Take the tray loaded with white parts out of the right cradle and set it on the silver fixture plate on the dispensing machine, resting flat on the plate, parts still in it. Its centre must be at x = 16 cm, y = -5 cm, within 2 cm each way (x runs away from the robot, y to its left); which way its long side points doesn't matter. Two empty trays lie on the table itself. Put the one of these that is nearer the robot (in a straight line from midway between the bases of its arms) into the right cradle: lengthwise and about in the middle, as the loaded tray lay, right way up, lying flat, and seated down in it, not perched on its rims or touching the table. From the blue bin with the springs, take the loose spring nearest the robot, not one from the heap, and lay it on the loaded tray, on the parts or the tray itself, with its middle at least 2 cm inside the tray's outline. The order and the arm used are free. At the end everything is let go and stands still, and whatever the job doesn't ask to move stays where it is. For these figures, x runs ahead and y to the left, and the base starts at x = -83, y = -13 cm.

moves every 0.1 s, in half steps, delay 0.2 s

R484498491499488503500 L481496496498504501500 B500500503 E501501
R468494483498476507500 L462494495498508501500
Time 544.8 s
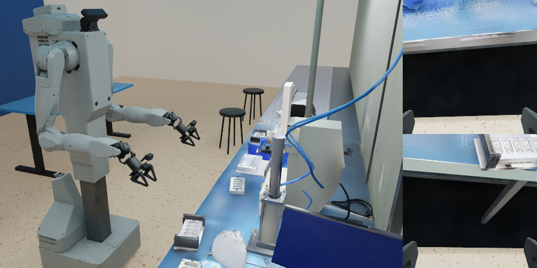C520 R440703636568564465466486407090e302668696 L495704772573565479463512408089e351669817 E500544

R453492467497470508500 L443488490498512501500
R452488459495470508500 L424496493499512503500
R465490471496476506500 L434498495499510503500
R468490474496478506500 L436496495498512501500
R468490478498476505500 L433492492498514501500
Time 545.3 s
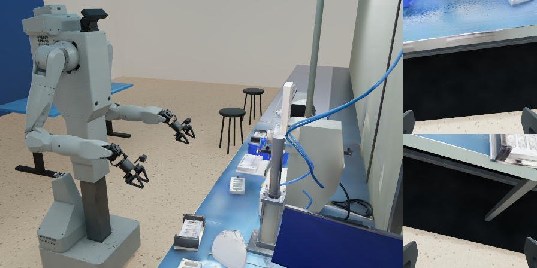C520 R432703632570568480488484402090e292664680 L485699769572563471456510411089e344668822 E500544

R468492483498476505500 L435488493498512501500
R465492475496476506500 L431494492499512503500
R465490477498474507500 L425492490498514501500
R468492478498476507500 L433490492498512501500
R467492476496476506500 L431494494498512501500
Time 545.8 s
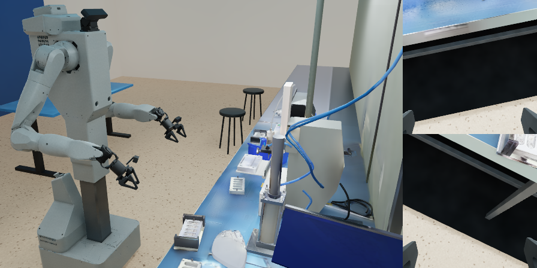C520 R424701627570572495510483402090e283656664 L470696765568562461446507416089e333666830 E500544

R464494479498474505500 L428490491498514501500
R466498483498476507500 L432490490498512501500
R465498477497476508500 L431492492499512503500
R465494477498474507500 L428490491498514501500
R468492478498476505500 L433490492498514501500
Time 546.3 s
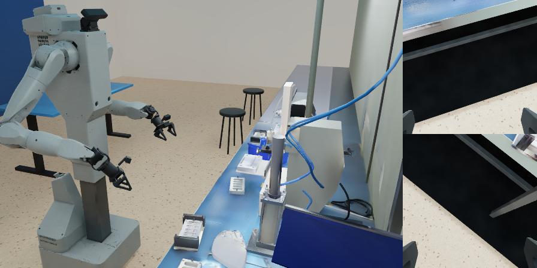C520 R415700622565575509532483407090e277646649 L454692762563561452437505422089e323661839 E500544

R467494476496476506500 L431494494499512503500
R464496479498474507500 L429490489498514501500
R467498481498476507500 L433488487498514501500
R465494475498476507500 L433492492498512501500
R464494478498472507500 L431488492498512501500
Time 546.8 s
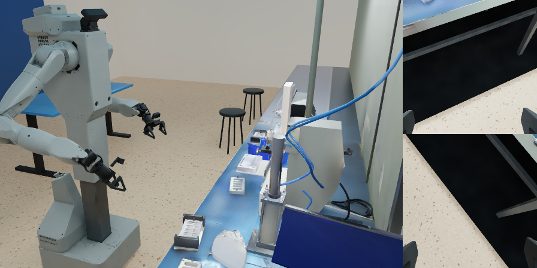C520 R407699617557579522554485417090e274636638 L437688758557559443428502431089e314656847 E500544

R469496480498478505500 L437492492498512501500
R465494475496474506500 L447496495499510503500
R456494476497466508500 L454496498500508500500
R450494470497464510500 L470496499
R453490460497464510500 L484504502
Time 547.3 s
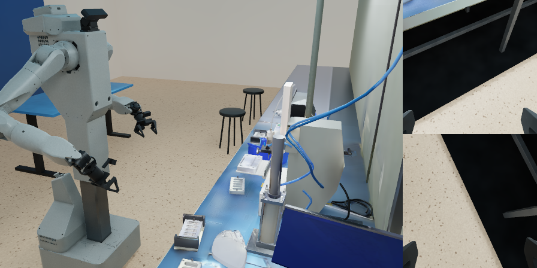C520 R397699613545582534573488433090e273626629 L423685755551558436422500438089e308650854 E500544

R456488463497464508500 L497504503
R458488465497466508500 L499504503
R477492479498480505500
R483494483497482503500
R480492486499478503500 Le508498510
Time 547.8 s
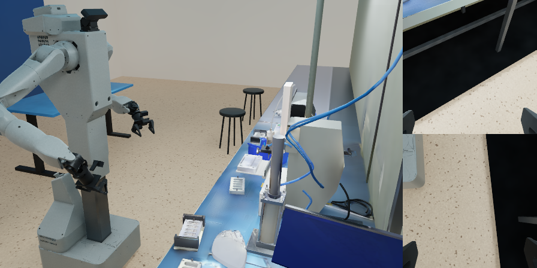C520 R383698605525586544591495458090e275617622 L420684755549557435420500439089e306648856 E500544

R475496486500478504500 Le508498510
R485494484499486503500
R491492488498490501500
R491496493499490503500
R490500495499490503500
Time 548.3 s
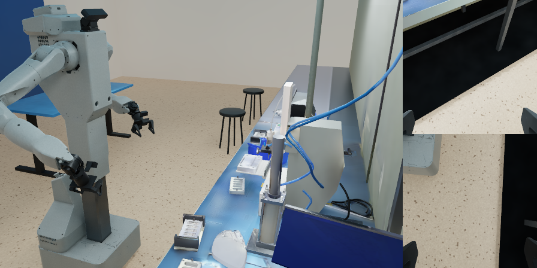C520 R378697601515587546596498473090e277614619 L420685755549558435420500440089e307648857 E500544

R493498494500490500500
R493494494501490502500
R491496493499490503500
R499496496500494500500
hold
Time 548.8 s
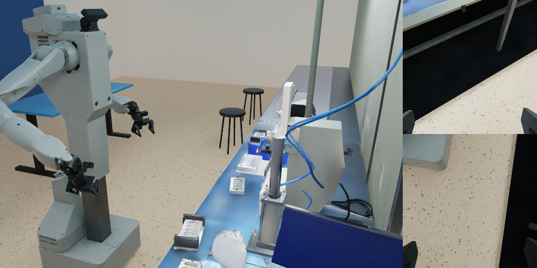C520 R374697599509588547598500481090e277613618 L420685755549558435420500440089e307648857 E500544

R505498502
R506498504
R504498505
R504500505
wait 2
B505500500
B510501500
B515501500
B518502500
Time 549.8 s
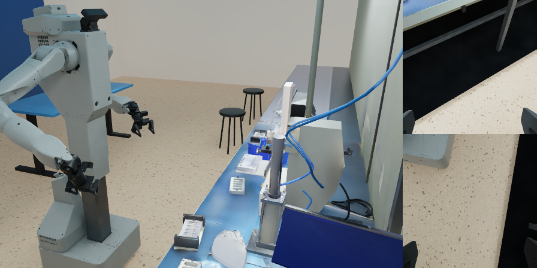C520 R374696598508588547599501483090e278612618 L420685755550558435420500439089e307648857 E500544

B519503500
B520503500
B520503500
B520503500
B520503500
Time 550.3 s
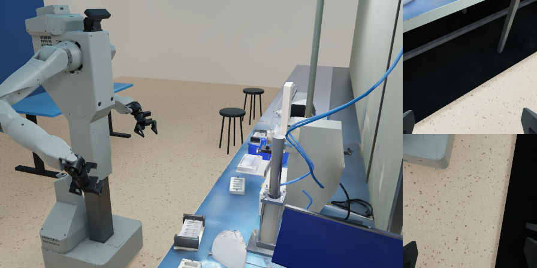C520 R379696597508588547599500483090e283612616 L425685753550558435420500439089e312648855 E500544

B519504500
B519504500
B519504500
B519504500
B519503500
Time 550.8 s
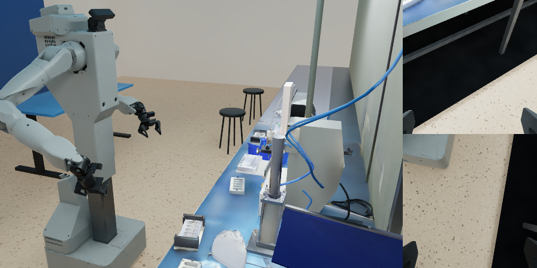C520 R385696595508588547599500483090e289612615 L431685752550558435420500439089e318648853 E500544

B519503500
B519503500
B520504500
B520504500
B520504500
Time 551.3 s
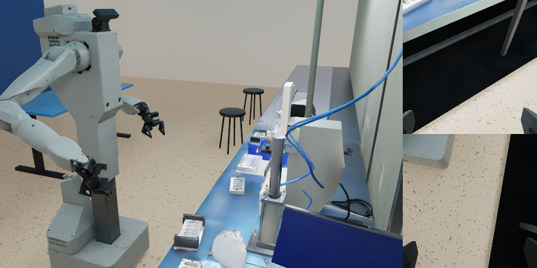C520 R391696593508588547599500483090e295612613 L437685750550558435420500439089e324648852 E500544

B520504500
B519503500
B519503500
B519503500
B519504500
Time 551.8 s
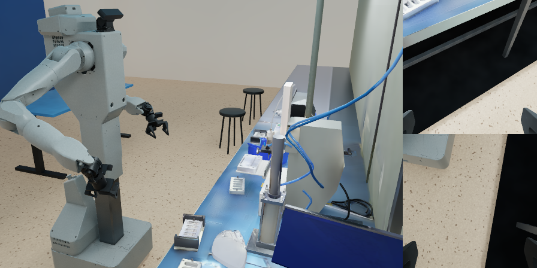C520 R397696592508588547599500483090e301612611 L443685748550558435420500439089e330648850 E500544

B519504500
B520504500
B520504500
B520504500
B520503500
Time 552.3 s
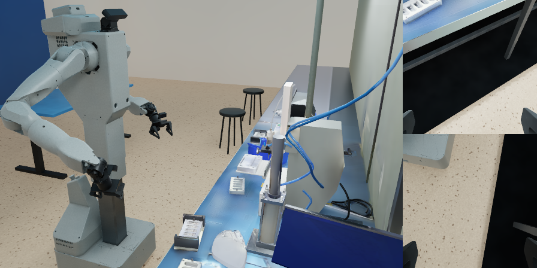C520 R403696590508588547599500483090e307612610 L449685747550558435420500439089e336648849 E500544

B519503500
B519503500
B519504500
B519504500
B520504500
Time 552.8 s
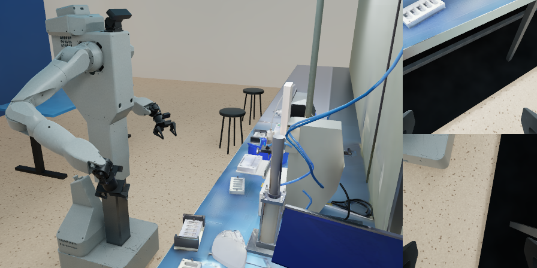C520 R409696589508588547599500483090e313612608 L455685745550558435420500439089e342648847 E500544

B520504500
B520503500
B519503500
B519503500
B519504500
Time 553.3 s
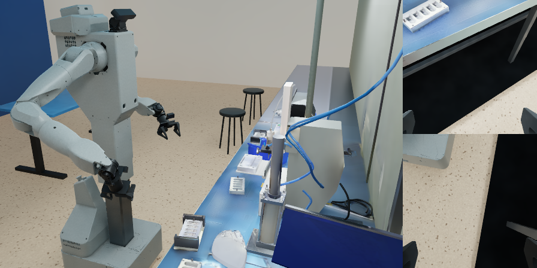C520 R415696587508588547599500483090e319612607 L461685744550558435420500439089e348648846 E500544

B519504500
B520504500
B520504500
B520503500
B519503500
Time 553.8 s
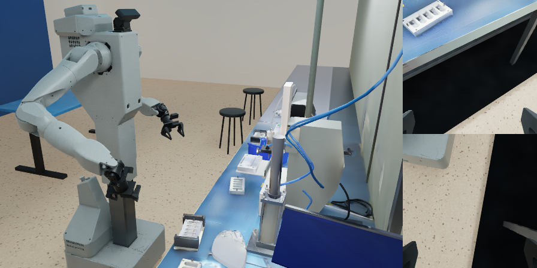C520 R421696586508588547599500483090e325612605 L467685742550558435420500439089e354648844 E500544

B519503500
B519504500
B519504500
B520504500
B520504500
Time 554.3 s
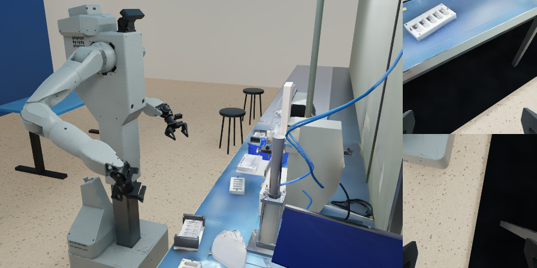C520 R427696584508588547599500483090e331612604 L473685740550558435420500439089e360648842 E500544

B520504500
B520503500
B519503500
B519503500
B519504500
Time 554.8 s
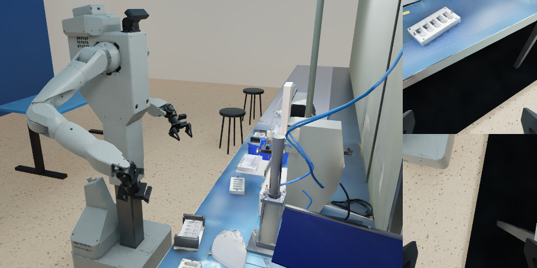C520 R433696582508588547599500483090e337612602 L479685739550558435420500439089e366648841 E500544

B519504500
B520504500
B520504500
B520503500
B520503500
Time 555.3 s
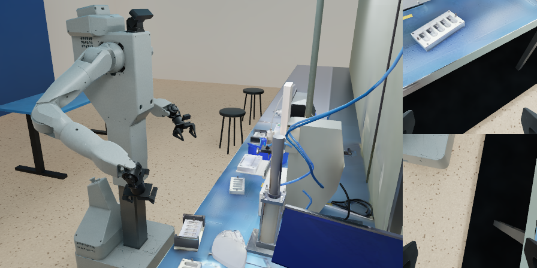C520 R439696581508588547599500483090e343612600 L485685737550558435420500439089e372648839 E500544

B519503500
B519504500
B519504500
B519504500
B519504500
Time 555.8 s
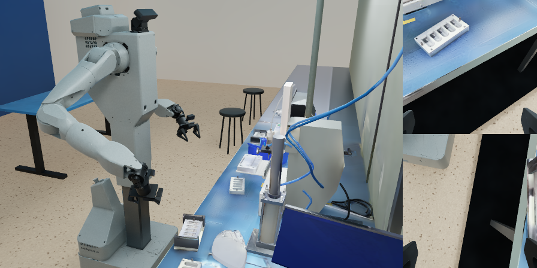C520 R445696579508588547599500483090e349612599 L491685736550558435420500439089e378648838 E500544

B520503500
B520503500
B520503500
B520504500
B519504500
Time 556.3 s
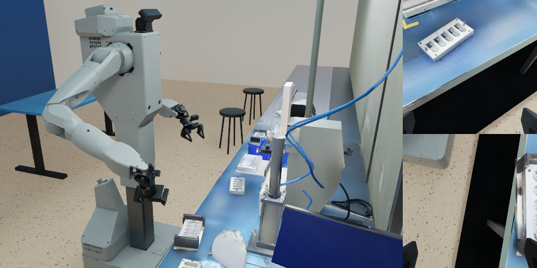C520 R451696578508588547599500483090e355612597 L497685734550558435420500439089e383648836 E500544

B519504500
B519504500
B519503500
B519503500
B519503500
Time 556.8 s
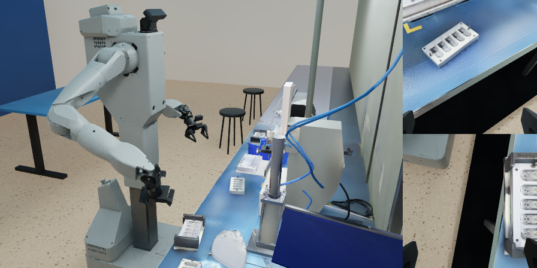C520 R456696576508588547599500483090e361612596 L503685733550558435420500439089e389648835 E500544

B520504500
B520504500
B520504500
B520504500
B519503500
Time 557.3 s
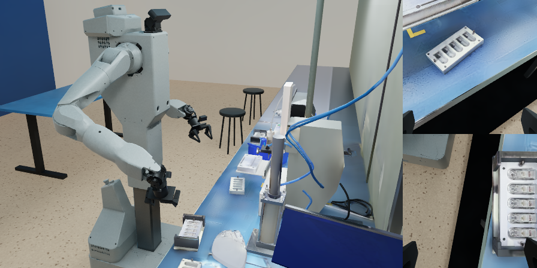C520 R462696575508588547599500483090e367612594 L509685731550558435420500439089e395648833 E500544

B519503500
B519503500
B519504500
B519504500
B520504500
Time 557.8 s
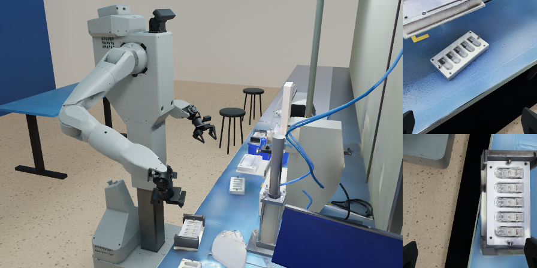C520 R468696573508588547599500483090e372612592 L515685729550558435420500439089e401648831 E500544

B520504500
B520504500
B520503500
B519503500
B519503500
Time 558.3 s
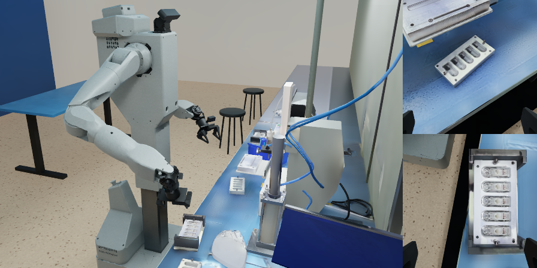C520 R474696571508588547599500483090e379612591 L521685728550558435420500439089e407648830 E500544

B519504500
B519504500
B519504500
B519504500
B515503500
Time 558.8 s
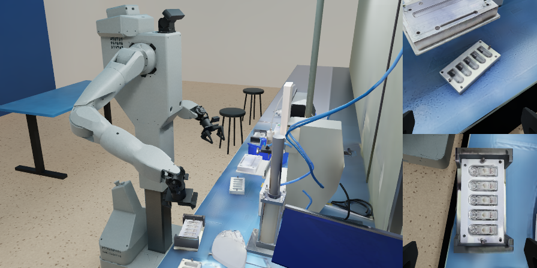C520 R480696570508588547599500483090e384612589 L527685726550558435420500439089e413648828 E500544

B510502500
B505502500
hold
hold
hold
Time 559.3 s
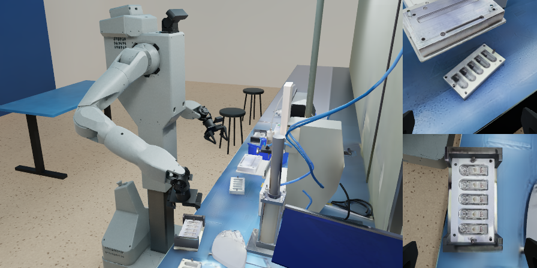C520 R484696569508588547599500483090e388613589 L530685725550558435420500439089e418648828 E500544

R504520516 L506522493497514499500
R508542531 L511544489497526497500
R512560547500502500500 L519556493498530494500
R513564551 L523548493499528492500
R512554543 L515540490498524494500
R515554533 L515546488498528494500
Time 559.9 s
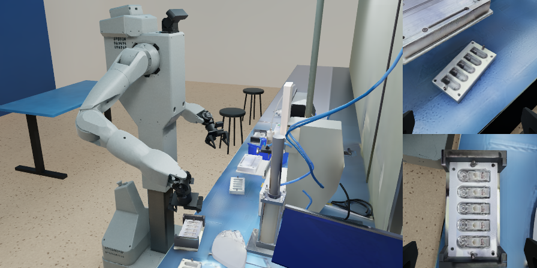C520 R485705575507588547599501483090e389618591 L531693723539555426412500453089e426649832 E500544

R512560525 L519554488498532494500
R509544518 L519540495499522496500
R508542514 L526540496498522494500
R506548504 L520548486495532491500
R505532496 L518570486498536494500
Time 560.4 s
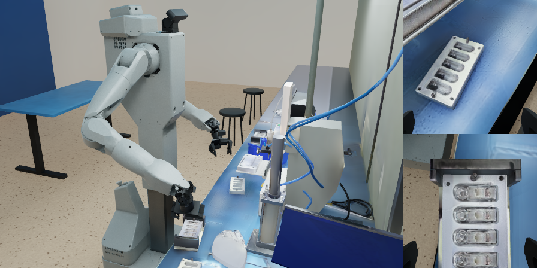C520 R487718583507588547598501483090e392627597 L534704720523552417403502475089e442651835 E500544

R505510502 L535562491496534491500
R503498503 L542556482496532491500
R503496497 L542558475497530493500
L534534483498518494500
L538522477499510496500
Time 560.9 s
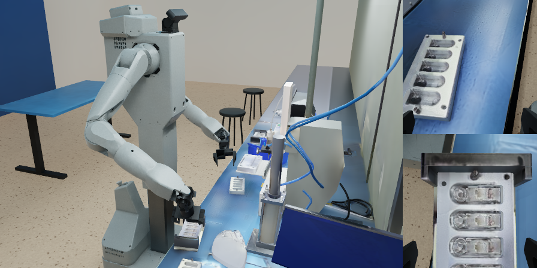C520 R487724583507588547598501483090e394630599 L537720716499548412400507505089e459655831 E500544

L540518470497508497500
L524524478
L526510477
L526504477
L527508481
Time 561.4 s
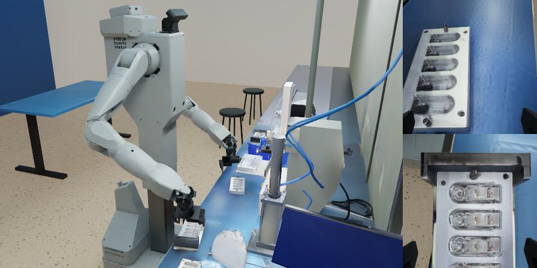C520 R487724583507588547598501483090e394630599 L544727711492547412401509513089e469659822 E500544

L513504484
L510504488
L509506490
L513506489
L515502488
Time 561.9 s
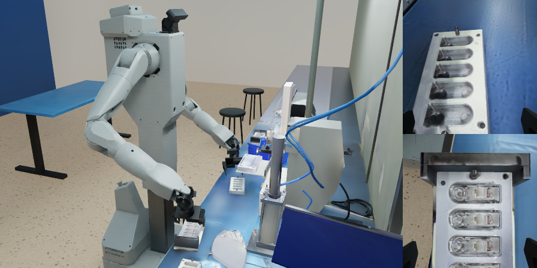C520 R487724583507588547598501483090e394630599 L548729708493547412401509513089e473660818 E500544

L512502487
L510504488
L507502491
L502500495
hold
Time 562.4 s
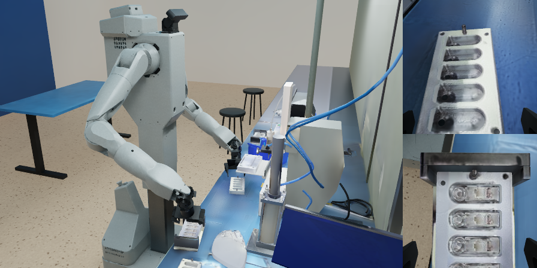C520 R487724583507588547598501483090e394630599 L551730706493547412401509513089e475661815 E500544

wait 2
R502514499
R504528499
R506534498 L508506493500504500500
R505534507500502500500 L515512488501506497500
R502520506 L517506489
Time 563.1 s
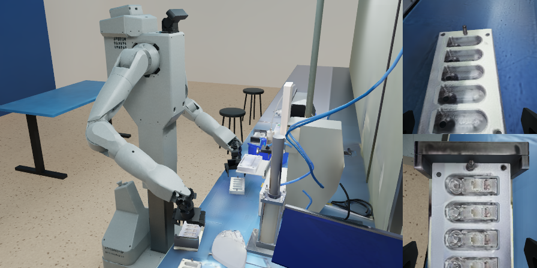C520 R488726581508588546598501482090e396631599 L551730706492547412401509514089e475661814 E500544

R501514502 L513506495
R498516501 L504514499
R500514500 L502514499
R500514506 L501512497
R500516506 L504510499
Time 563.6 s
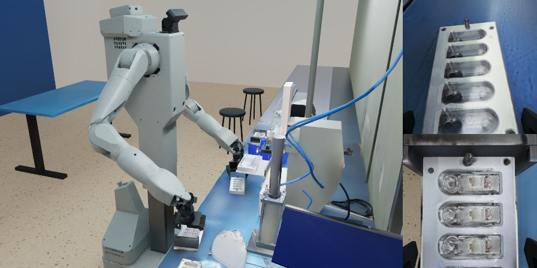C520 R488730581508588546598500481090e398633601 L553733704490547412402510516089e478662811 E500544

R499518503 L506512500
R499520503 L504514499
R500512504 L504508499
R501506504500500500479 L501502497500500500479
R501502502500500500479 L502498499500500500479
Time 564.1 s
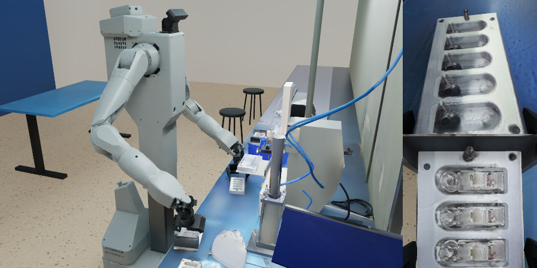C520 R488734581508588546598500481090e399635602 L553737704490547412402510516089e479662809 E500544

R501502502500500500488 L504498499500498500486
R501502502500500500488 L504498499500498500486
R501502502500500500488 L504498499500500500486
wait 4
R504482499 L483498506500502500490
R507464495 L463498516500506500490
R505438496 L447500523498510501490
R503418492 L437498526496514501490
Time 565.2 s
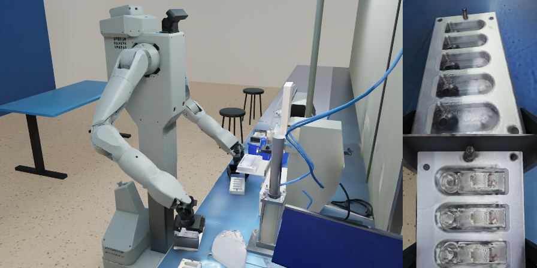C520 R488734582508588546598501481082e399635602 L553737704490548413402510517083e479662809 E500544

R506434489 L453498516498510501490
R506438493499504498490 L454496513498510501490
R504430505500510500490 L448496516498512501490
R505440513504506499490 L451496512498510501490
R504450509500518500490 L453496516496510501490
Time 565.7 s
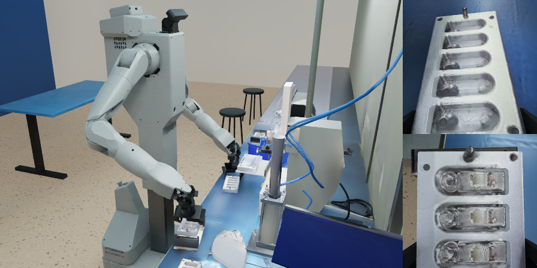C520 R489721583509588546598501479082e394629598 L544737709485548414403511523083e476661815 E500544

R512452519499532498490 L447496518497510503490
R512452536501534497490 L456496513499510503514
R507462540503532501490 L472498506498506501507
R508464538502534499490 L490496502498504501506
R514460535502536499490 L497498499
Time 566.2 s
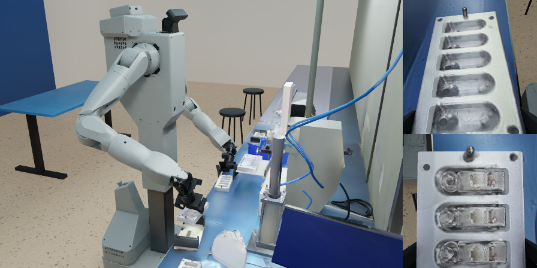C520 R492711588520589542590501457082e385624597 L536737712480548414405511528086e472660820 E500544

R512460538502534499490
R514462542502534499490 L494502500
R515464546503534497490 L495478504
R514464548503534497490 L495454508
R515464546504532499490 L502438523505496502500
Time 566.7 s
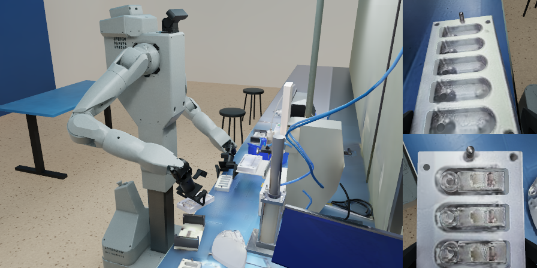C520 R495703595532589532571500429082e376624601 L535736711479547414405510529089e472659821 E500544

R517466543504528499490 L509440541512488504500
R517468534503522497490 L498458546511490506500
R521468533502520495490 L495462547511490506500
R522468534501522497490 L504458550516484507500
R523466538502522495490 L504452550516484507500
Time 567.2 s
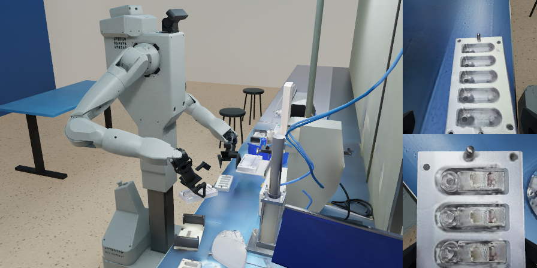C520 R498698604539589523550500413082e372630611 L540721716485551416403508522089e471655829 E500544

R528464545502522495490 L510454554516484507500
R533464547502524495490 L513456555516482507500
R534466549502522495490 L511460551516482507500
R537468557502520495490 L516466552516484507500
R530474540502510495490 L506484532508492505500
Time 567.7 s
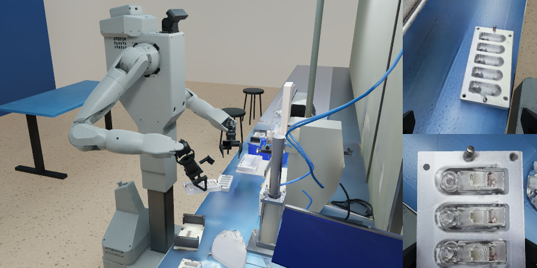C520 R502694612543590512529499404082e372638619 L545709728496562421400501505089e467649840 E500544

R531470542500512500490e529402363 L514482535508490505500
R539464534494518500490e549406365 L518478540512486508500
R548466557496516500490e566434393 L528476549516482507500
R553470572497512499490e575462422 L538478554517480506500
R557470570497510499490e579486448 L535482551516482507500
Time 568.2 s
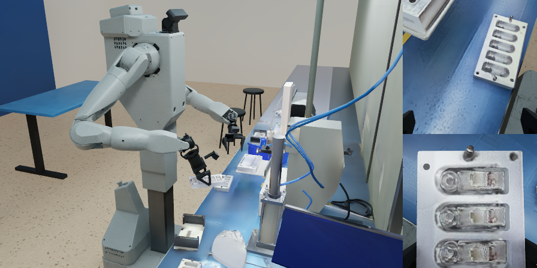C520 R508692622545589508518500402082e376633610 L551702737503569428400496492089e467645845 E500544

R565470567499510496490e581504467 L536486548514484508500
R570470570498506494490e585518480 L543488550516482507500
R570472570500504494490e583524492 L544490547516482507500
R572472571500504494490e582532503 L546490547516482507500
R574472574502506493490e583538511 L553486548516480507500
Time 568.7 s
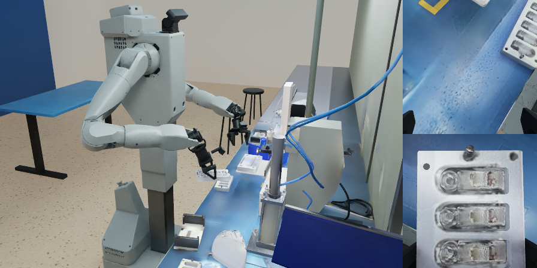C520 R516692636544590504511499401082e390632602 L561699750510579440404492474089e470642848 E500544

R570474570502504493490e577538517 L554486550515482505500
R568474564502504493490 L554486550513482506500
R563474559502504493490 L552488553514480508500
R556480558502504495490e562528523 L551488549515480505500
R550484562505502496490e564524521 L550490547515482505500e537484507
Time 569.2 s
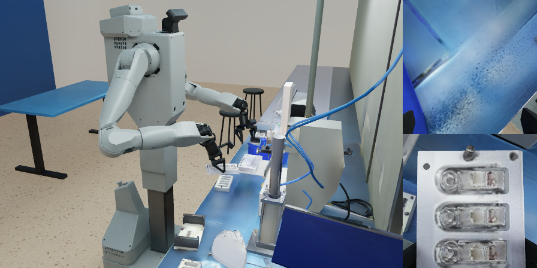C520 R529691652545589501507498400082e406640606 L574696762514587453410492457089e476640848 E500544

R556480558502504493490 L549494550513484506500e582412558
R558476551500506494490 L550494552513484506500
R552482563502504495490e568520527 L555494565517482506500e608362574
R549486571505502496490e574510519 L567494579519478505500e609364561
R554480556502502495490 L573492583521478505500e602374547
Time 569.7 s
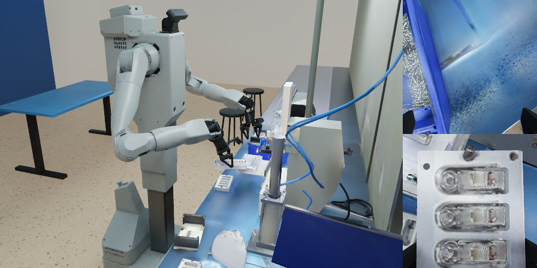C520 R539690665546589499503497400082e419649615 L583696769516592463417492445089e487632853 E500544

R560476545500506494490 L578492590521478505500e589390532
R561478558502506493490 L579494589520476503500e573406511
R548488569504506499490e526514606 L575494583519478504500e556420496
R545494579505504502490e536504593 L571496578516478502500e550436490
R552482574 L566498567511482502500e540450482
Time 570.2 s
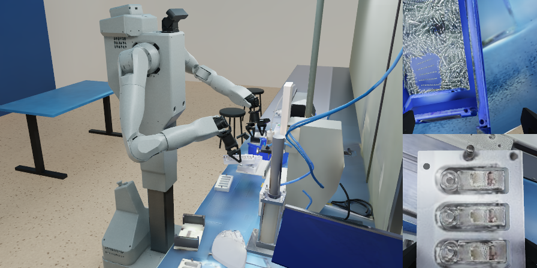C520 R551690677547588497500496400082e431655627 L592698780515596476424495435089e503615859 E500544

R552474551503504497490 L554498550509486501500
R554470524500506496490 L531488525504492500500
R549474511500504496490 L507486495
R543482507 L495498493e512476504
R538482505501504497490 L493500498e513474506
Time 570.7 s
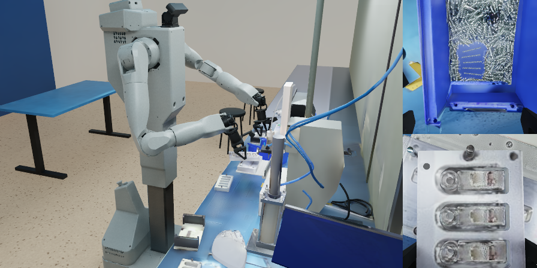C520 R560691691546589498498499400082e439655644 L604698793517598486433501426089e510607856 E500544

R533480507 L503490503
R524486508 L516482507
R522488502 L496498501
R522490500 L487508499e512476504
R522490500e526482473 L492504497e515474505
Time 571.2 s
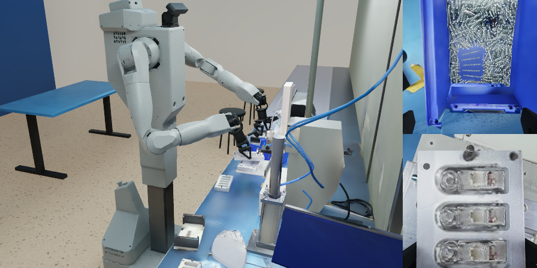C520 R566692692545589497496498400082e444655647 L605697792517597486433501426089e511604857 E500544

R522490502e529478465 L504490500
R523484493 L522478500
R516482485500504496490 L501498504
R512482491e508490486 L485512501e507486502
R507484497e506492489 L489508498e507488502
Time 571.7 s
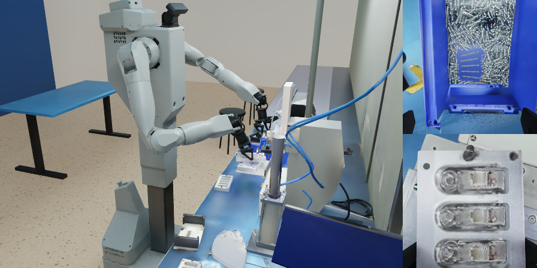C520 R569694693545589497496499400082e449652644 L605696792517597485433501426089e513602857 E500544

R507482497 L500498500
R509482495 L513486501
R506486498 L504492500
R503492501 L494502502
R501494502 L494504502
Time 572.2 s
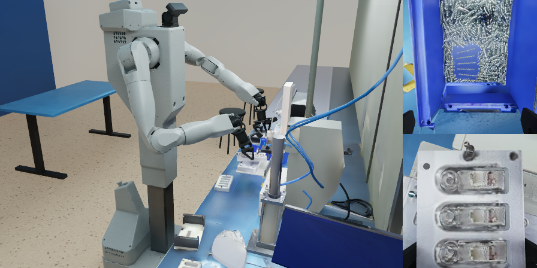C520 R570692692546589497495499400082e449652643 L603698791516598485432500426089e514601857 E500544

R501494502
R501496502 L499496498
L499496498
hold
hold
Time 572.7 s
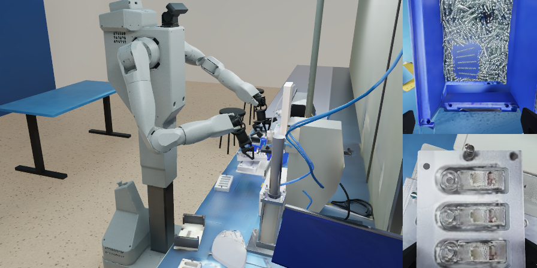C520 R570692692547588497495499400082e450652642 L603699792515598485432499426089e514600857 E500544

R501506497
R503514497498498501490
R502512495e513482472
R500510494e515480466
R505504492
R508506482
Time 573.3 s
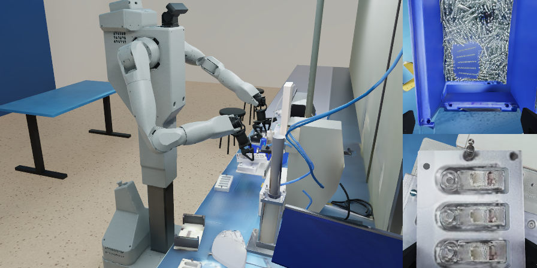C520 R569695693546589498497499400082e451651641 L603699792515598485432500426089e514600857 E500544

R499510492
R490512502e505484474
R489514500e507480469
R497506497500500500514
R494508496499500503510
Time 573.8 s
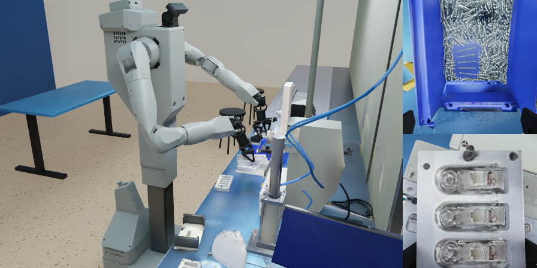C520 R570696691548588496495498400082e452648637 L603699792515598485432500426089e514600857 E500544

R490510497499500503508
R489512500
R489514500
R493510498
R493506498
R496504500
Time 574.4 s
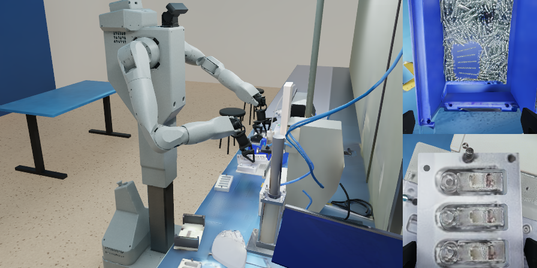C520 R571695691548588497495499400090e453647634 L603699792515598485432500426089e514600857 E500544

hold
hold
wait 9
R494474500
R485450501
R463442514502488499500
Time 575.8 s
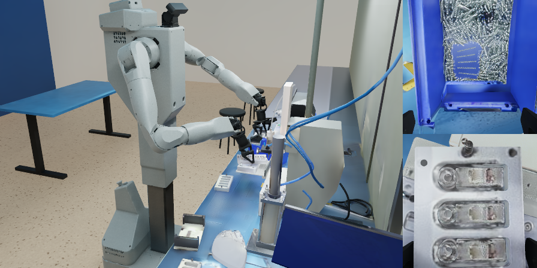C520 R570696691547588496495498400090e452647634 L603699792515598485432500426089e514600857 E500544

R435450525502480499500e447512495
R416476537503472501500
R422496521501470502500
R447500501496480500500e491462426
R449498502497480499500e500452421
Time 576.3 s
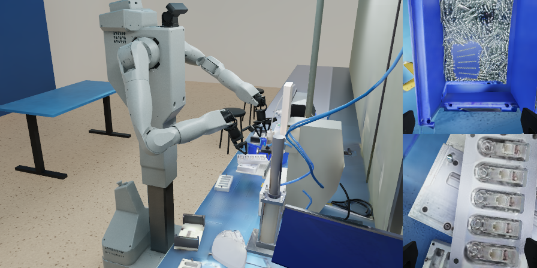C520 R557687697547588506511501401090e444649633 L603699792515598485432500426089e514600857 E500544

R447488507499472496500
R461484500499480496500
R454500503497478499500
R442510516498468501500e514440430
R437516520498462501500e526428422
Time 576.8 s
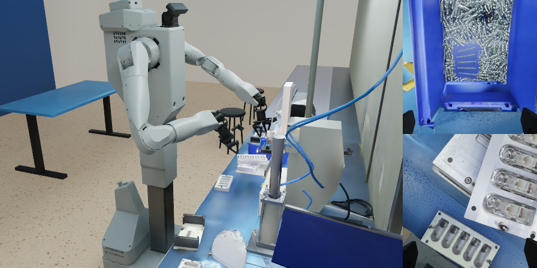C520 R545687699546588514530499405090e441641617 L603699792515598485432500426089e514600857 E500544

R456512502499462496500e534422422
R470516490498462494500e536424432
R477526490496464495500
R484536493497464497500
R490544495499466498500e536456477
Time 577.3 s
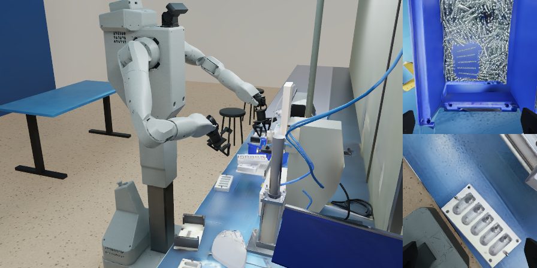C520 R530694705538588528559501419090e445629605 L603699792515598485432500426089e514600857 E500544

R496548495499466498500e537466486
R511548489499466496500
R514554492499466496500
R513556495499466496500e521504515
R512558498499466496500e510518522
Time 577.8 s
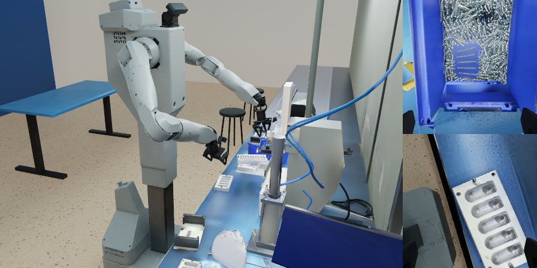C520 R525708704526588539582501442090e453621600 L603699792515598485432500426089e514600857 E500544

R498566501502468499500
R491544504501478502500
R512528498500486500500e497520520
R527520498501486497500e490528523
R520532497501488497500
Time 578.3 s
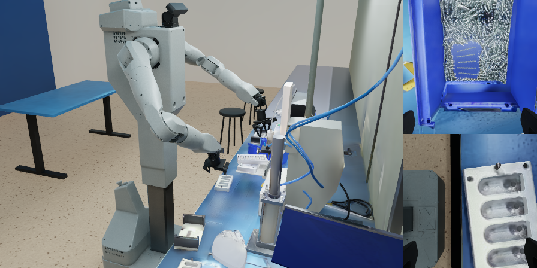C520 R524723703515589544594501466090e458623604 L603699792515598485432500426089e514600857 E500544

R494536500500488504500
R503522501501494502500e486524520
R515506501e477528519
R509508501
R494516502501496502500
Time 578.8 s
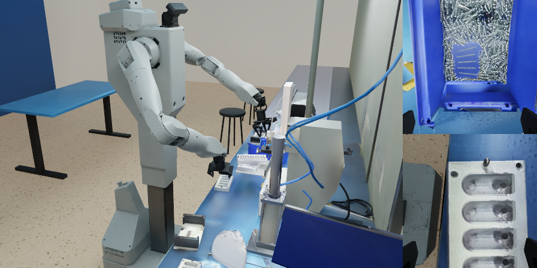C520 R531727701513588545596500473090e457627608 L603699792515598485432500426089e514600857 E500544

R504510500
R511504500e491516516
R511502500e486518514
R500504504
R490504506
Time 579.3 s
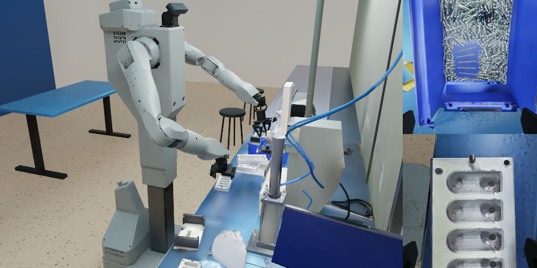C520 R533730700513588545597499474090e455631611 L603699792515598485432500426089e514600857 E500544

R495498504
R497498503
R497498503
R497498503
R497496503
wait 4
R501508508500498500500
R501516513500496500500
R499514513
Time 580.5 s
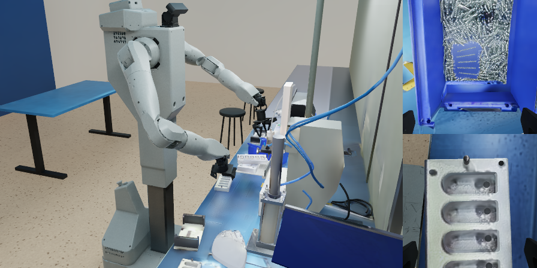C520 R533730700513588546597499474090e454632612 L603699792515598485432500426089e514600857 E500544

R500510506
R502512499e491512514
R502512495e488512513
R494514500
R499510503
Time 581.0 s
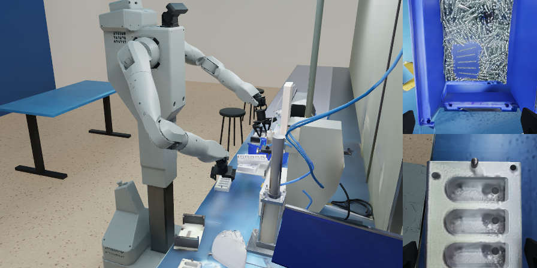C520 R533734702512588546597499476090e455634615 L603699792515598485432500426089e514600857 E500544

R503512501
R502512499
R502508499
R503502497498500501479
R504498499500500500479
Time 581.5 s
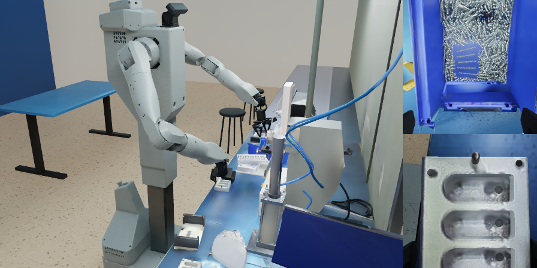C520 R533737702512588546597500476090e454636617 L603699792515598485432500426089e514600857 E500544

R500496500501500502488e495502504
R499498498500500500488
R492502501499500503488
hold
hold
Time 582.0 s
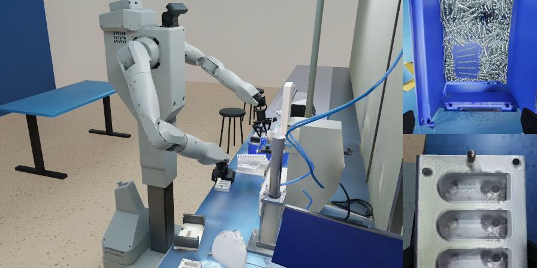C520 R533738702512588546597499476082e453637617 L603699792515598485432500426089e514600857 E500544

hold
hold
hold
hold
R504478500
R510460503
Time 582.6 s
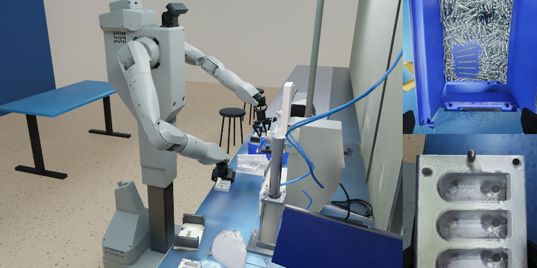C520 R533738702512588546597500476082e453636617 L603699792515598485432500426089e514600857 E500544

R503438486
R501420470
R506424442502500495490
R507438429500500494490
R501452435
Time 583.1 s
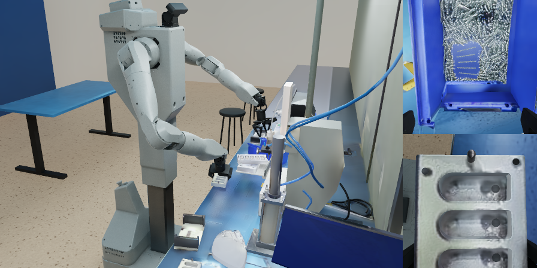C520 R528730700508589545597503477082e451633612 L603699792515598485432500426089e514600857 E500544

R493450443
R492448441e459466456
R496448446502500495490e462468461
R498454439502500493490
R488458436
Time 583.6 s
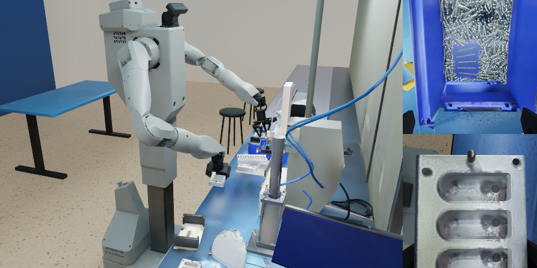C520 R524721684508590544597503477082e443625600 L603699792515598485432500426089e514600857 E500544

R490458440
R496462433500500496490
R497464431
R497466437
R495472436500498494490
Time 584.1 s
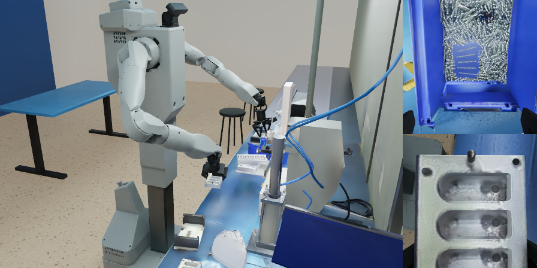C520 R519715669508590543597502477082e434617592 L603699792515598485432500426089e514600857 E500544

R491478431
R491480433
R491484431e461474483
R490484429e462474485
R489488433
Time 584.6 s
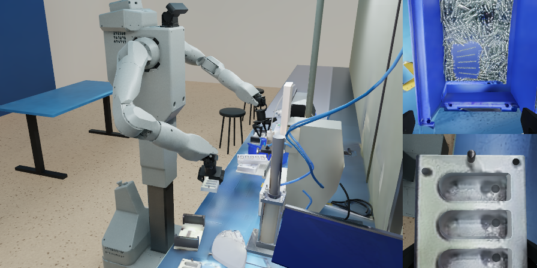C520 R513713653508590543598502479082e426610586 L603699792515598485432500426089e514600857 E500544

R482490432499500498490
R485488427
R489484432499498496490
R490484429
R492484428
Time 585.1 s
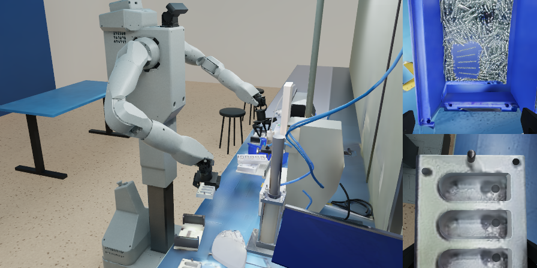C520 R507713637507590542598502479082e418604583 L603699792515598485432500426089e514600857 E500544

R493484432
R491484426
R491484426500500494490
R492482430
R491482426
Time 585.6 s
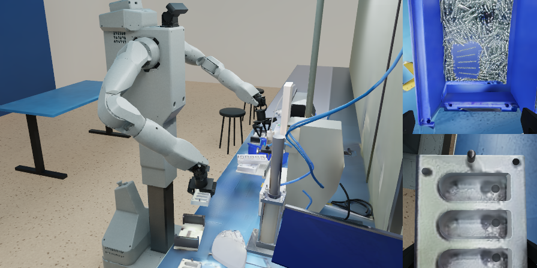C520 R501713622507590542598502480082e413599580 L603699792515598485432500426089e514600857 E500544

R491484426499498496490e475482497
R492484430e478486498
R487488432
R478492431
R484488431
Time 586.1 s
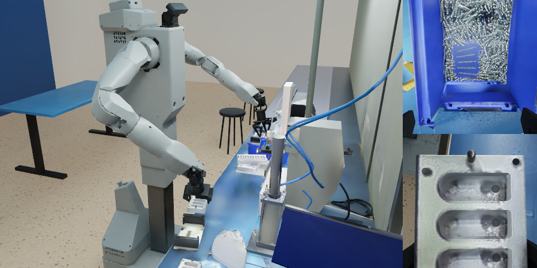C520 R497712605508591541598501481082e408595579 L603699792515598485432500426089e514600857 E500544

R489486427498500494490
R488484425
R490484429
R490490435
R496492446
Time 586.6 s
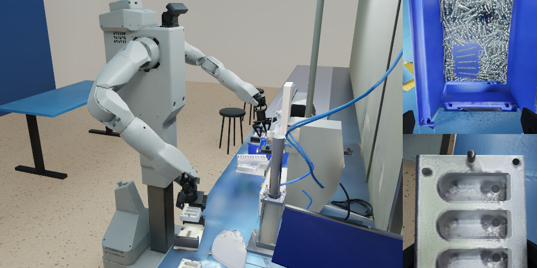C520 R490713589507591541598501482082e405592578 L603699792515598485432500426089e514600857 E500544

R499494460499500496490
R503494469
R506492476
R509498490
R511502500
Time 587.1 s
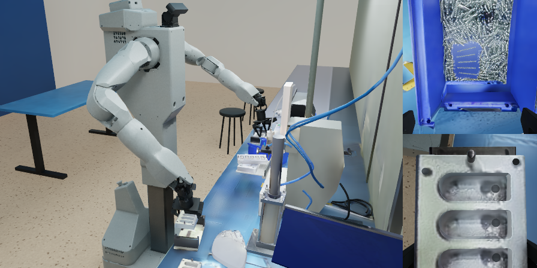C520 R486714579507592539598501481082e404592578 L603699792515598485432500426089e514600857 E500544

R510504505
R511504506
R515502505
R514502503
R513498499
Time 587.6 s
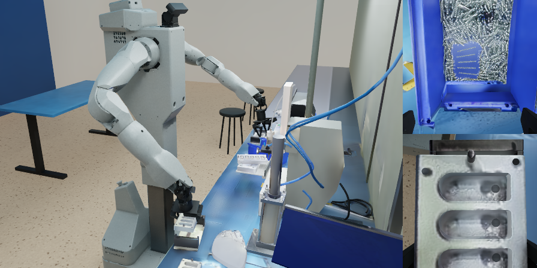C520 R486717579506592539598501481082e405593579 L603699792515598485432500426089e514600857 E500544

R512492498
R512488498
R513488495
R513488495
R513486495
R511488496
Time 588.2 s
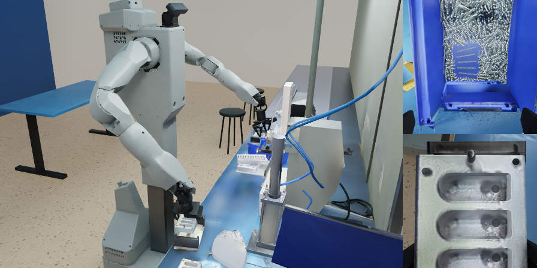C520 R486719580506592539598501481082e406594579 L603699792515598485432500426089e514600857 E500544

R509490496
R506492498
R502494499
R500496500
hold
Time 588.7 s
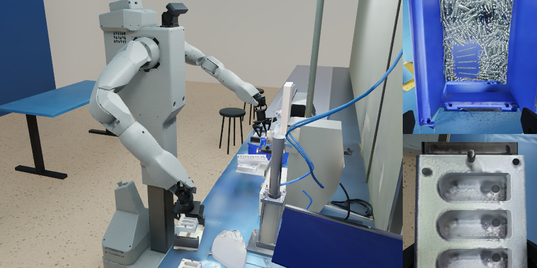C520 R487718579508592539598499482082e406594579 L603699792515598485432500426089e514600857 E500544

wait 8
R500506506
R501516513
R501526519
R495532521
R495534521
R495534515
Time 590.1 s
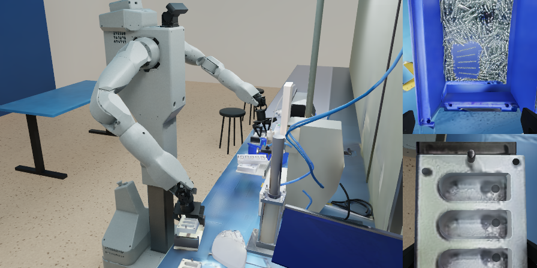C520 R488720580509592539598498481082e407596579 L603699792515598485432500426089e514600857 E500544

R495538508506500500490
R494538500510500498490
R491530499507500502490
R493526503
R497522508504498500490
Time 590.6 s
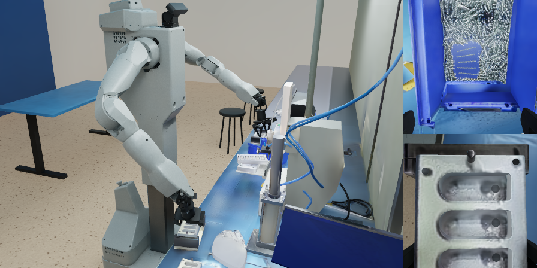C520 R488728582510590543598498481082e410601582 L603699792515598485432500426089e514600857 E500544

R496522506
R493520505504500500490
R492518507
R492518507
R490518508
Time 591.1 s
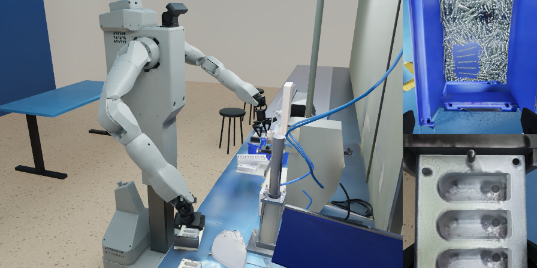C520 R488732582510588546598498482082e413605583 L603699792515598485432500426089e514600857 E500544

R490516508
R490510508499498503514
R493506505499498503510
R494504502501500502508
R492506501
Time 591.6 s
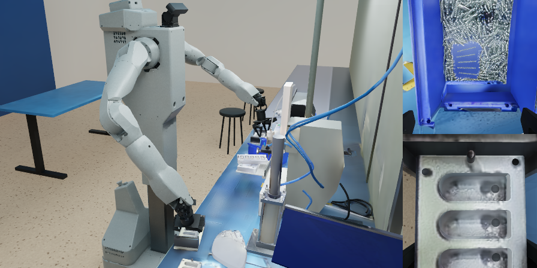C520 R488734583510588546598498481086e413606584 L603699792515598485432500426089e514600857 E500544

R488508502
R490504502
R493502503
R496502501
R496500501
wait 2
R499478498 L492520497510502509471
R501456497 L485544495520502518471
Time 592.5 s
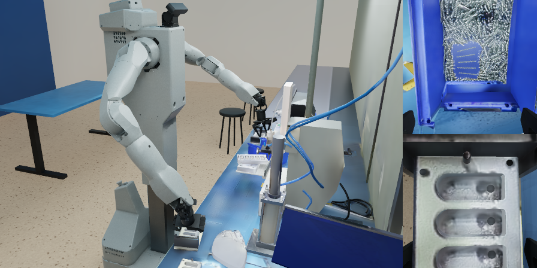C520 R488734583511588546598498481090e413606584 L603699792515598485432500426089e514601857 E500544

R500436494 L487562483521502520484
R499426481 L494566485521500520500e592468439
R500420472 L510574494518500514500e588480432
R499420470 L517590500520500512500e579496427
R499446481 L515578501516500509500e569496435
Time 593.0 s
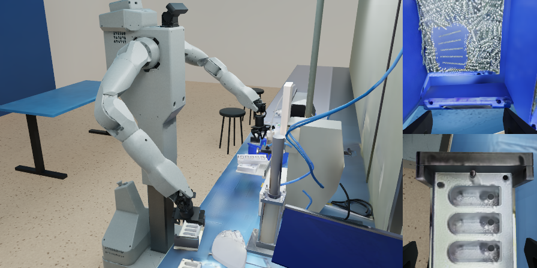C520 R487724583509588547598499482090e409600581 L597708790505600493431498428059e519602852 E500544

R500452483 L517566494510500505500e557500442
R499446485 L524548491e543502451
R501460491 L529536493
R504478488 L522530491
R502492493 L507522495
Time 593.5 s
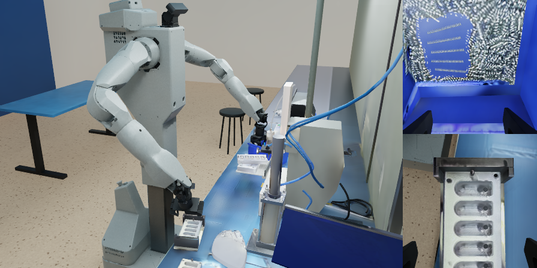C520 R486712580509588547598499482090e404592578 L597724791499600501431500427059e529602843 E500544

R503494501 L500524500
R503496501 L500524500
R502496499 L501518502
L496516500
L496516501
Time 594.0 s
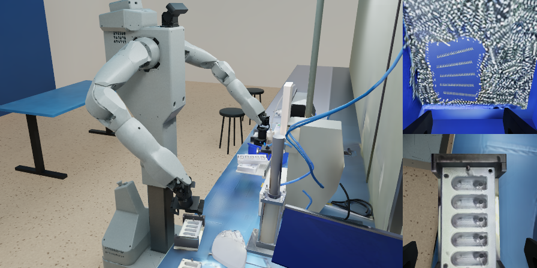C520 R487710578510588546598498481090e403590578 L601729790502600501432502427059e531605838 E500544

L499516503
L498516501
L498516501
L498514501
L496508501
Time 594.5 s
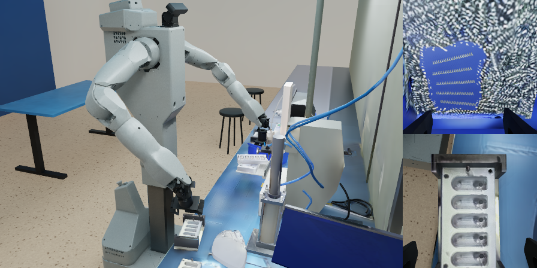C520 R487710578510588546598498481090e403590578 L601732790501600500432501427059e531607836 E500544

L496504501
hold
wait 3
L496508506
L493512509
L493510509
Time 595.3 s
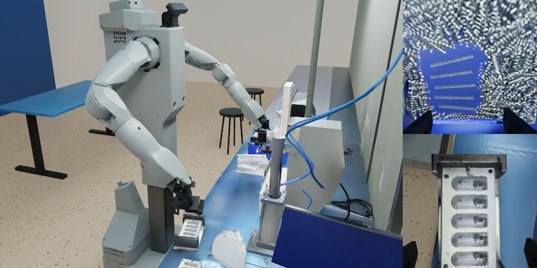C520 R487710578510588546598498481090e403590578 L601734791501600500432501427059e531608835 E500544

L495508504
L497510503
L498510501
L494512500
L496512500
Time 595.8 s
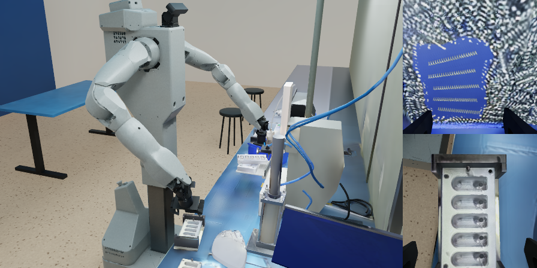C520 R487710578510588546598498481090e403590578 L600737792501600501432501427059e531609835 E500544

L496510500
L496508500
L497508499
L497508497
L497508499
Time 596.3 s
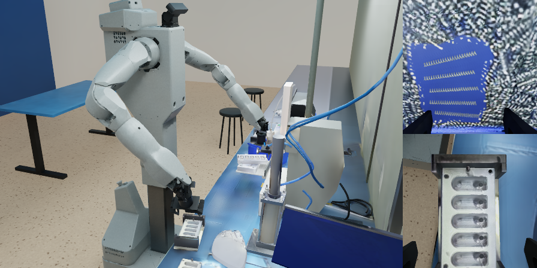C520 R487710578510588546598498481090e403590578 L600738792500600500432500426059e531610834 E500544

L497508499
L497508499
L497506499
L496508500
L497508499
L496508500
L497508499
L497508499
L496508500
L497506499501502497472
L497508499501502497472
L494508500502502499483
L488506507
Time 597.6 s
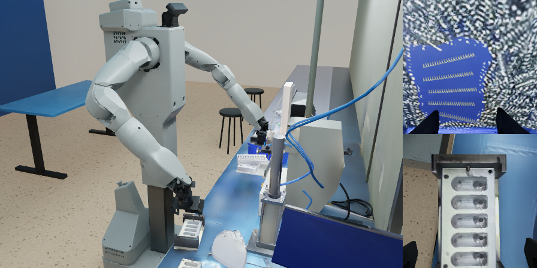C520 R487710578510588546598498481090e404590578 L600738792501600499432500427039e531610834 E500544

L487504505
L489504504
L490504508
L490504506
L489504504
L487504505
L489504504
L490504506
L490504506
L489504504
L489504504
L487504505
L489504504
L490504506
L490504506
L489482504
L489460504
L491426504
L505398507
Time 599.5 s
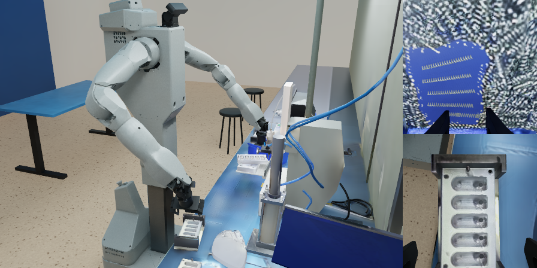C520 R487710578510588546598498481090e404590578 L599737791502600500431501428030e531609835 E500544

L512386504
L521380498
L514398497
L508416499
L505450502
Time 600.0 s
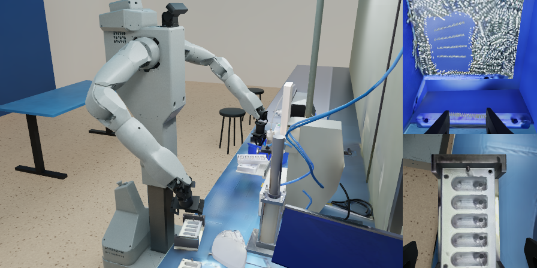C520 R487710578510588546598498481090e404590578 L597717792500600501431501427030e528599845 E500544

L506474500
L504488500
L502490499
L502492499
L502494499
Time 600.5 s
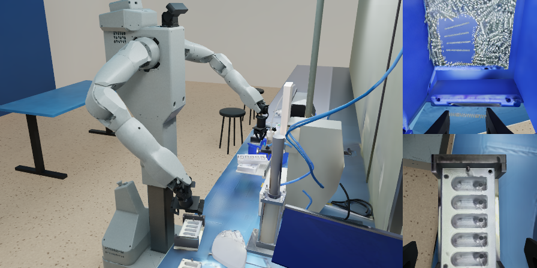C520 R487710578510588546598498481090e404590578 L598709792501600501431501427030e528594849 E500544

L502494499
L502494499
L502496499
L501496497
L501496497
L500496500
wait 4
L496470489497502499500
L491444478497502497500
L489426449490506491500
L490424429487508488500
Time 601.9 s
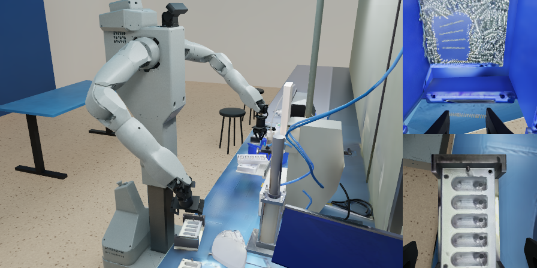C520 R487710578510588546598498481090e404590578 L596707790500600500431500428030e528593850 E500544

L477436417485510489500
L466446417486510491500
L466458423488508490500
L474466431488506492500
L478476442492506495500
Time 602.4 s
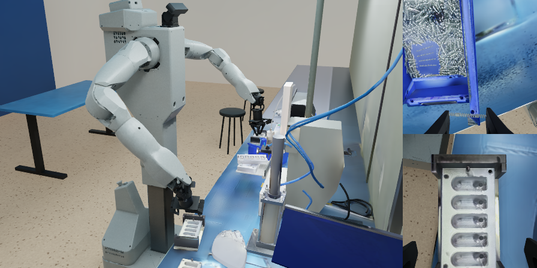C520 R487710578510588546598498481090e404590578 L591691772509599490426499433030e527587854 E500544

L477480440492506495500
L476482432491506493500
L473484429489506494500
L470492428490508495500
L473496429492508495500e518506480
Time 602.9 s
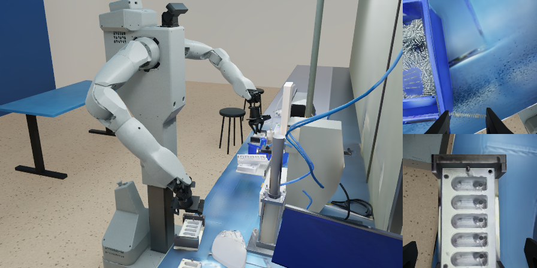C520 R487710578510588546598498481090e404590578 L587684757515597481423499436030e527587853 E500544

L476496432492506495500e517506478
L470496428492506495500
L483488423490506491500
L477496429492506495500
L475500428490506495500
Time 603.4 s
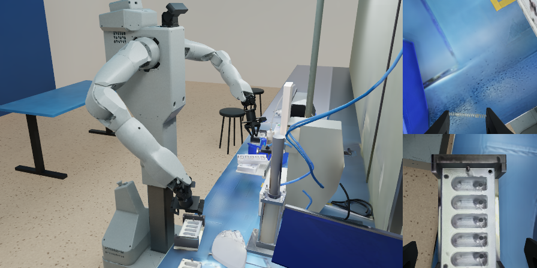C520 R487710578510588546598498481090e404590578 L580684742519595474420499440030e531590848 E500544

L476500426491506493500
L472502432492506495500
L470502426492508495500
L471502425492506495500
L475502430492506495500
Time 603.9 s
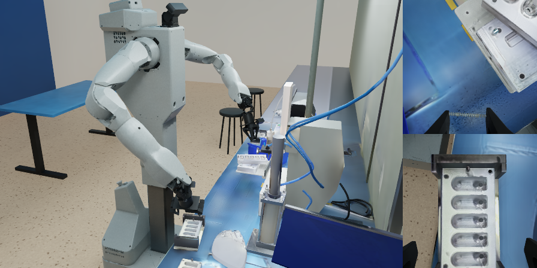C520 R487710578510588546598498481090e404590578 L576682725523591466417499444030e534595841 E500544

L472502427490506497500
L472502427492506495500
L475504435493504494500
L480506441495504498500
L484510453496504500500
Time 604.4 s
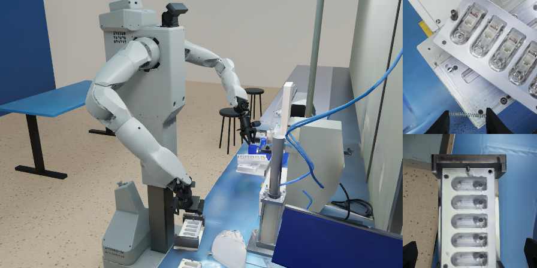C520 R487710578510588546598498481090e404590578 L570682708526587458415500448030e538601833 E500544

L491510461
L492510467
L495508481
L494508483497500499500
L496508484
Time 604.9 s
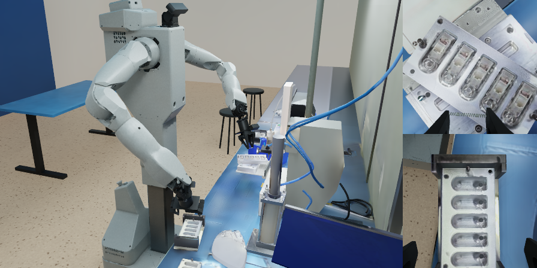C520 R487710578510588546598498481090e404590578 L568684698526586456414500450030e540605825 E500544

L497510486
L496508484
L496508484
L496508484
L495508487
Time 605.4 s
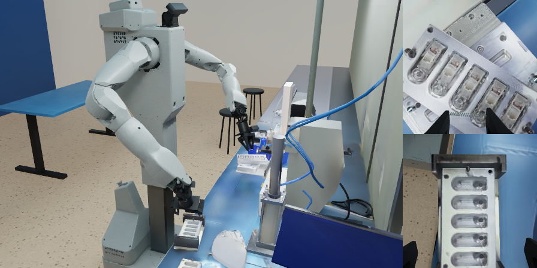C520 R487710578510588546598498481090e404590578 L567685694526585455414500450030e540607823 E500544

L497504493
L497504499
L498504501
hold
hold
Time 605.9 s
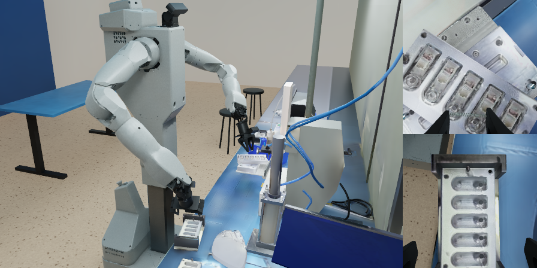C520 R487710578510588546598498481090e404590578 L567686692526585455414500450030e540608821 E500544

hold
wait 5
L504506499
L504514499
L503518497
L499518496
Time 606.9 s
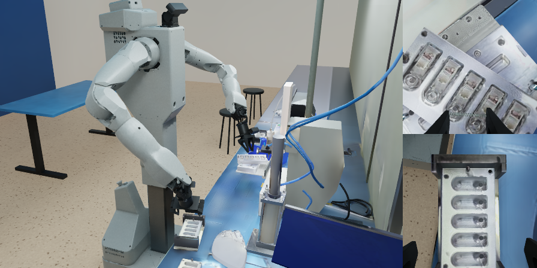C520 R487710578510588546598498481090e404590578 L568687692527585455414500449030e540609820 E500544

L499514496
L500512496
L501512497
L501512497
L497508499500502500519e491510499
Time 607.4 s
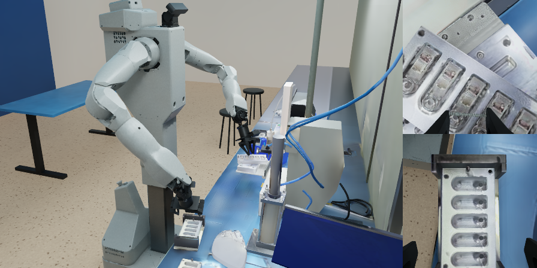C520 R487710578510588546598498481090e404590578 L568691692527585455414500449030e540610819 E500544

L497502499500502500519e492508501
L494502502501500502510
hold
hold
hold
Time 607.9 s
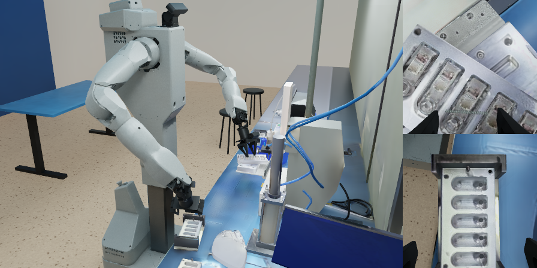C520 R487710578510588546598498481090e404590578 L568692691527585455414500449049e539612819 E500544

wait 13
L496476501
L491454505
L482436513
L476434522
L476438526
L480442525
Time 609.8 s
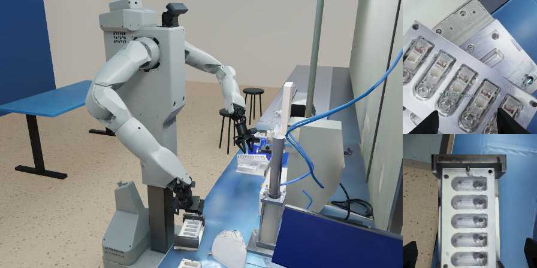C520 R487710578510588546598498481090e404590578 L564686693525586455414499449049e539610822 E500544

L489464515
L498484505
L503496501
L504496499
L504496499
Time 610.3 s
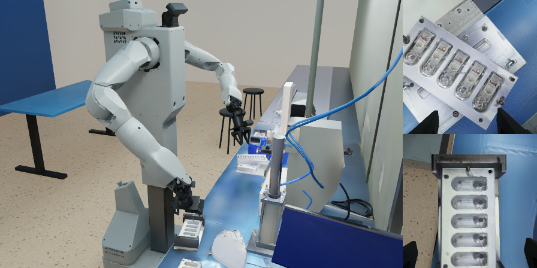C520 R487710578510588546598498481090e404590578 L560677697525586455414499450049e538607827 E500544

L502496499
hold
hold
hold
hold
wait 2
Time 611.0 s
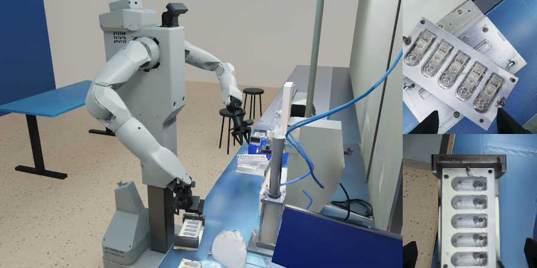C520 R487710578510588546598498481090e404590578 L560677697526586455414499449049e538606827 E500544

hold
hold
hold
hold
hold
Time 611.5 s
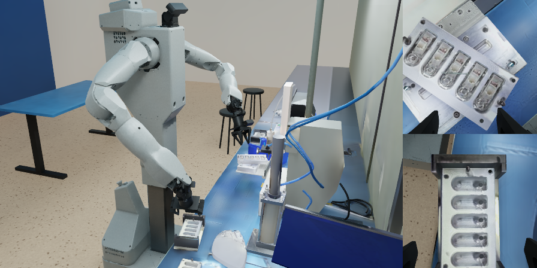C520 R487710578510588546598498481090e404590578 L560677697526586455414499449049e538606827 E500544

hold
hold
hold
hold
hold
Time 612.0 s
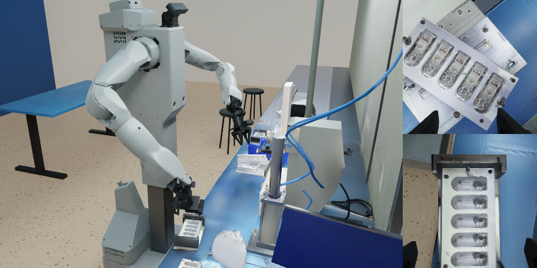C520 R487710578510588546598498481090e404590578 L560677697526586455414499449049e538606827 E500544

done
